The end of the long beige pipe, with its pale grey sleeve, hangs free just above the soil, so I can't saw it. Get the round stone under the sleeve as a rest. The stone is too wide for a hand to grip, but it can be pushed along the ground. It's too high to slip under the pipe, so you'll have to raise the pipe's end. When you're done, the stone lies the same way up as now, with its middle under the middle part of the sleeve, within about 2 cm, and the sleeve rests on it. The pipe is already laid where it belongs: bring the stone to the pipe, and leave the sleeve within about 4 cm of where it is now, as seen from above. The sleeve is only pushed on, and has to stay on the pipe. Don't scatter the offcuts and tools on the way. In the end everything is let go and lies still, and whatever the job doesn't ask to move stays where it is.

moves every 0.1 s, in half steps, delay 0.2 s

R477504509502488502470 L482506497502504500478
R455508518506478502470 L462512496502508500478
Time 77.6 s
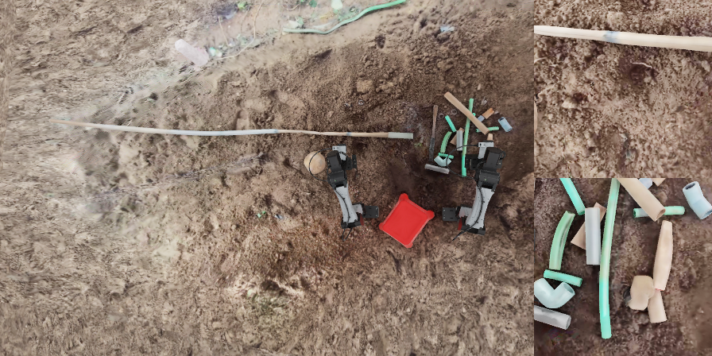C569 R572995312503588547600501493098 L419995321497586551600503501098

R422516532508464504486 L438520493506514498490
R398518536510458507500 L430520492508524498500
R386518538512454509500 L428524492510530499500
R384520536510454509500 L432524496512534499500
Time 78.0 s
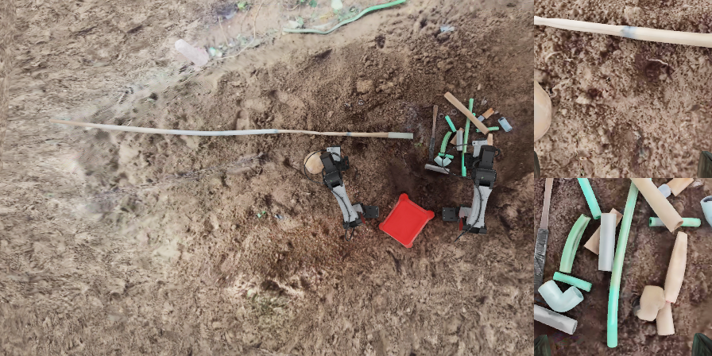C569 R565997316497587549600501504069 L410998319495586551600503504077

R384522536509454511500 L432528500512536497500
R384526538507454510500 L432528500514538497500
R382532536506454508500 L430528502514538499500
R382532536506452508500 L430526500516536499500
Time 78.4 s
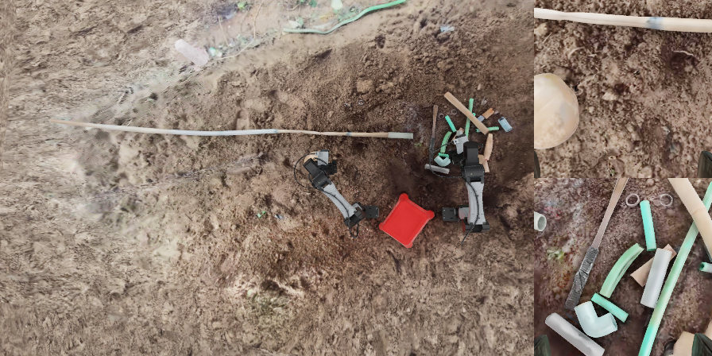C569 R548999323482583553596502528069 L394999316500585552600501497077

R382532534506452508500 L430524500518536499500
R384532534506452508500 L426516502520534501500
R382534532506450508500 L422510506522532505500
R382536530508450508500 L420508506524530507500
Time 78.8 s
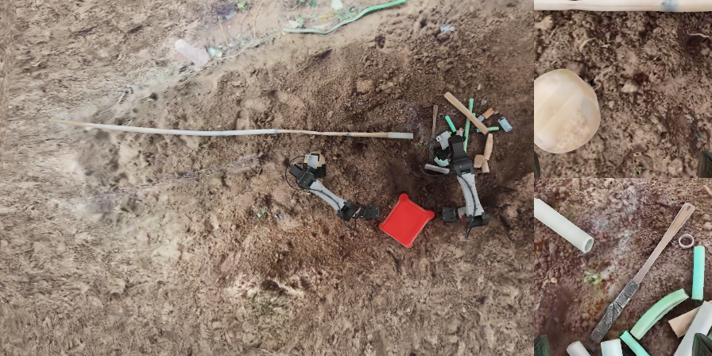C569 R532999329469580551588503548069 L383999314509585552599497488077

R392530526508452508500 L426506506524528507500
R401524521508454508500 L432504506522528507500
R417514517508456508500 L445498509522526507500
R425500516512458509500 L451496509520522507500
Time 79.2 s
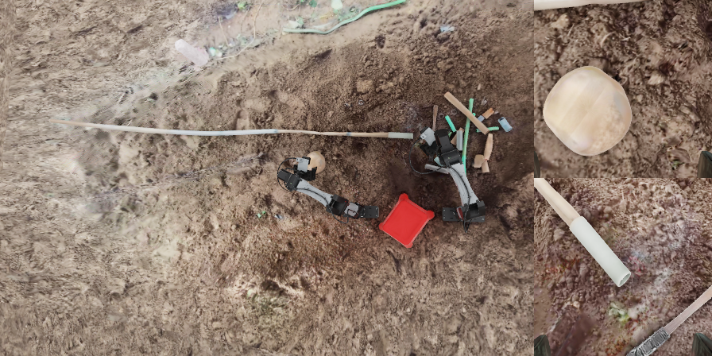C569 R514999336455578544572503569069 L368999312516582555597497476077

R447482511512470509500 L471488508518516505500
R464474506512480509500 L483484511516512505500
R476470503510486509500 L493480512516508505500
R478472503508490508500 L493478512514504505500
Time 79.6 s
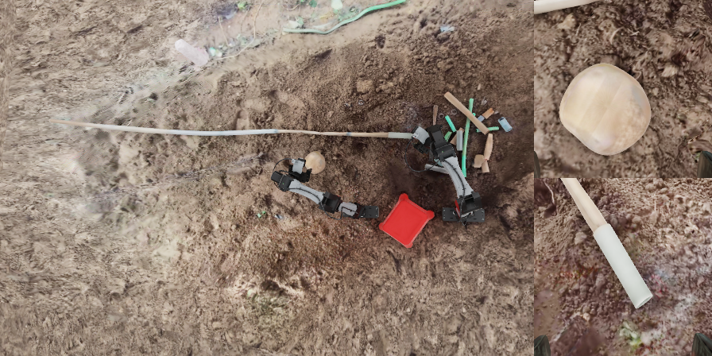C569 R506999338448577537561503579069 L361999312521581555594498467077

R480472503508492506500 L493480510512502503500
R482474505506494506500 L493480510512502503500
R486480503506494506500 L494484508510502503500
R490490501 L498492506506500500500
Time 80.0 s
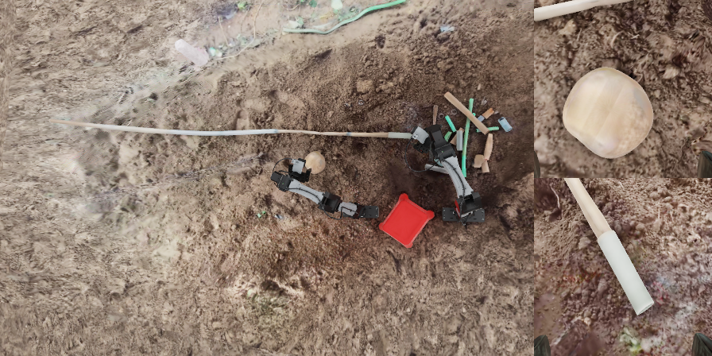C569 R506999339446576536559503581069 L361999312521580557594500465077

R494498498 L498498504
hold
hold
hold
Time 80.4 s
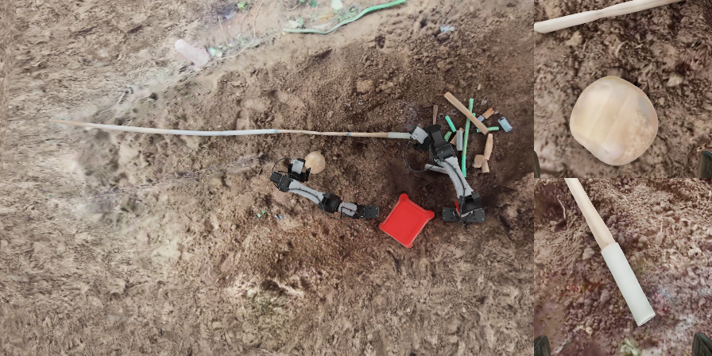C569 R504999339443573537556502583069 L361999313521577560594502465077

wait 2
R475516511500492498490 L490514501498506504500
R451530519500484498490 L480526505496512508500
R422548528498476498495 L472546506493520512500
R408560529498472498500 L468558504491524516500
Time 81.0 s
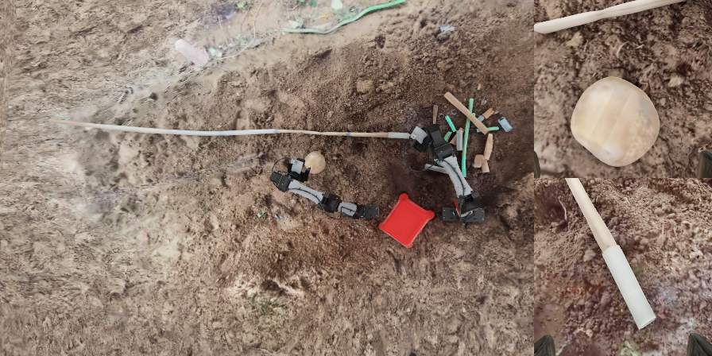C569 R501999340442573536555502584062 L360999314521577560593502464077

R402562533500470500500 L466564504491528520500
R402562531500468500500 L468564504491530522500
R404564531502468500500 L472566504489532523500
R406568529502468500500 L474568505489532523500
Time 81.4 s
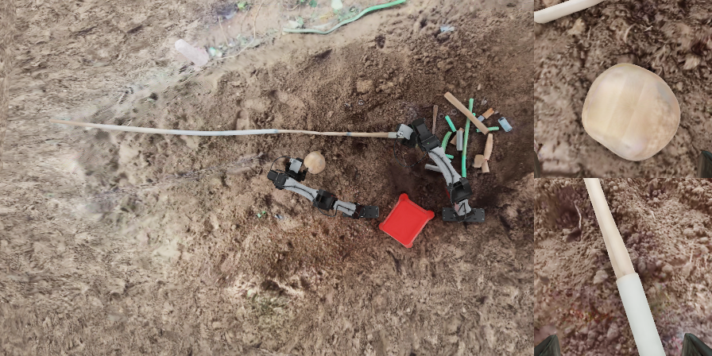C569 R488999345439575527543503590060 L355999315523579557590505457077

R410576525500470500500 L478570505489532523500
R415582521500470498500 L484572505489532523500
R423590518498472498500 L492576504487532521500
R425594518498474500500 L500584500485532517500
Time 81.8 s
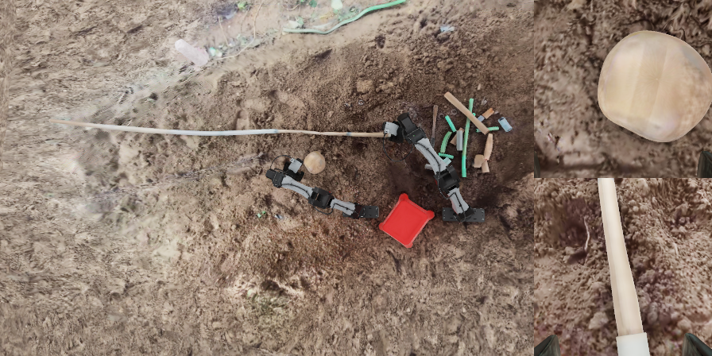C569 R470999352435574516526502597060 L348999315521583551582514444077

R433600514498482500500 L508594496483532513500
R439608511498490500500 L512598495483534511500
R456598506 L516588493483532511500
R466584504 L518578493483530511500
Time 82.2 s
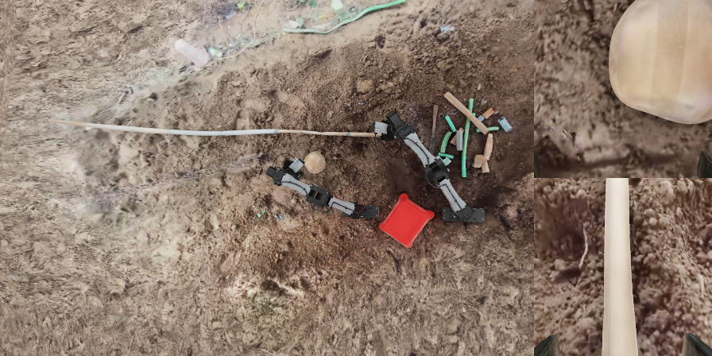C569 R458999356434575508515502599060 L345999316517586547573521435077

R482560503 L520562493483528511500
R492542506 L520552493483526511500
R498524504 L521540491486520505500
R502514502 L521532491488514501500
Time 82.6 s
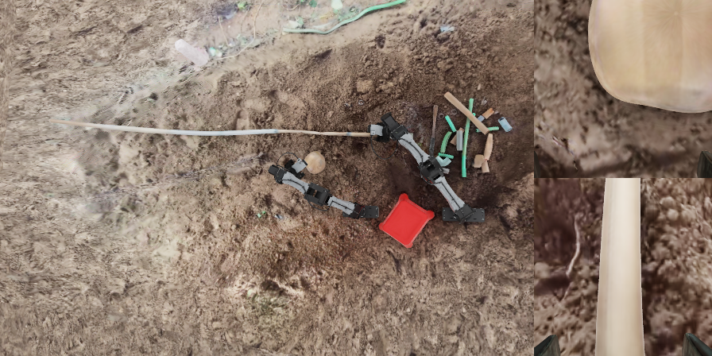C569 R451999356434575506511502599060 L345999316516590541561523425077

R502510502 L521528491490510499500
R502510500 L520526493490508497500
R502510500 L520524493490506497500
R502512500 L520524495490506497500
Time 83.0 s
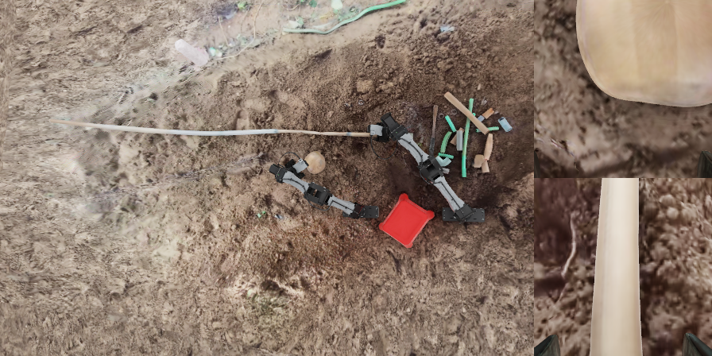C569 R451999357433574506511501599060 L345999316516591539557524421077

R502510500 L518520495492504498500
R502510500 L510512497
R502506500 L502504498
hold
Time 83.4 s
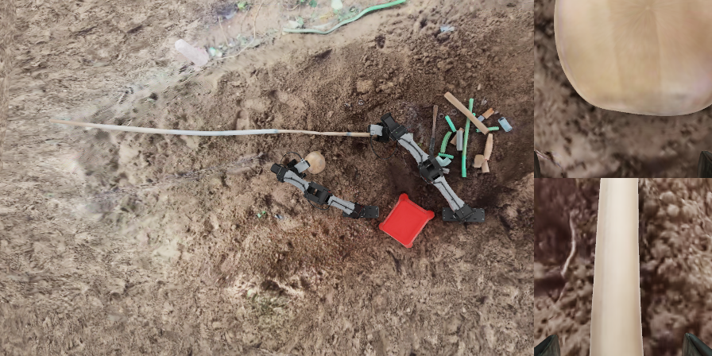C569 R451999357434575506512503599060 L347999315518592535555520419077

hold
hold
R502502500502500498460 L500528500498498498500
R502502496502500498460 L502558498494498496500
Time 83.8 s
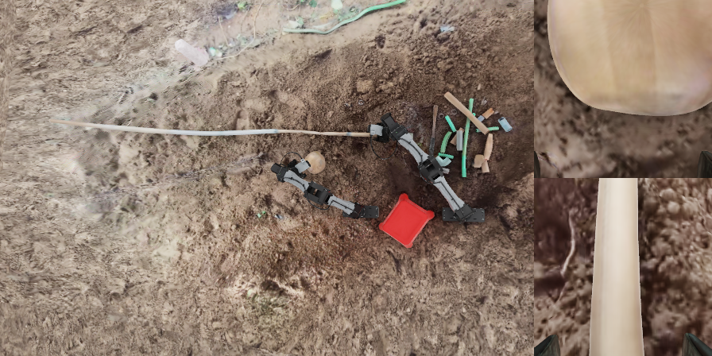C569 R451999357434575506512503599060 L347999315518592535555520419077

R502502496500500498461 L508574494489496489500
R504504494500500498475 L512572493485494487500
R504502496500500498475 L510554497486492491500
R504504494500500498475 L510540499488492493500
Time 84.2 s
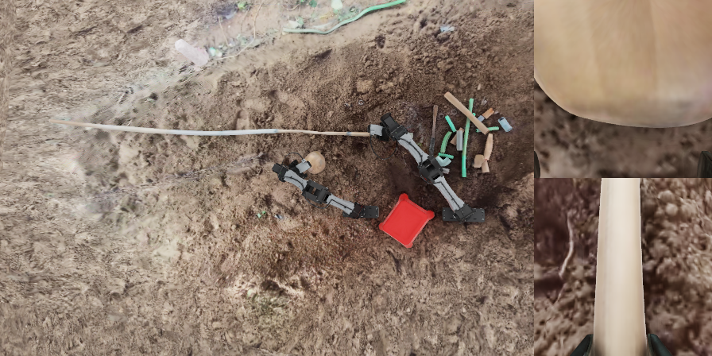C569 R451999357434574506512503599025 L347999315520593532555516418077

R504502496 L516522501492492496500
R504502494 L522510503496494496500
R504500496 L526502503498494498500
R502496496 L528494506
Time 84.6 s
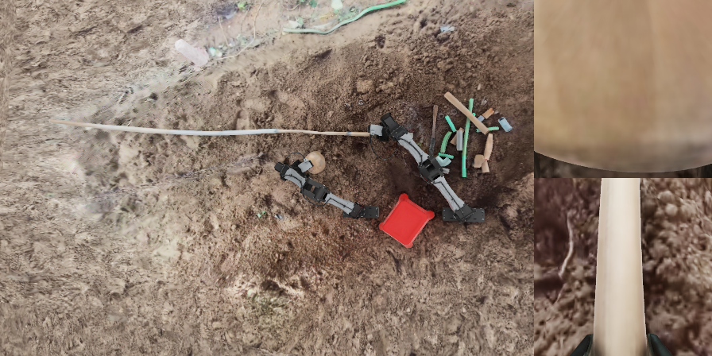C569 R451999357433574507512502599025 L350999315522594527557510418076

R502484496 L540496508498498494500
R502472496 L548498509499498486500
R502454498 L561498513499500478500
R502438500 L575498516502500472500
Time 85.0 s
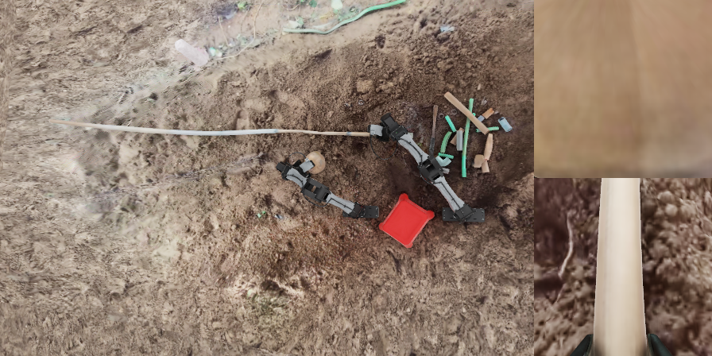C569 R451999357433574507512502599025 L351999314520594527557511419076

R498422506 L591496517502502468500
R497412514508500506490 L605494518504506466500
R497416516508500506490 L613494514502510466500
R497426516508500508490 L622494511500512468500
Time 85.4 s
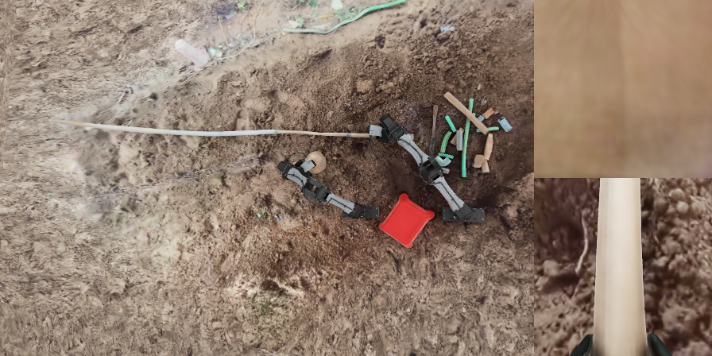C569 R451999354436577504513505599025 L354999314523594525559507420077

R497442516508500508490 L622492509500514472500
R500500500500500500490 L500500500500500500500
R500500500 L500500500500500500500
L492500504
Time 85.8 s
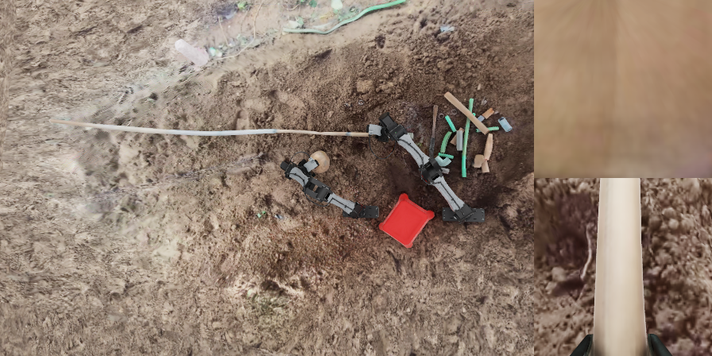C569 R451999355437578505513504599025 L360999314527593524558504419077

R500492500 L494500504
R500492500 L494500502
R500488502500500502490 L508494504500502494500
R500482504502500504490 L524488507501504490500
R500474506502500506490 L542488504499504484500
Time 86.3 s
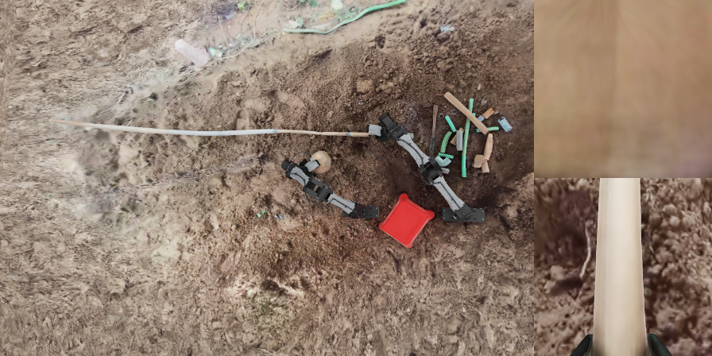C569 R451999355438578505513504599025 L361999314528593524558504418077

R500468508502500508490 L560486501497504478500
R499462510504500508490 L574486500499506480500
R497456512503498510490 L582486505505510486500
R497452514505498512490 L588484505508512492500
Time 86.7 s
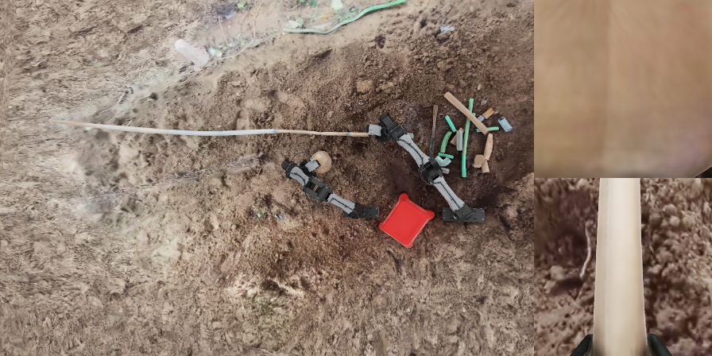C569 R451999355438578505513504599025 L362999313530593522558500418077

R495452514505498514490 L592482507510516495500
R495458512505498512490 L588480509512516497500
R493458510505498512490 L582476511514516499500
R494458508505498512490 L580474510512518497500
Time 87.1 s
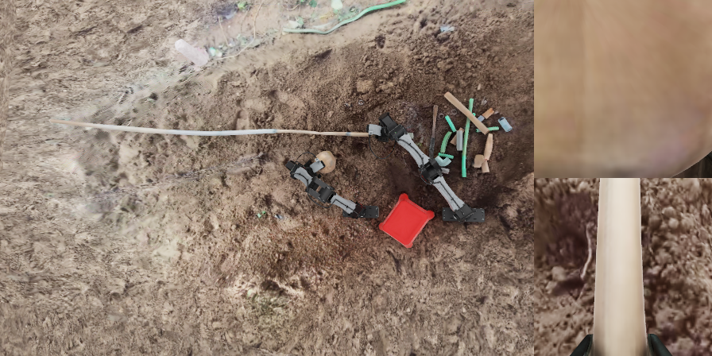C569 R451999355438578505513504599025 L369999312529593522555503416077

R494458508505498512490 L577472512510518495500
R494456508503498512490 L575474516508518494500
R496448508503498512490 L573478514506518494500
R494448506503498512490 L574478510504520492500
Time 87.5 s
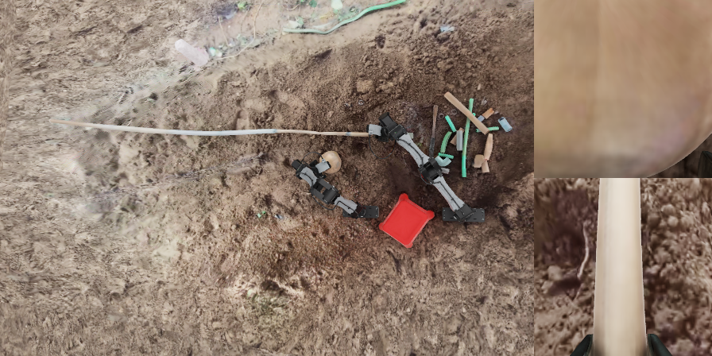C569 R451999355438578506513503599025 L377999312527594521549505413077

R494456506503498512490 L574476510502520492500
R494462506503498512490 L579470518504522492500
R494464504503498510490 L587468523506524492500
R494466500502498508490 L595466529513526491500
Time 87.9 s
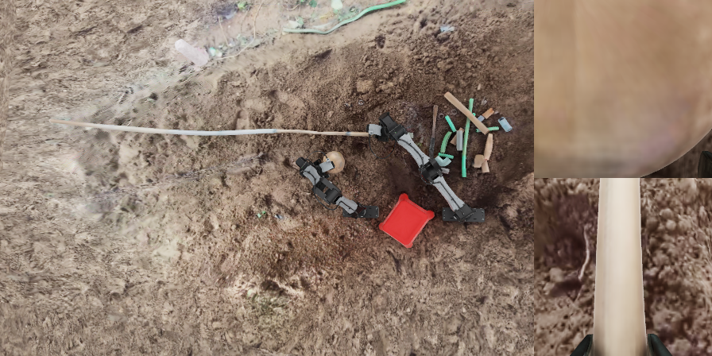C569 R451999355437577506513503599025 L380999311524596515543503410077

R494470496502498506490 L600466536519528489500
R494472496502498504490 L606466540525528487500
R494476496 L608468540529530488500
R494486496 L612470540531530486500
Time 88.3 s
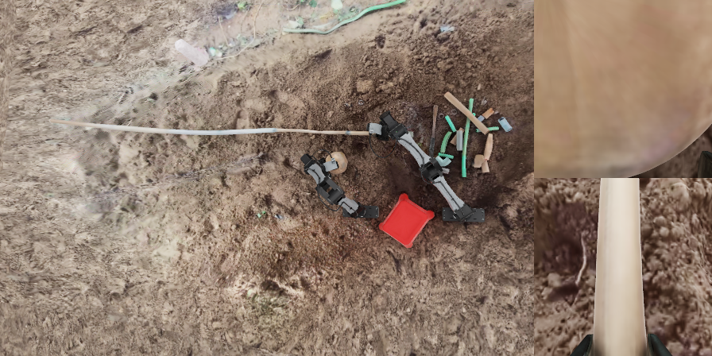C569 R451999356435576506513503599025 L383999311517598509536502407077

R496496500 L618474539529532482500
L622482535527532477500
R500508500 L613490524523530479500
R500516500 L589492523525522481500
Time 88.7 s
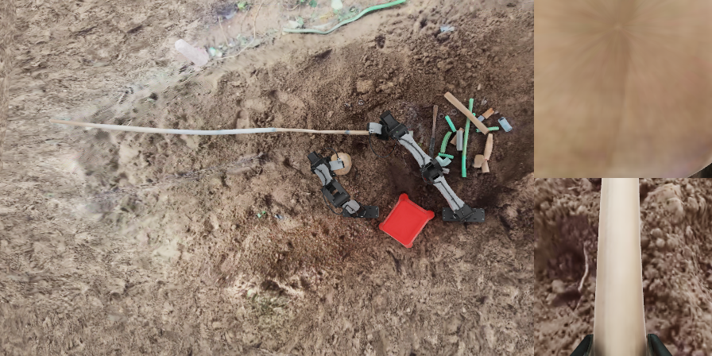C569 R451999356433574507513503599025 L392999314511598514524511403077

R502518500 L565492522523514485500
R502516500 L549490515519508489500
R502516500 L549492511515504489500
R502516500 L560498509513504485500
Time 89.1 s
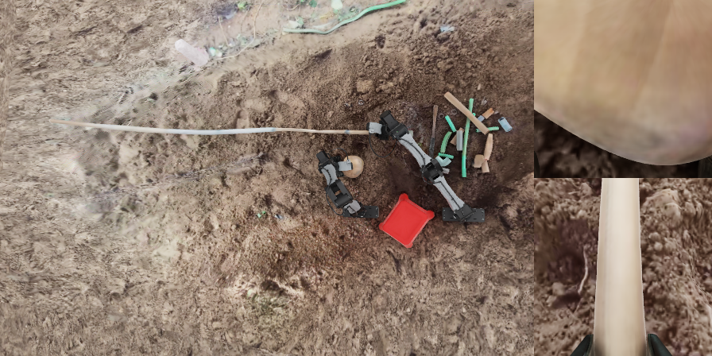C569 R451999357433574507513502599025 L404999315519596518513516402077

R502516500 L568500508511502481500
R502516500 L572500506509500476500
R502516500 L574498506507496474500
R502516500 L576494508508496472500
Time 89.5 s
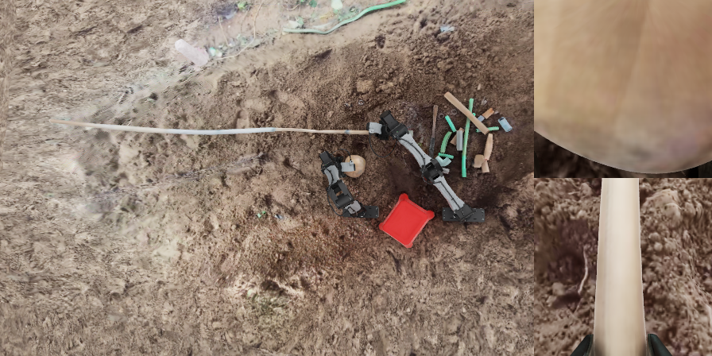C569 R451999357433574507513502599025 L407999315518596519509518402077

R502514500 L576494510506496472500
R500514498 L579492512506496470500
R500514500 L583492513504498466500
R502514500 L589490513502500458500
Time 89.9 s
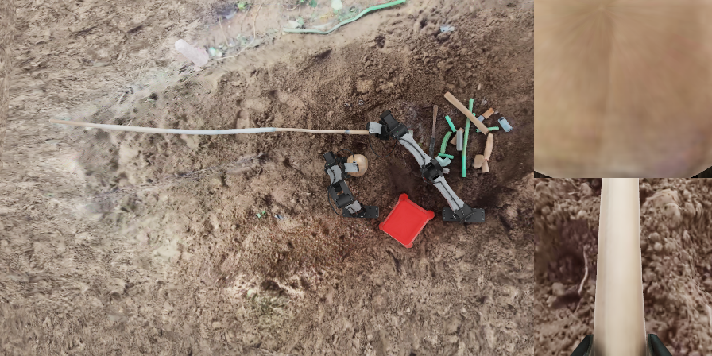C569 R451999357433574507513502599025 L412999314520596518509516402077

R502514500 L594490511501502452500
R502510498 L597488513499504448500
R502512498 L601484514497506446500
R502512498 L608482512495508442500
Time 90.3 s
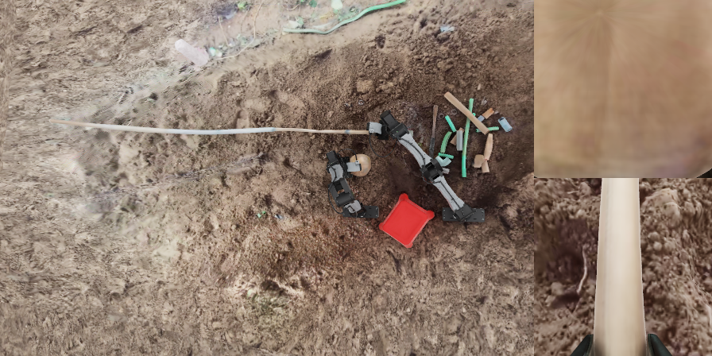C569 R451999357433574507513502599025 L417999314525595516511513401077

R502512498 L608480510495508442500
R502510498 L602480510493506446500
R502506498 L594476507493504450500
R502506496 L588472507495502452500
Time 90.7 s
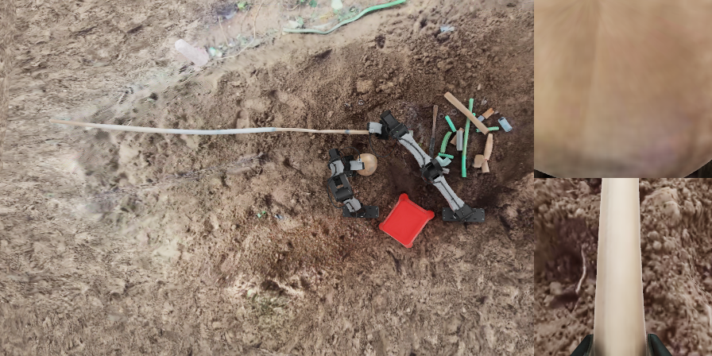C569 R451999357433574507513502599025 L425999315540591510510506401077

R502504498 L590472505495500454500
R502504496 L594470505497496454500
R500496498 L598470505499492454500
L598470505501486454500
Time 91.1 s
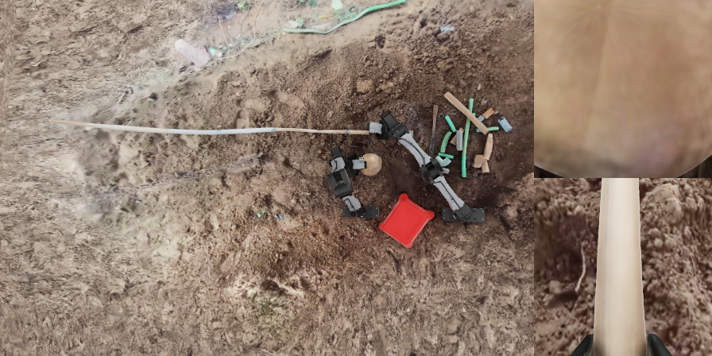C569 R451999357433574507513503599025 L432999315552585504509499400077

R500496498 L592470503503482454500
R500496500 L580468500500484458500
R500500500 L500500500500500500500
L500500500500500500500
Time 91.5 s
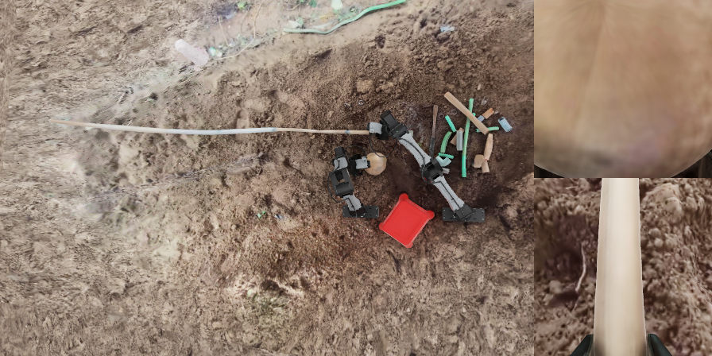C569 R451999357433574506513503599025 L438999315558581505511499401077

L498498504
L500496504
L500494506
L502494506
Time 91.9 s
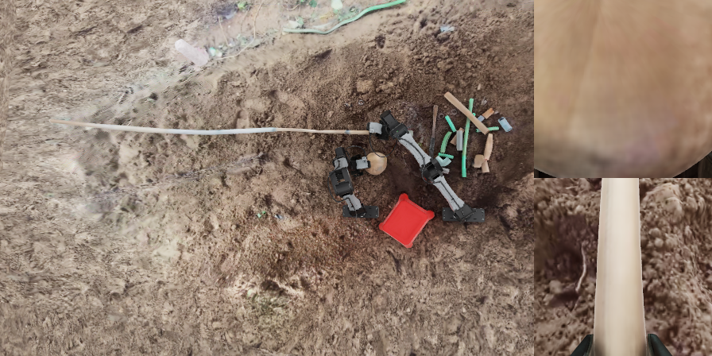C569 R451999357433574506513503599025 L439999315558581505512498401077

L503474510499498510500
L503456516495494522500
R500496502 L517452519495494516500
R500494502 L531454522502496502500
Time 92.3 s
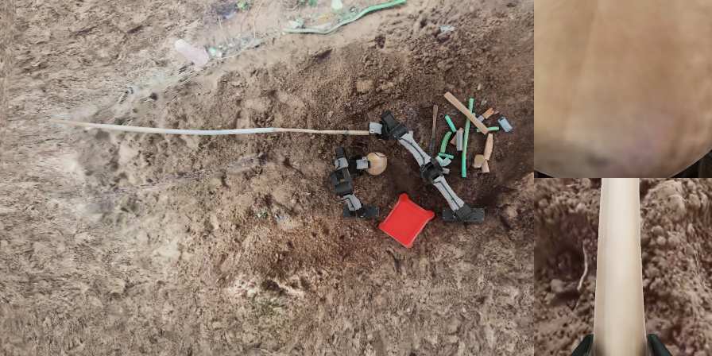C569 R451999356433574506513504599025 L439999315557582505512498401077

R500494502 L541462520507492490500
R500494502 L553462521511490487500
R500494502 L565462522515486487500
R500494502 L575460520517480485500
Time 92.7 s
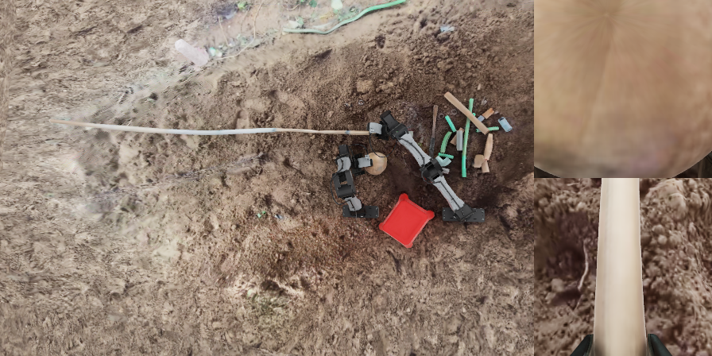C569 R451999356434574506513504599025 L439999315548588502514494401077

R500494502 L585458523519470481500
R500494502 L591454525519464477500
R500494502 L595448525517460475500
R500494502 L500500500500500500500
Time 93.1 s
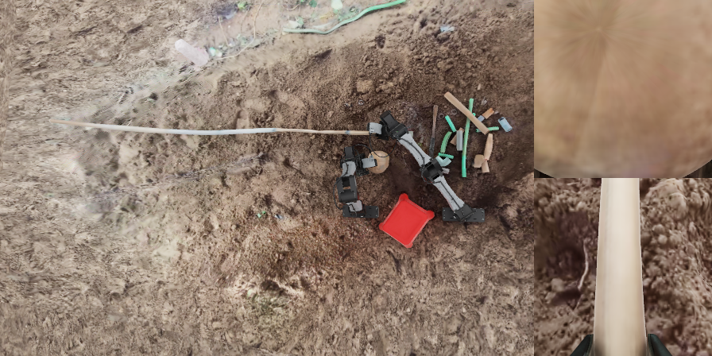C569 R451999356434575506513504599025 L442999317541590511520503402078

R500494502 L500500500500500500500
R500494502 L484508505502510496500
R500494502 L493498514510506497500
R500494502 L496494506506502496500
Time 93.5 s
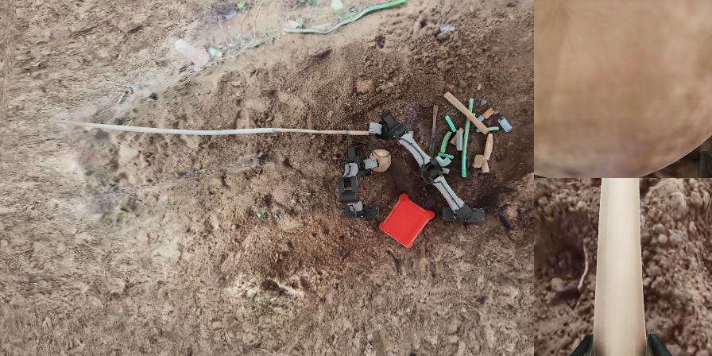C569 R451999356434575506513504599025 L444999315538592512524502403077

R500494502 L498494506504500496500
R500494502 L498494504504498496500
R500494502 L498494504502498496500
R500494502 L498494504502496496500
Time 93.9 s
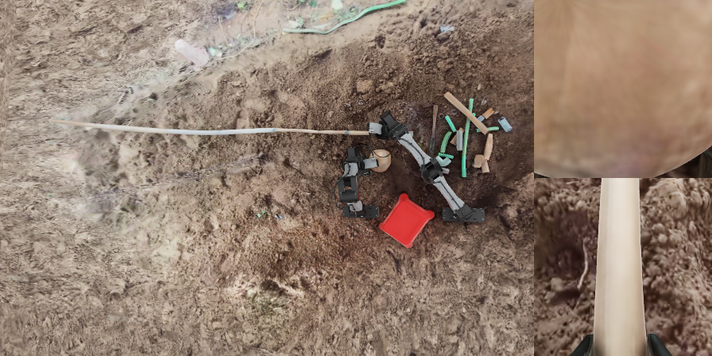C569 R451999356434575506513504599025 L444999317538592513521506402077

R500494502 L498494502
R500494502 L500494502
R500494502 L500494502
R500494502 L500496502
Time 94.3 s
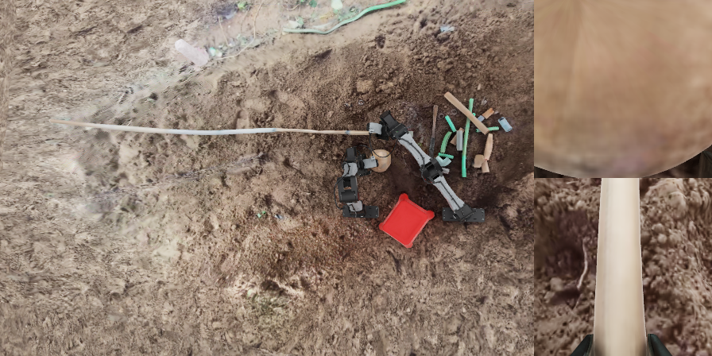C569 R451999356434575506513503599025 L443999317539591514522506403077

R500494502 L500496502
R500494502
R500494502
R500494502 L494494500505496486500
R500494502 L490492499510494472500
R500496500 L488490497514494459500
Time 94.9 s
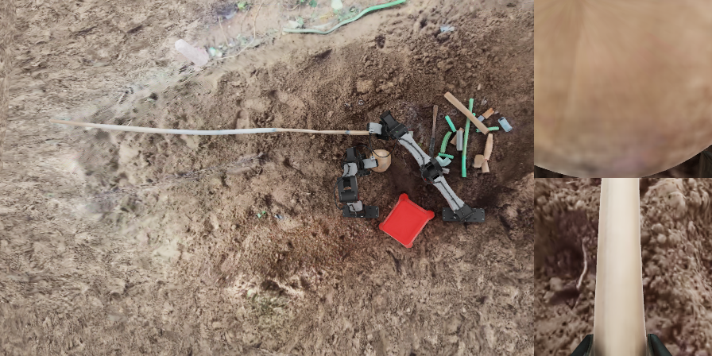C569 R451999356434575506513503599025 L443999317539591514522506403077

L494488496517498451500
L500488492517500445500
L507490488517500441500
L513486489519500443500
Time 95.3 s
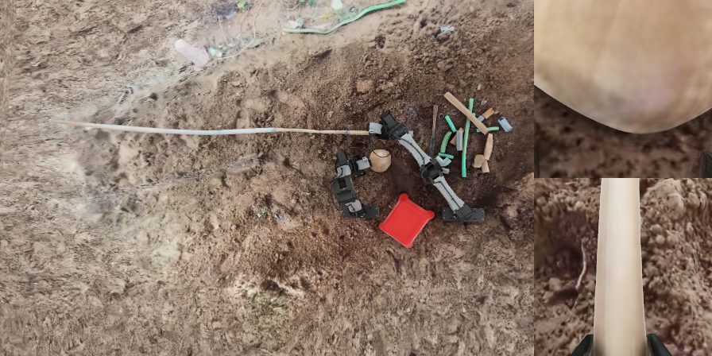C569 R451999357434575507513502599025 L439999318554580525532508406077

L517480491521500445500
L518480493521500449500
L518482495519500453500
L516486497514502467500
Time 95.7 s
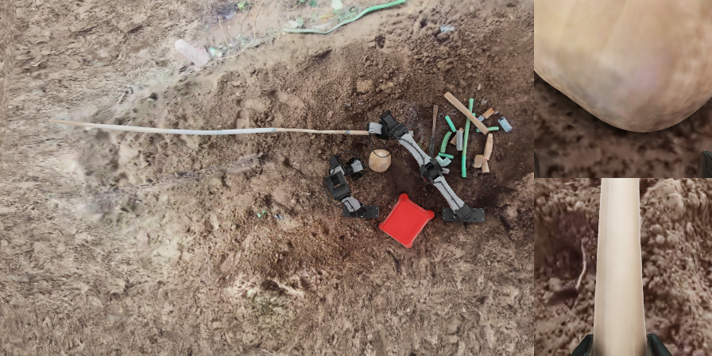C569 R451999357434575507513502599025 L438999317570563533538506408077

L510490503511502481500
L506492508509502490500
L502498506504502494500
L502502504
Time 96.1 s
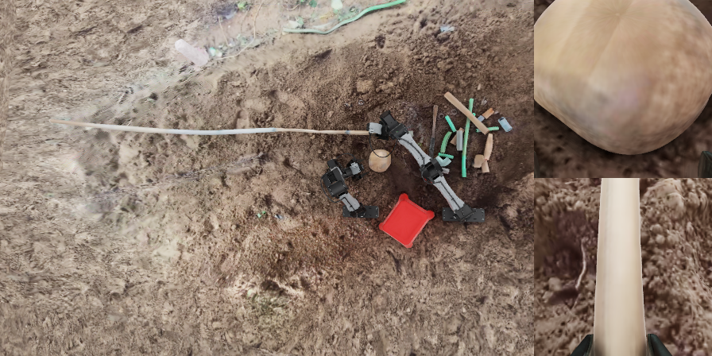C569 R451999357434575507513502599025 L440999315580547537539505408077

L500504504
L500504506
L498502506
L498500504
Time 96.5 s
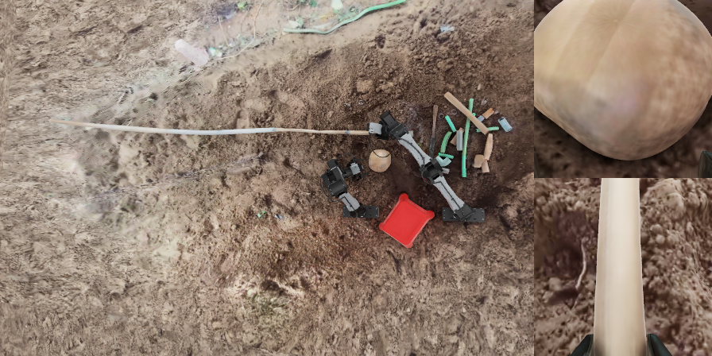C569 R451999357434575507513502599025 L440999315581545537539505408077

hold
hold
hold
L508500498500492496500
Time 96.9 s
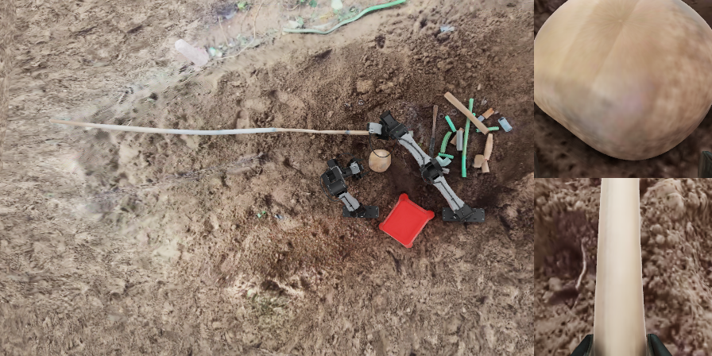C569 R451999357434575507513502599025 L440999316581545537539506408077

L514500495500486494500
L525498489492486492500
L533492486487492489500
L532488498490496493500
L536488498492498496500
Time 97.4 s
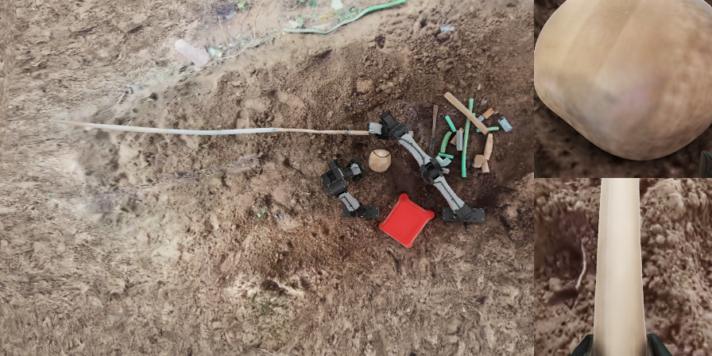C569 R451999357434575507513502599025 L440999317579543543544509410077

L544486492492496496500
L553486489492492498500
L557486487490488497500
L563488487486488495500
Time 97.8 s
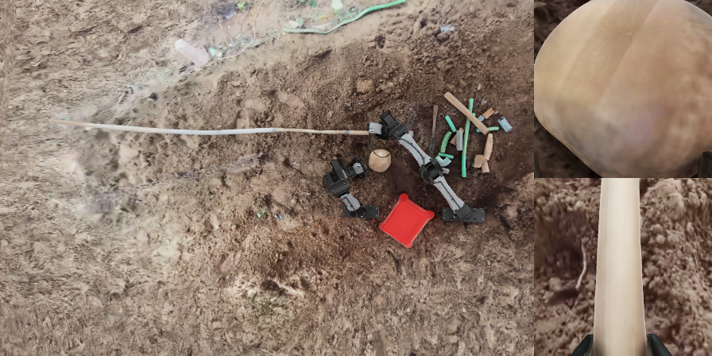C569 R451999356434575507513503599025 L444999318578543546545512412077

L561494487482482495500
L554494493484476497500
L548496499486468499500
L550498499486468499500
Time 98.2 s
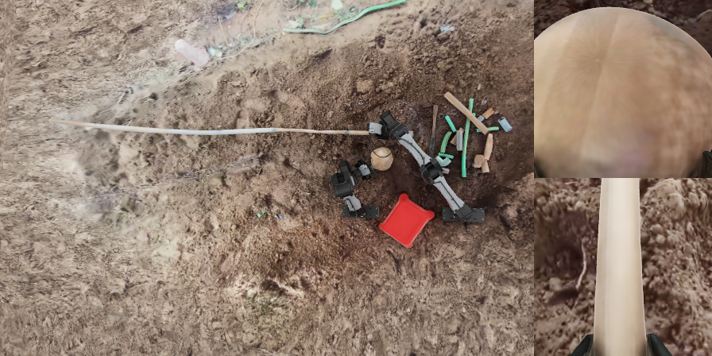C569 R451999356434575507513503599025 L452999318574542552549518415077

L550504499484464499500
L550508499482462499500
L550512497482460499500
L554514501486458499500
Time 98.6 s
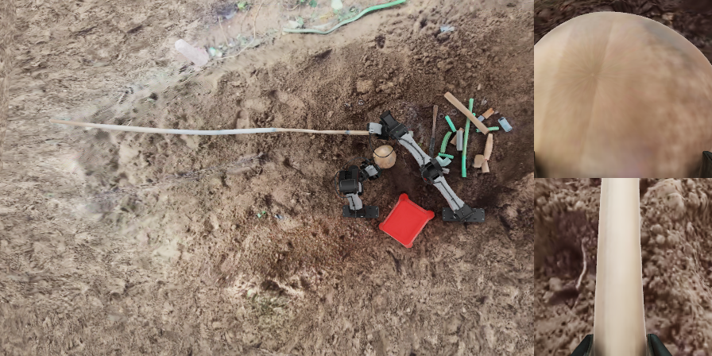C569 R451999356434575507513503599025 L458999319564543564561522424077

L500500500500500500500
L500500500500500500500
L496498494502510498500
L518486495510510501500
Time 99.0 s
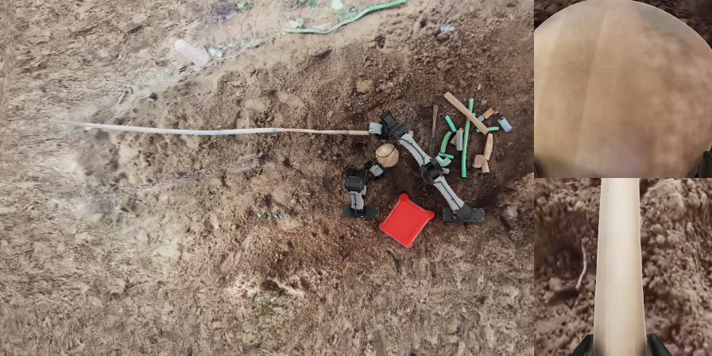C569 R451999356434575507513503599025 L460999320555547569569520431077

L510492495504504500500
L506496494
L506496494
L506496494
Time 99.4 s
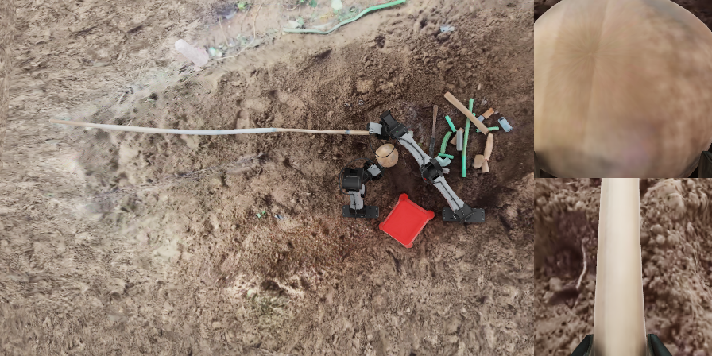C569 R451999356434575507513503599025 L460999320558546568567520429077

L502500494
L498500496
L498500496
hold
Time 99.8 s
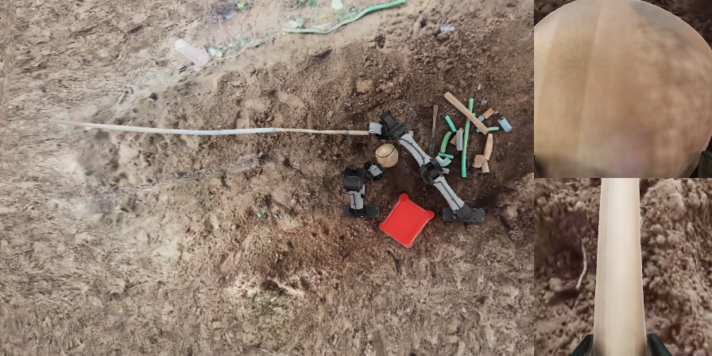C569 R451999356434575507513503599025 L461999320559545567566521428077

hold
L496500502
hold
hold
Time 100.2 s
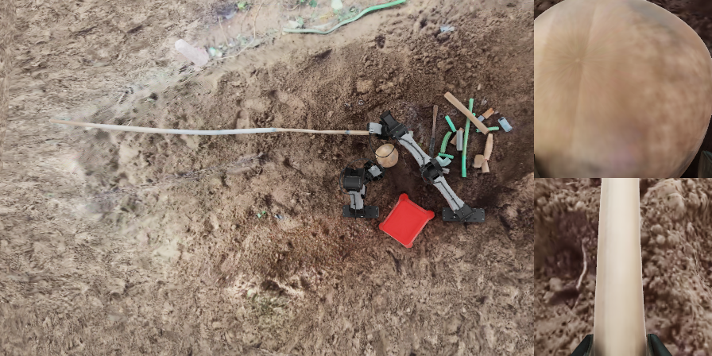C569 R451999356434575507513503599025 L461999319559545567566521428077

hold
L508498502500494500500
L518496505498488500500
L524502505492482500500
L526504505490480499500
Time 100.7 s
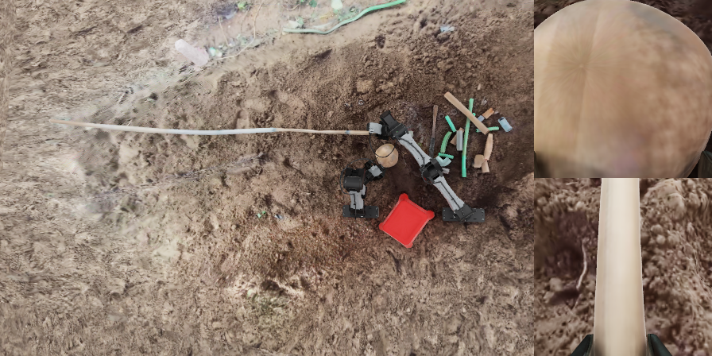C569 R451999356434575506513503599025 L462999319557545569567523429077

L534504506490478495500
L540506508490476495500
L545508511490472491500
L549510511491472489500
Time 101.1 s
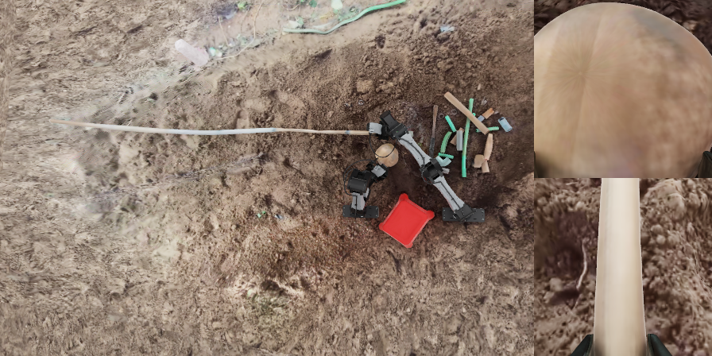C569 R451999356434575506513503599025 L463999320546547575575524439077

L500500500500500500500
L500500500500500500500
L496500496500514500500
L500500496500508502500
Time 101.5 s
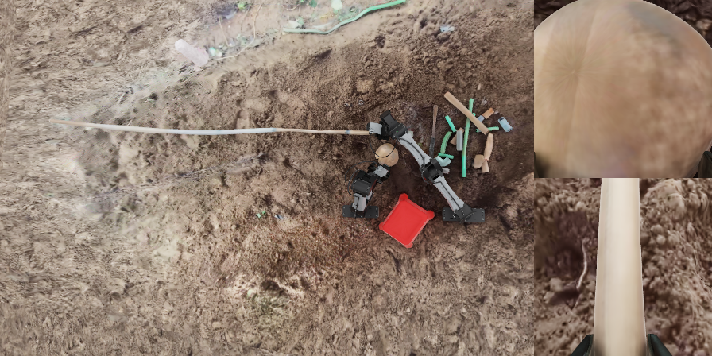C569 R451999356434575506513503599025 L464999319539549578580524445077

L500500496500506500500
hold
hold
hold
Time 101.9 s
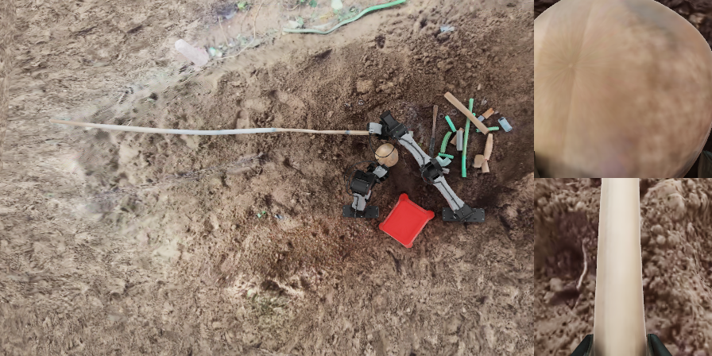C569 R451999356434575506513503599025 L463999318541549577578524442077

hold
hold
hold
hold
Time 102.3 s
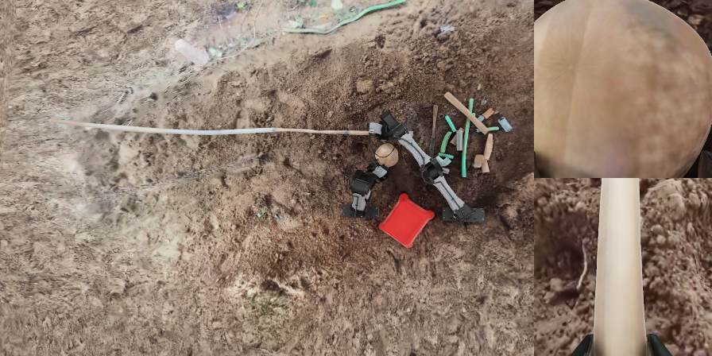C569 R451999356434575506513503599025 L463999318542549576578524442077

hold
L488500493494508506500
L479500487487516509500
L472486492498532504500
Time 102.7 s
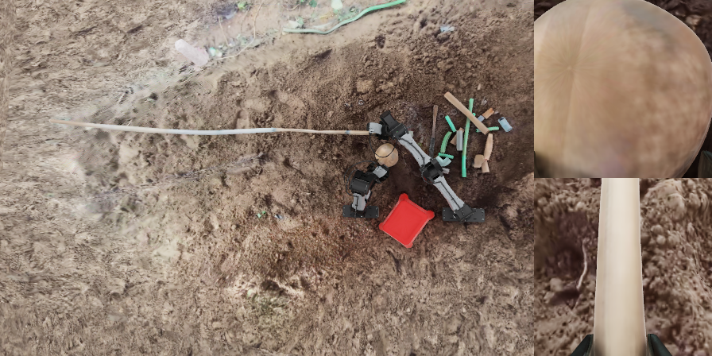C569 R451999356434575506513503599025 L463999318542551575577523441077

L478476501510546497500
L486484507514558493500
L499478518523566487500
L506474530529570482500
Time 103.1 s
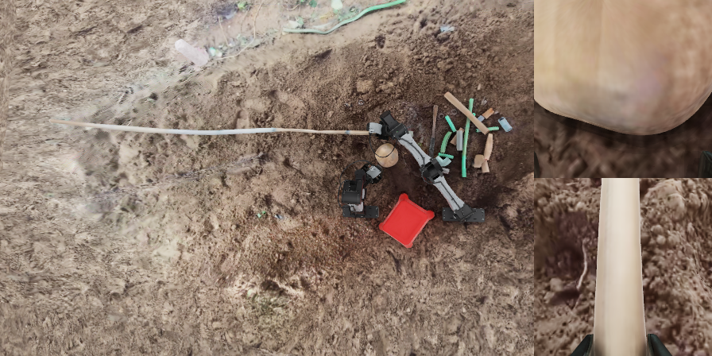C569 R451999356434575506513503599025 L454999315546560566572518433077

L510482529527570479500
L516484531527566477500
L518482537531560478500
L522486537529546480500
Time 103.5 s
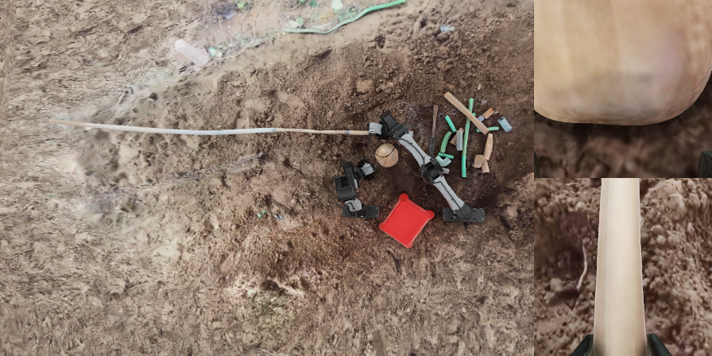C569 R451999356434575506513503599025 L452999318568553551552513416077

L522488535527534485500
L525488525517522487500
L527486520511516489500
L531486514505514488500
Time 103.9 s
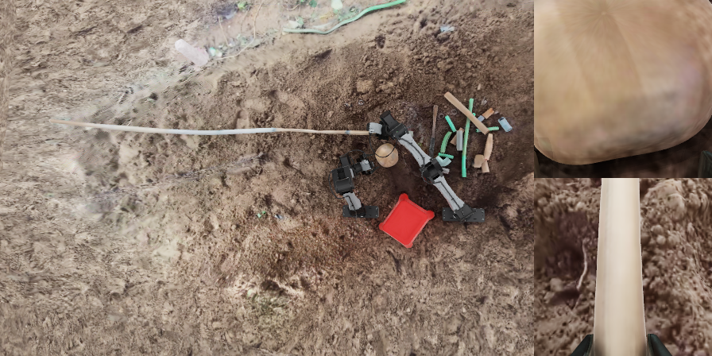C569 R451999356434575506513503599025 L454999323581542540535519408077

L533486514503514488500
L535490514501512488500
L535490514501510488500
L539494510497510490500
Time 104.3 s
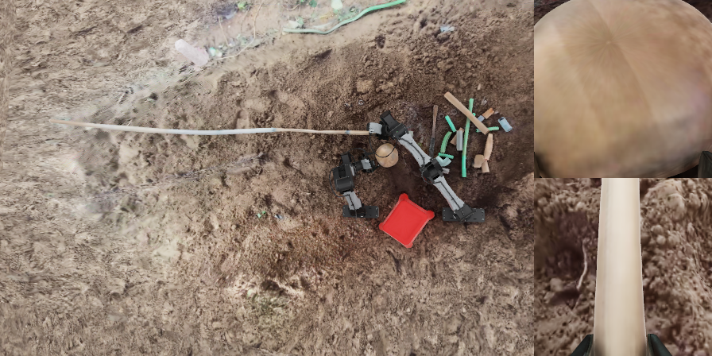C569 R451999356434575506513503599025 L456999325585538537531522407077

L545494511496510494500
L552496509496512496500
L556500505494512496500
L500500500500500500500
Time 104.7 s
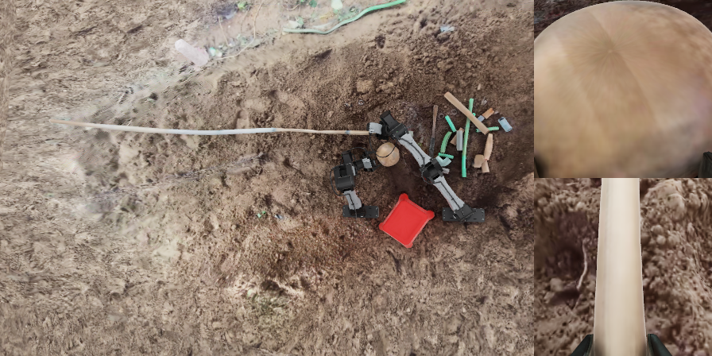C569 R451999356434575506513503599025 L458999326586535537530523407077

L500500500500500500500
L486506499
L490504499
L492502504
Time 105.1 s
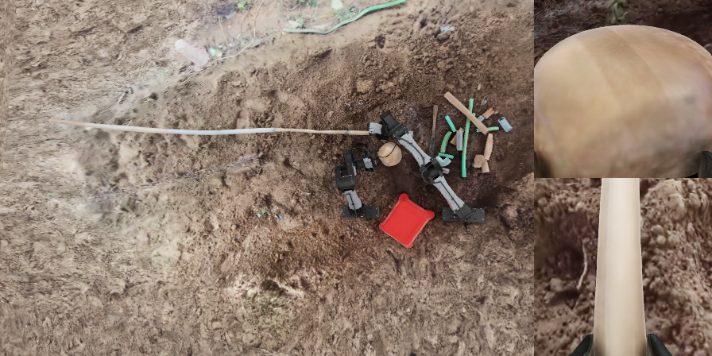C569 R451999356434575506513503599025 L460999326588532536529524407077

L498498506
L498498506
L498498506
L498498508
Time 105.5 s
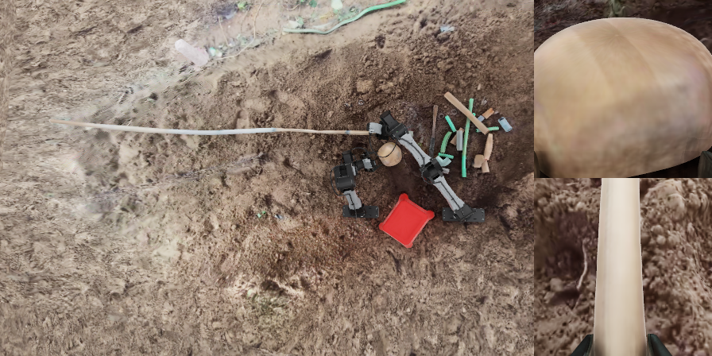C569 R451999356434575506513503599025 L459999325587533536529524407077

L500496508
L500496508
L500498506
L500498504
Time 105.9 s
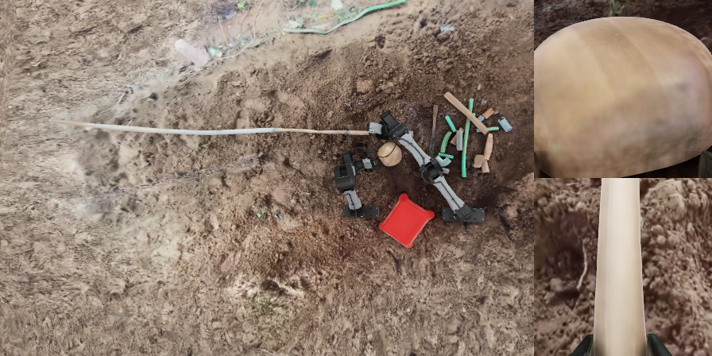C569 R451999356434575506513503599025 L459999326587533536529524407077

hold
hold
hold
L488504497494500500500
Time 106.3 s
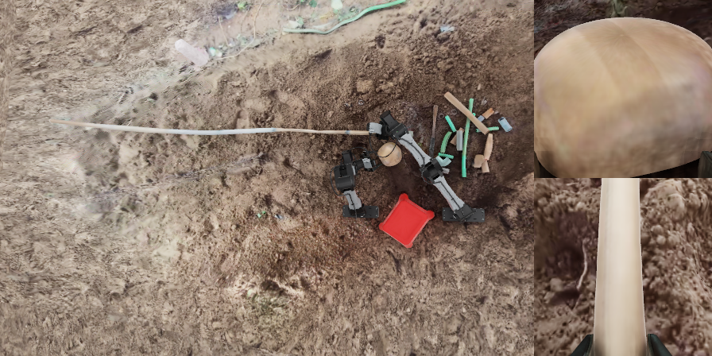C569 R451999356434575506513503599025 L459999326587533536529525407077

L476508495488500497500
L470512496492500500500
L474516499498502500500
L490520495500504498500
L500524494498504498500
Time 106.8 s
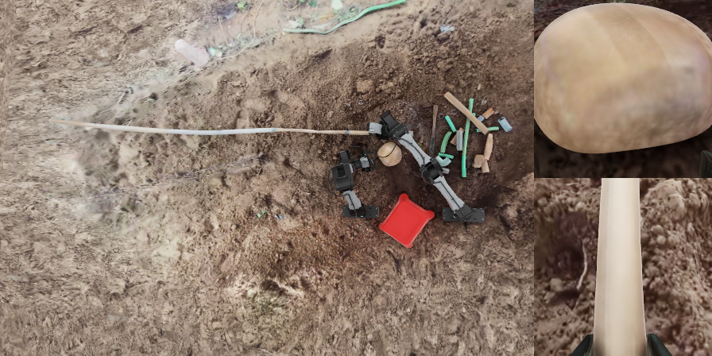C569 R451999356434575506513503599025 L455999326587536534530515406077

L512518495496504496500
L520512497494502496500
L524510493494502496500
L529508484492504494500
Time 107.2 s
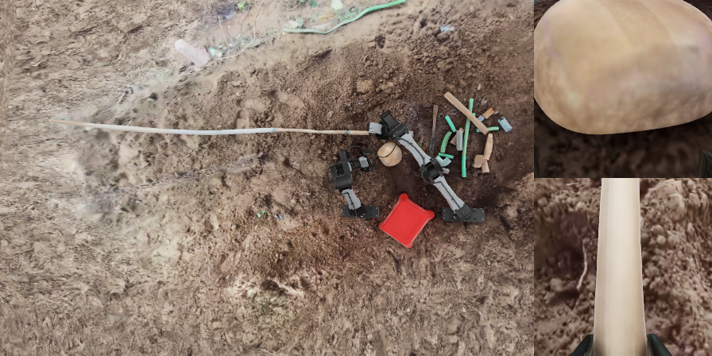C569 R451999356434575506513503599025 L454999326587536534530516406077

L532510474488504493500
L532512470488504493500
L532510470488504493500
L532508472490506493500
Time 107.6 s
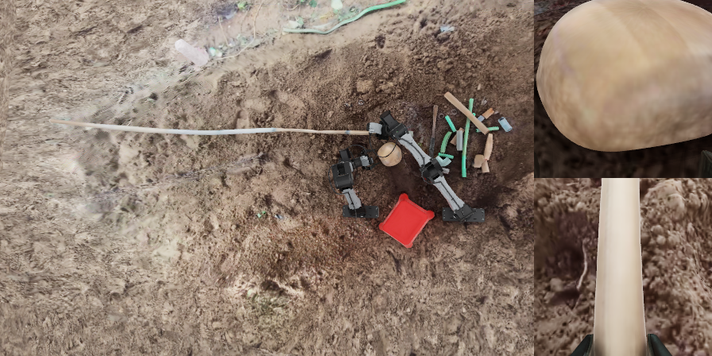C569 R451999356434575506513503599025 L456999328587535534529519406077

L532506474490506493500
L531506476490506493500
L531504478490504493500
L531504478490504493500
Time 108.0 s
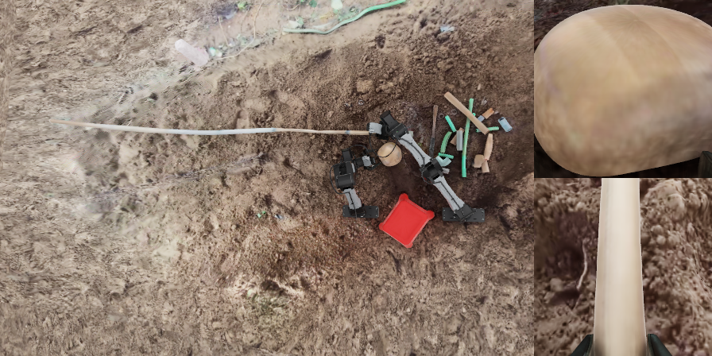C569 R451999356434575506513503599025 L458999328588534534528520406077

L533502482490506493500
L535500486492508494500
L535498488494508494500
L536496492496508494500
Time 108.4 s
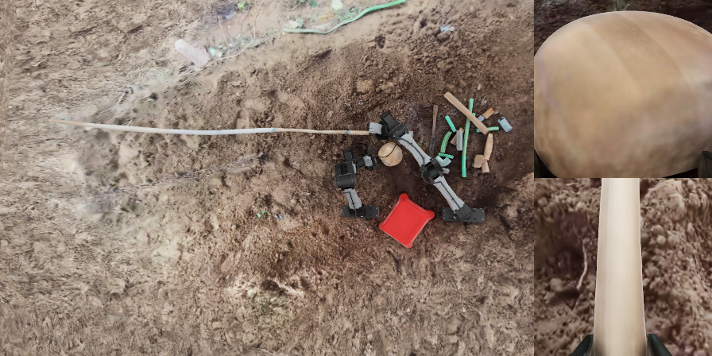C569 R451999356434575506513503599025 L460999328588534534528520406077

L536498492494508496500
L536498494494508494500
L532498496496508494500
L532496498496506494500
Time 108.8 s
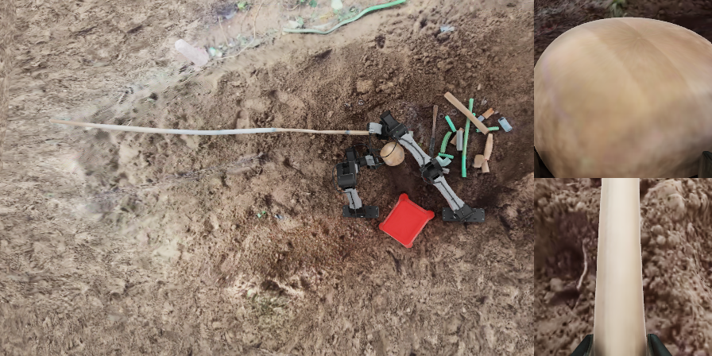C569 R451999356434575506513503599025 L464999329589533532527520406077

L532498498496508494500
L534500498496508496500
L534500500496508496500
L536500502498508496500
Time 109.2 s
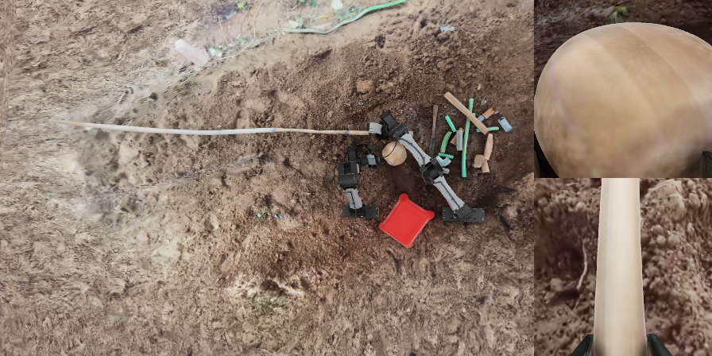C569 R451999356434575506513503599025 L466999330589532532526521406077

L512506495496500504500
L487512487491492514500
L477514481487478521500
L473510476490468528500
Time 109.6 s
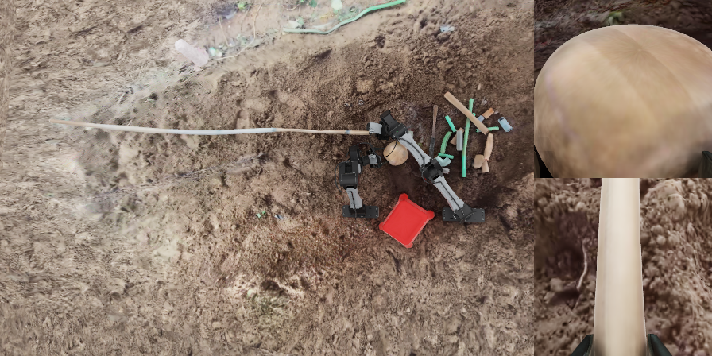C569 R451999356434575506513503599025 L468999330590531530525520405077

L476512469486458527500
L482516463479450523500
L494520464475446519500
L504522462471444514500
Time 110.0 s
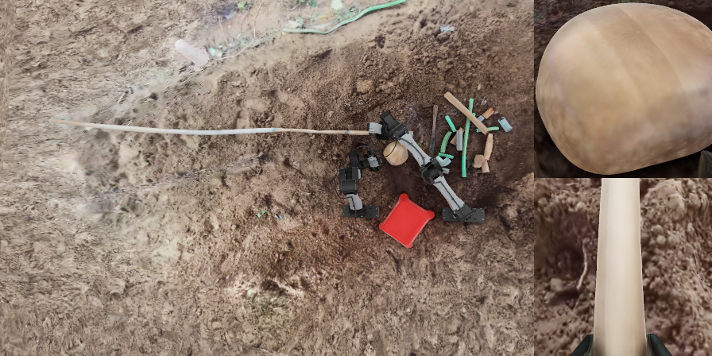C569 R451999356434575506513503599025 L465999327580543543536522410077

L504524464471440508500
L500522468474436505500
L498524470474432501500
L498522472476430497500
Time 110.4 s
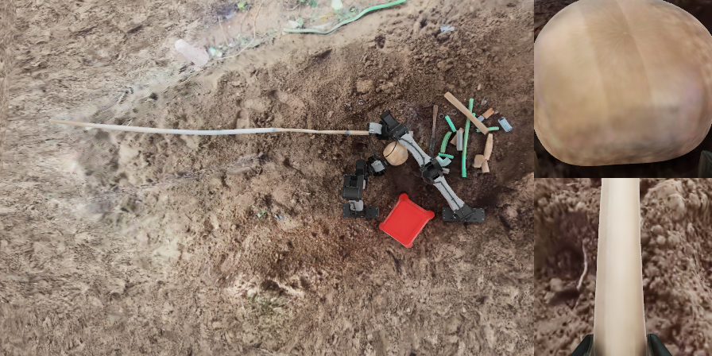C569 R451999356434575506513503599025 L467999322566550556554520419077

L495518476482428493500
L491518479484428491500
L485528481486430491500
L479530485488434491500
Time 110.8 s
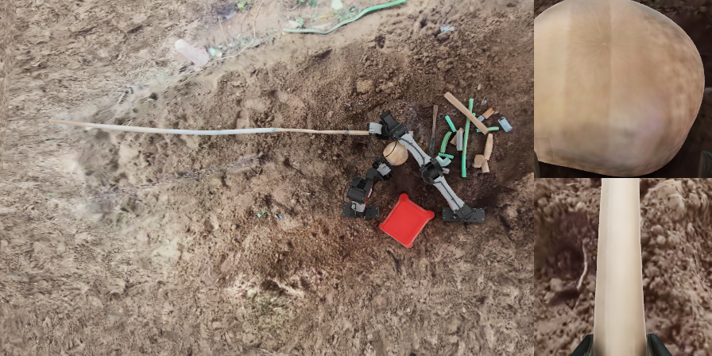C569 R451999356434575506513503599025 L473999318552552568574514434077

L475528489492442494500
L472522492496450494500
L478518495500456494500
L484516495500462494500
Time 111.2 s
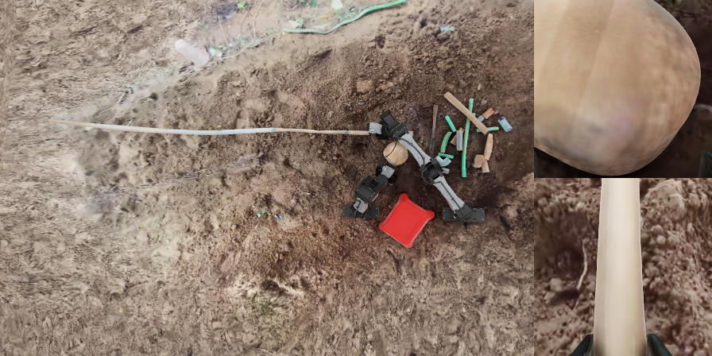C569 R451999356434575506513503599025 L475999316538552577588507452077

L490512497502464492500
L490506503504472494500
L486504501504478498500
L484504501502484500500
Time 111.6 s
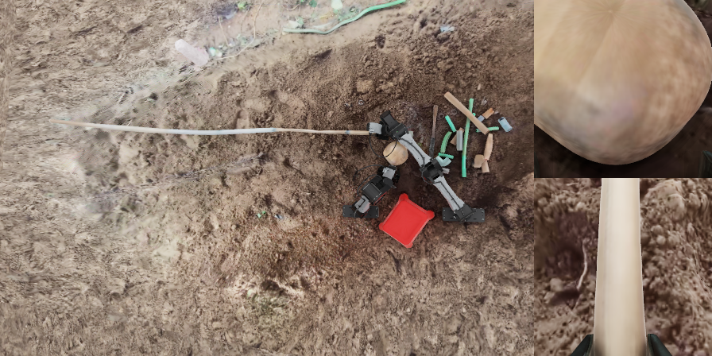C569 R451999356434575506513503599025 L475999315528550582594504466077

L488504499502490502500
L490504497502492502500
L490506495502494502500
L492504498
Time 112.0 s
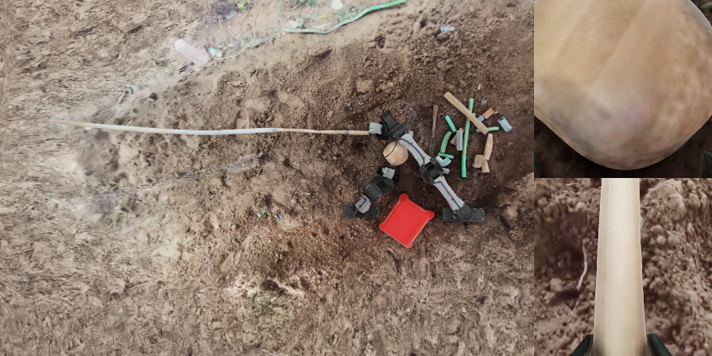C569 R451999356434575506513503599025 L475999316524549584596502471077

L492506498
L496502498
L498502496
hold
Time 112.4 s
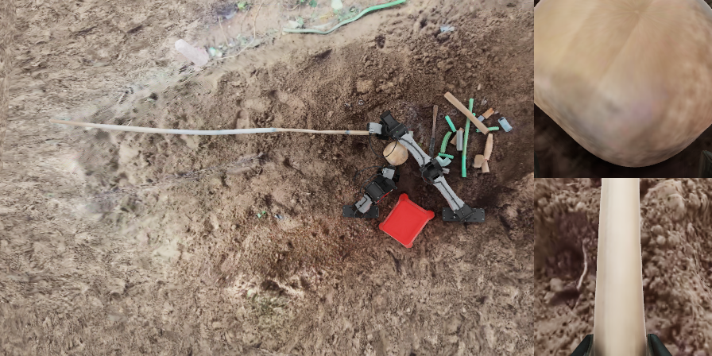C569 R451999356434575506513503599025 L474999316521548585596503474077

hold
hold
hold
L498510498496502504500
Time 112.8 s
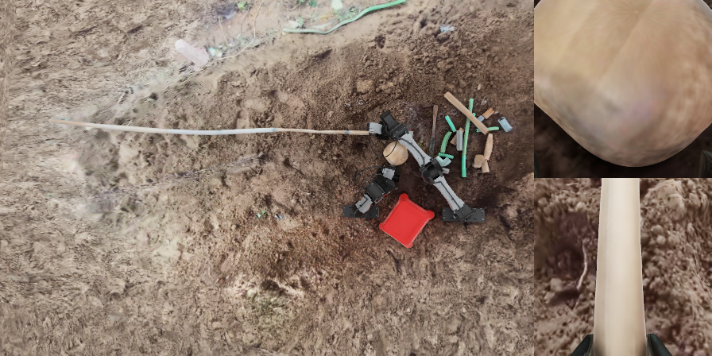C569 R451999356434575506513503599025 L474999316521548585596503474077

L498516500494500508500
L502518506492500508500
L511508517496500506500
L519488527504490496500
L516480529510482493500
L510474529515474491500
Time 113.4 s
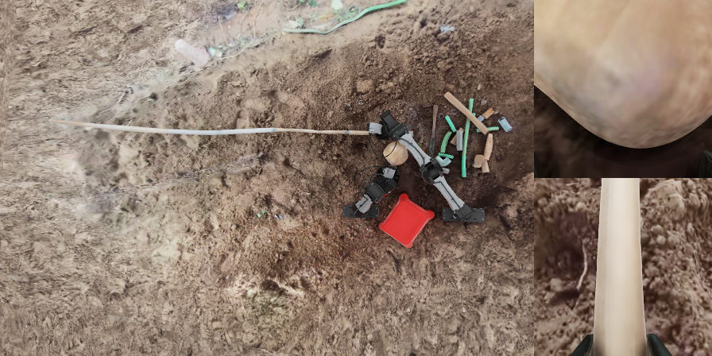C569 R451999356434575506513503599025 L473999316518554583596508474077

L510472531517468489500
L506472530517466491500
L506470532519466489500
L508464538521466489500
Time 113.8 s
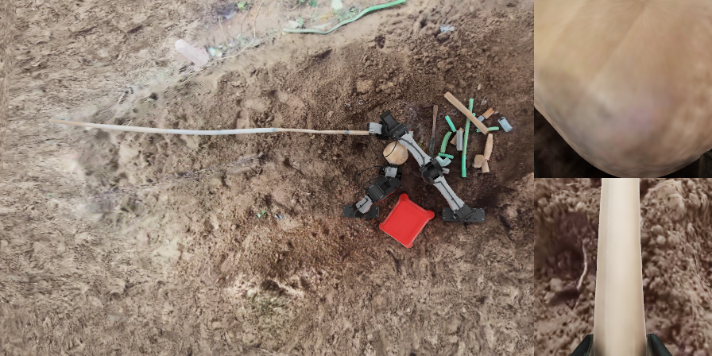C569 R451999356434575506513503599025 L475999318510550586598508484077

L510462543523466489500
L511458549525468487500
L511456553525468487500
L509456555523470491500
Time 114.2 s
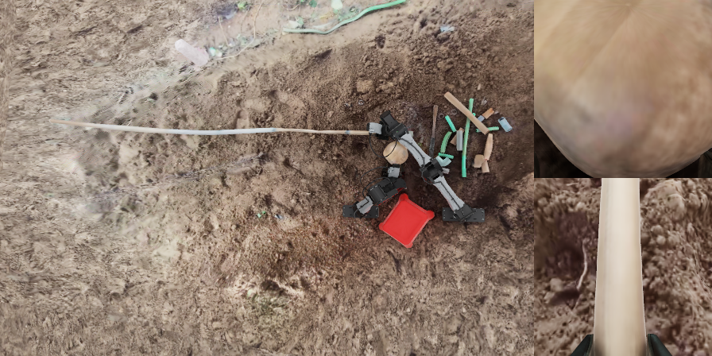C569 R451999356434575506513503599025 L477999319504547588599508491077

L509454555523472491500
L509456555522474493500
L515454559522478495500
L519452563522478495500
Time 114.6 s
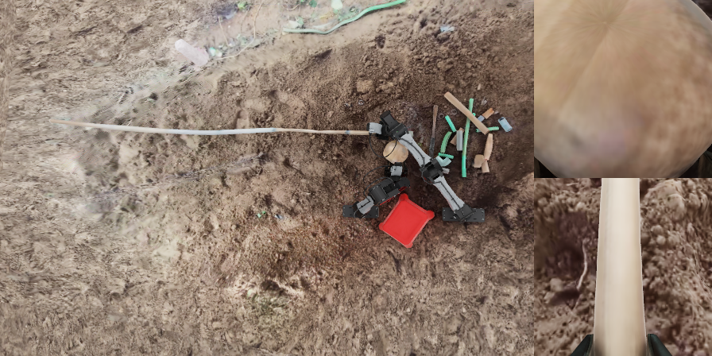C569 R451999356434575506513503599025 L480999321501544590600507496077

L523452563520480497500
L526450566520480497500
L528448568520480497500
L526450568520478499500
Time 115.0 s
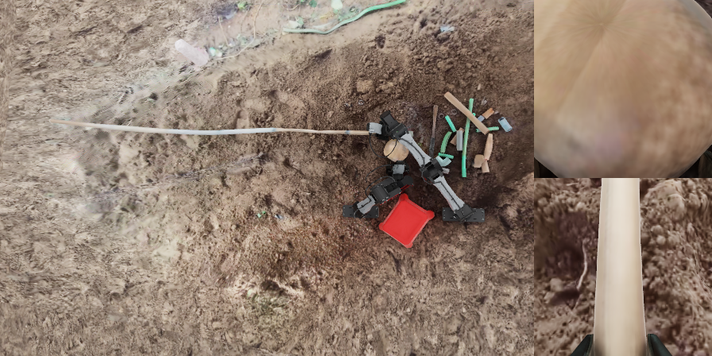C569 R451999356434575506513503599025 L481999324494541591599510502077

L524452567518476499500
L520456565516474499500
L517458563514474497500
L511460561512474495500
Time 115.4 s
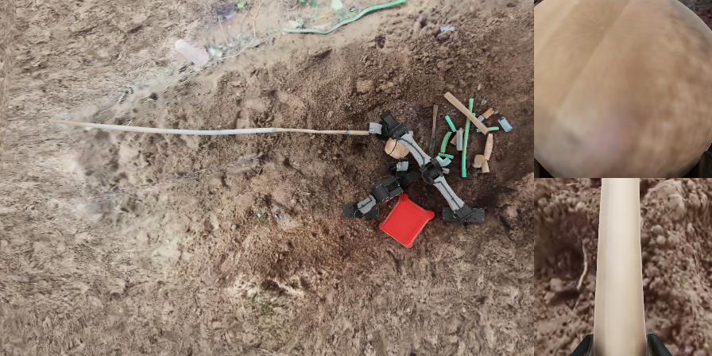C569 R451999356434575506513503599025 L484999329486536592598515509078

L507460562512472493500
L503462560513476491500
L497462560513478489500
L491466558509482486500
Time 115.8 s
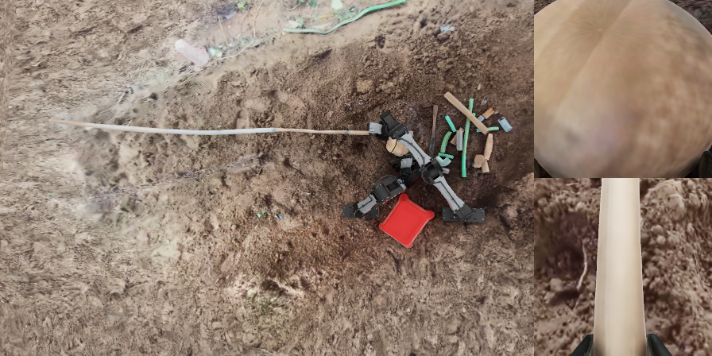C569 R451999356434575506513503599025 L487999333478535591597518517078

L489466557509486486500
L485466557507492482500
L485466557505496480500
L481468555501502480500
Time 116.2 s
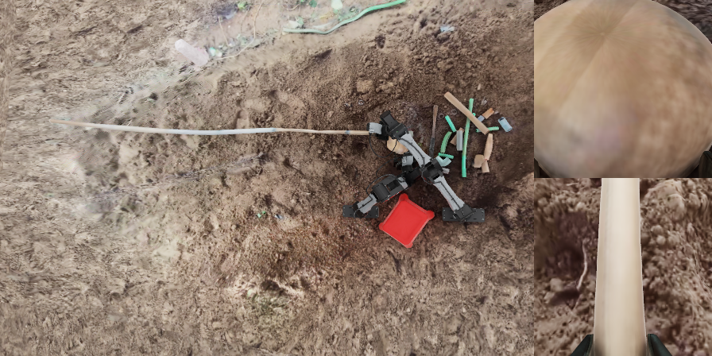C569 R451999356434575506513503599025 L488999336477535591597515519077

L479472549497506480500
L477472545495512480500
L479474549493516478500
L481478545495512484500
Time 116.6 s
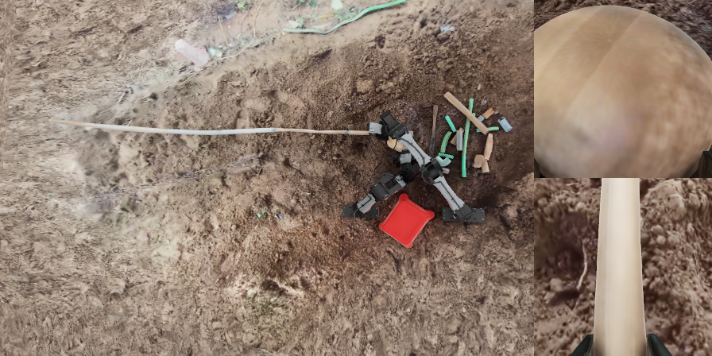C569 R451999356434575506513503599025 L488999339483536592598506516077

L484480533497506490500
L486480527
L489480525
L487480525
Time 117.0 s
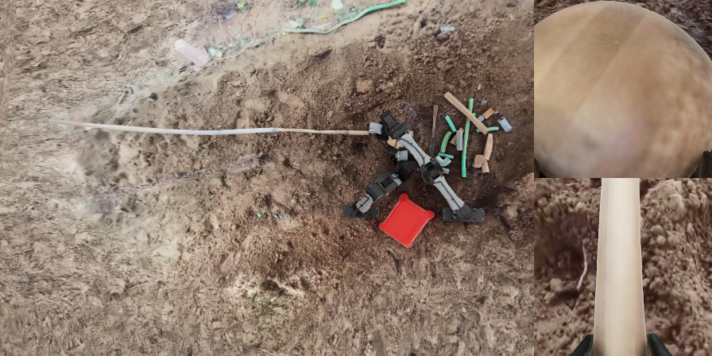C569 R451999356434575506513503599025 L487999342491540591599500510077

L487478525
L487478525
L487478525
L487478525
L487478525
L487478525
L487478525
L487478525
R498504496 L487482509498504498500
R498510492 L488488491496512498500
R499520486 L486484465492520500500
R499522482 L485482443490526503500
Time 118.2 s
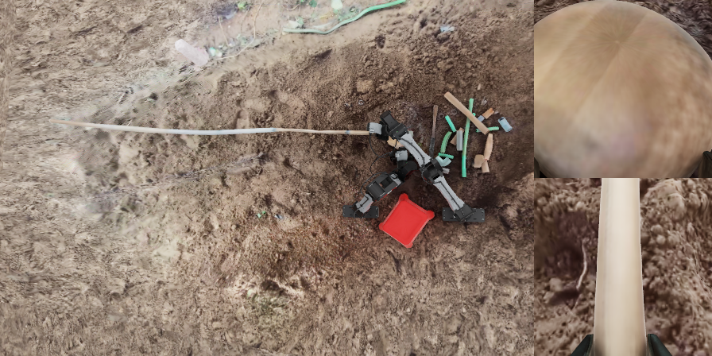C569 R451999356434575506513503599025 L487999341492541591600499509077

R499524482 L485460441492530504500
R499524482 L483446443492534504500
R499522486 L481436453490536503500
R499526486 L476430463490538503500
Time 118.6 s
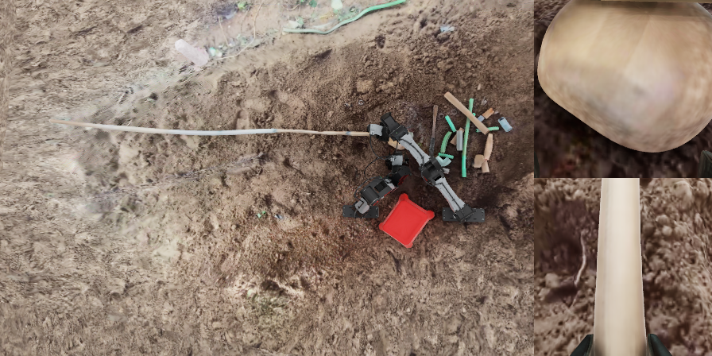C569 R451999356433574507513502599025 L482999334498545589600501502077

R499526486494500498490 L473426474490538501500
R499526486494500498490 L469426480490538501500
R499526486492500498534 L477434485492538502500
R499526486492500498534 L483440489492538502500
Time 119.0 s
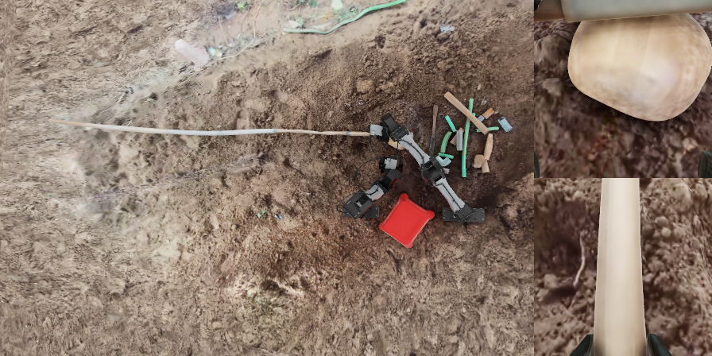C569 R451999356433573508513500599025 L475999326511552584599503485077

R499526486492500498526 L491454489492536502500
R501528490494502496500 L498454496496536500500
R507510490494504492500 L512454505502528496500
R512488493495506488500 L520456509506522494500
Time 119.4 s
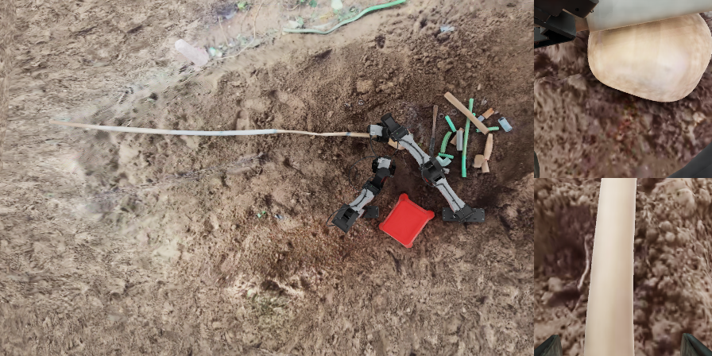C569 R451999355431572507512501599058 L468999323520560578596505472077

R532442494497508486500 L520462509506514494500
R548394505505512488500 L513466511506510496500
R568368508511514491500 L509464513506506494500
R583360513514514493500 L509462515508506494500
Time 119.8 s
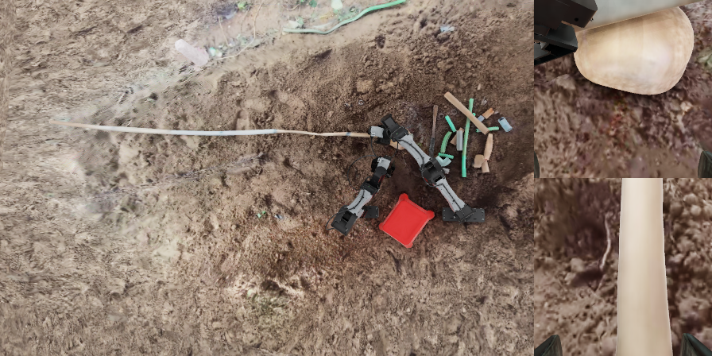C569 R454999350437578501513509599058 L469999322526561575593504464077

R608384508511514489500 L507470512506504494500
R626424505503514484500 L504484506
R632458501501512480500 L502496502
R634470499501510478500
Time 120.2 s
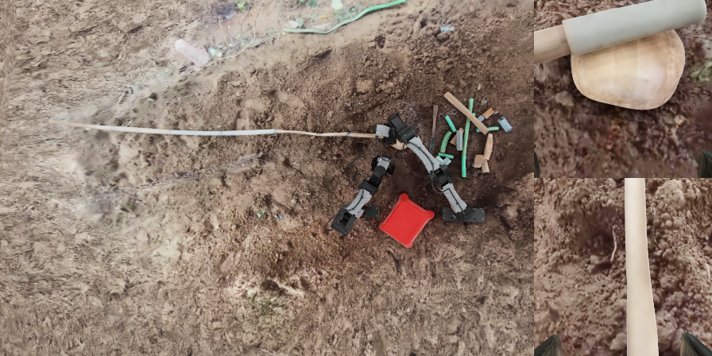C569 R465999348438578508518505598058 L470999324529558576593503462077

R624478499501508480500
R614480500505508482500
R594494501503506482500
R580506500501506482500
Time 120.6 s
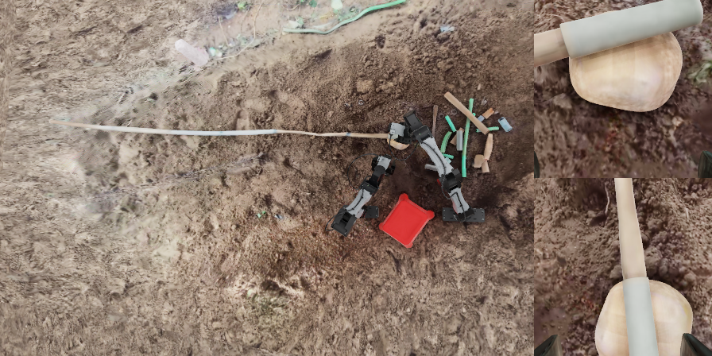C569 R484999346443582510525505597058 L471999324530558576592503462077

R554516505501502484500
R536522506501502486500
R524522507501500490500
R520522507499500490500
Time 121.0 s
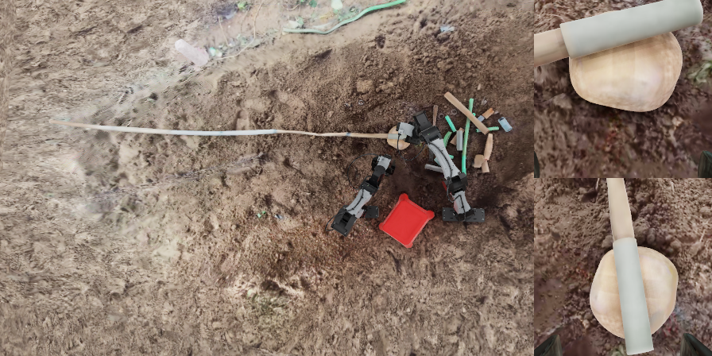C569 R494999345447584512527503596058 L471999324530558576592503462077

R520518507500502492500
R520518509500502492500
R516516509500502492500
R510512507
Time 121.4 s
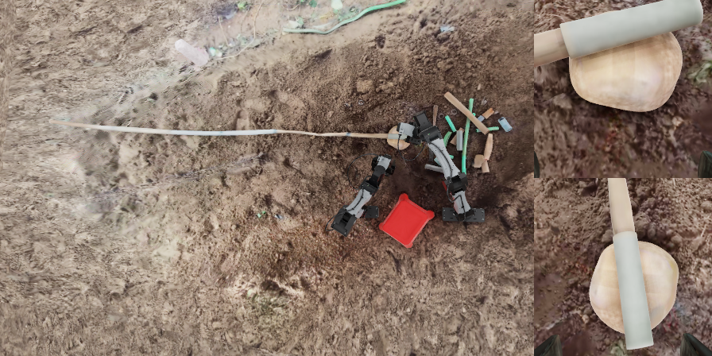C569 R495999345448585512527503596058 L471999324530558576592503462077

R504510504
R502508502
R500508500
R500506500
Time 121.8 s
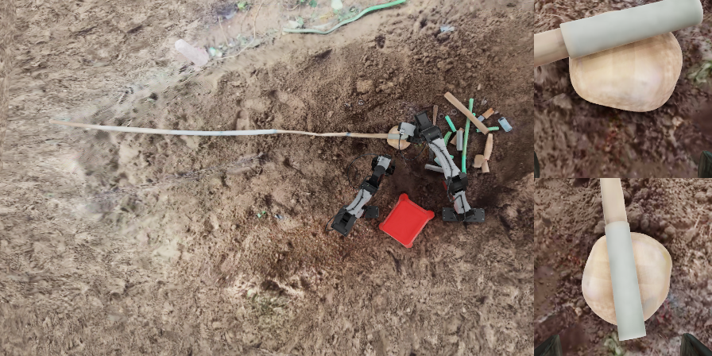C569 R496999346451586514528501596058 L471999324530558576592503462077

R500506500
R500506500
R498506502
R498506502
R498506502
R498506502
R498506502
R500506502
R498504502
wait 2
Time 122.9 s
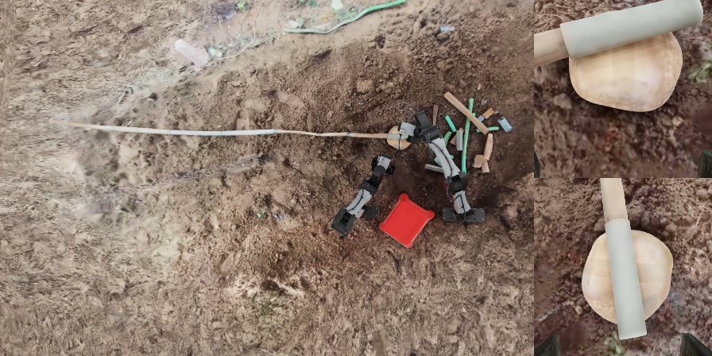C569 R497999346451586513528501596058 L471999324530558576592503462077

hold
R500496500
hold
hold
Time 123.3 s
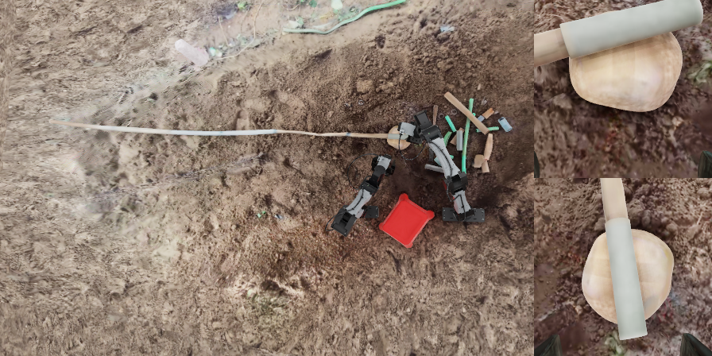C569 R497999346451586513528502596058 L471999324530558576592503462077

hold
hold
hold
hold
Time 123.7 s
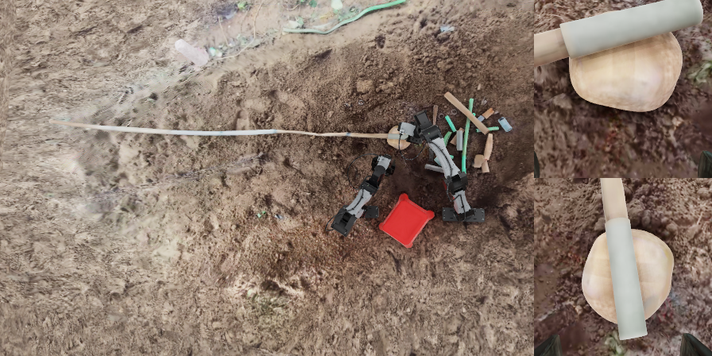C569 R497999346451586513528502596058 L471999324530558576592503462077

hold
hold
hold
hold
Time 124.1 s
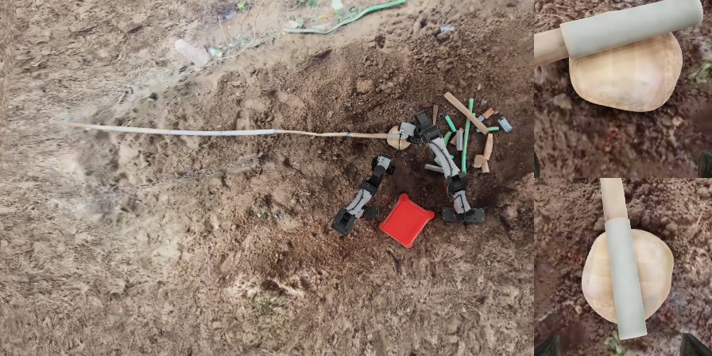C569 R497999346451586513528502596058 L471999324530558576592503462077

hold
hold
hold
hold
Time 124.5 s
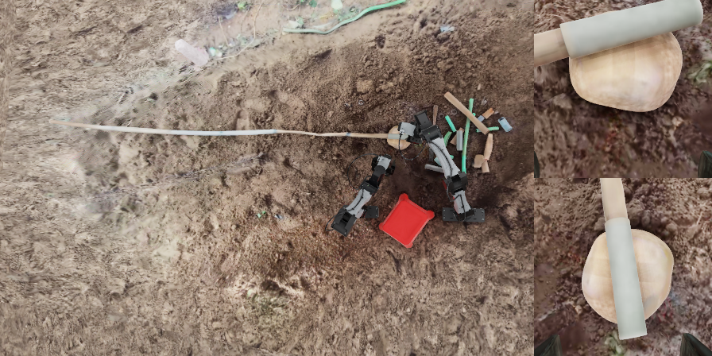C569 R497999346451586513528502596058 L471999324530558576592503462077

done
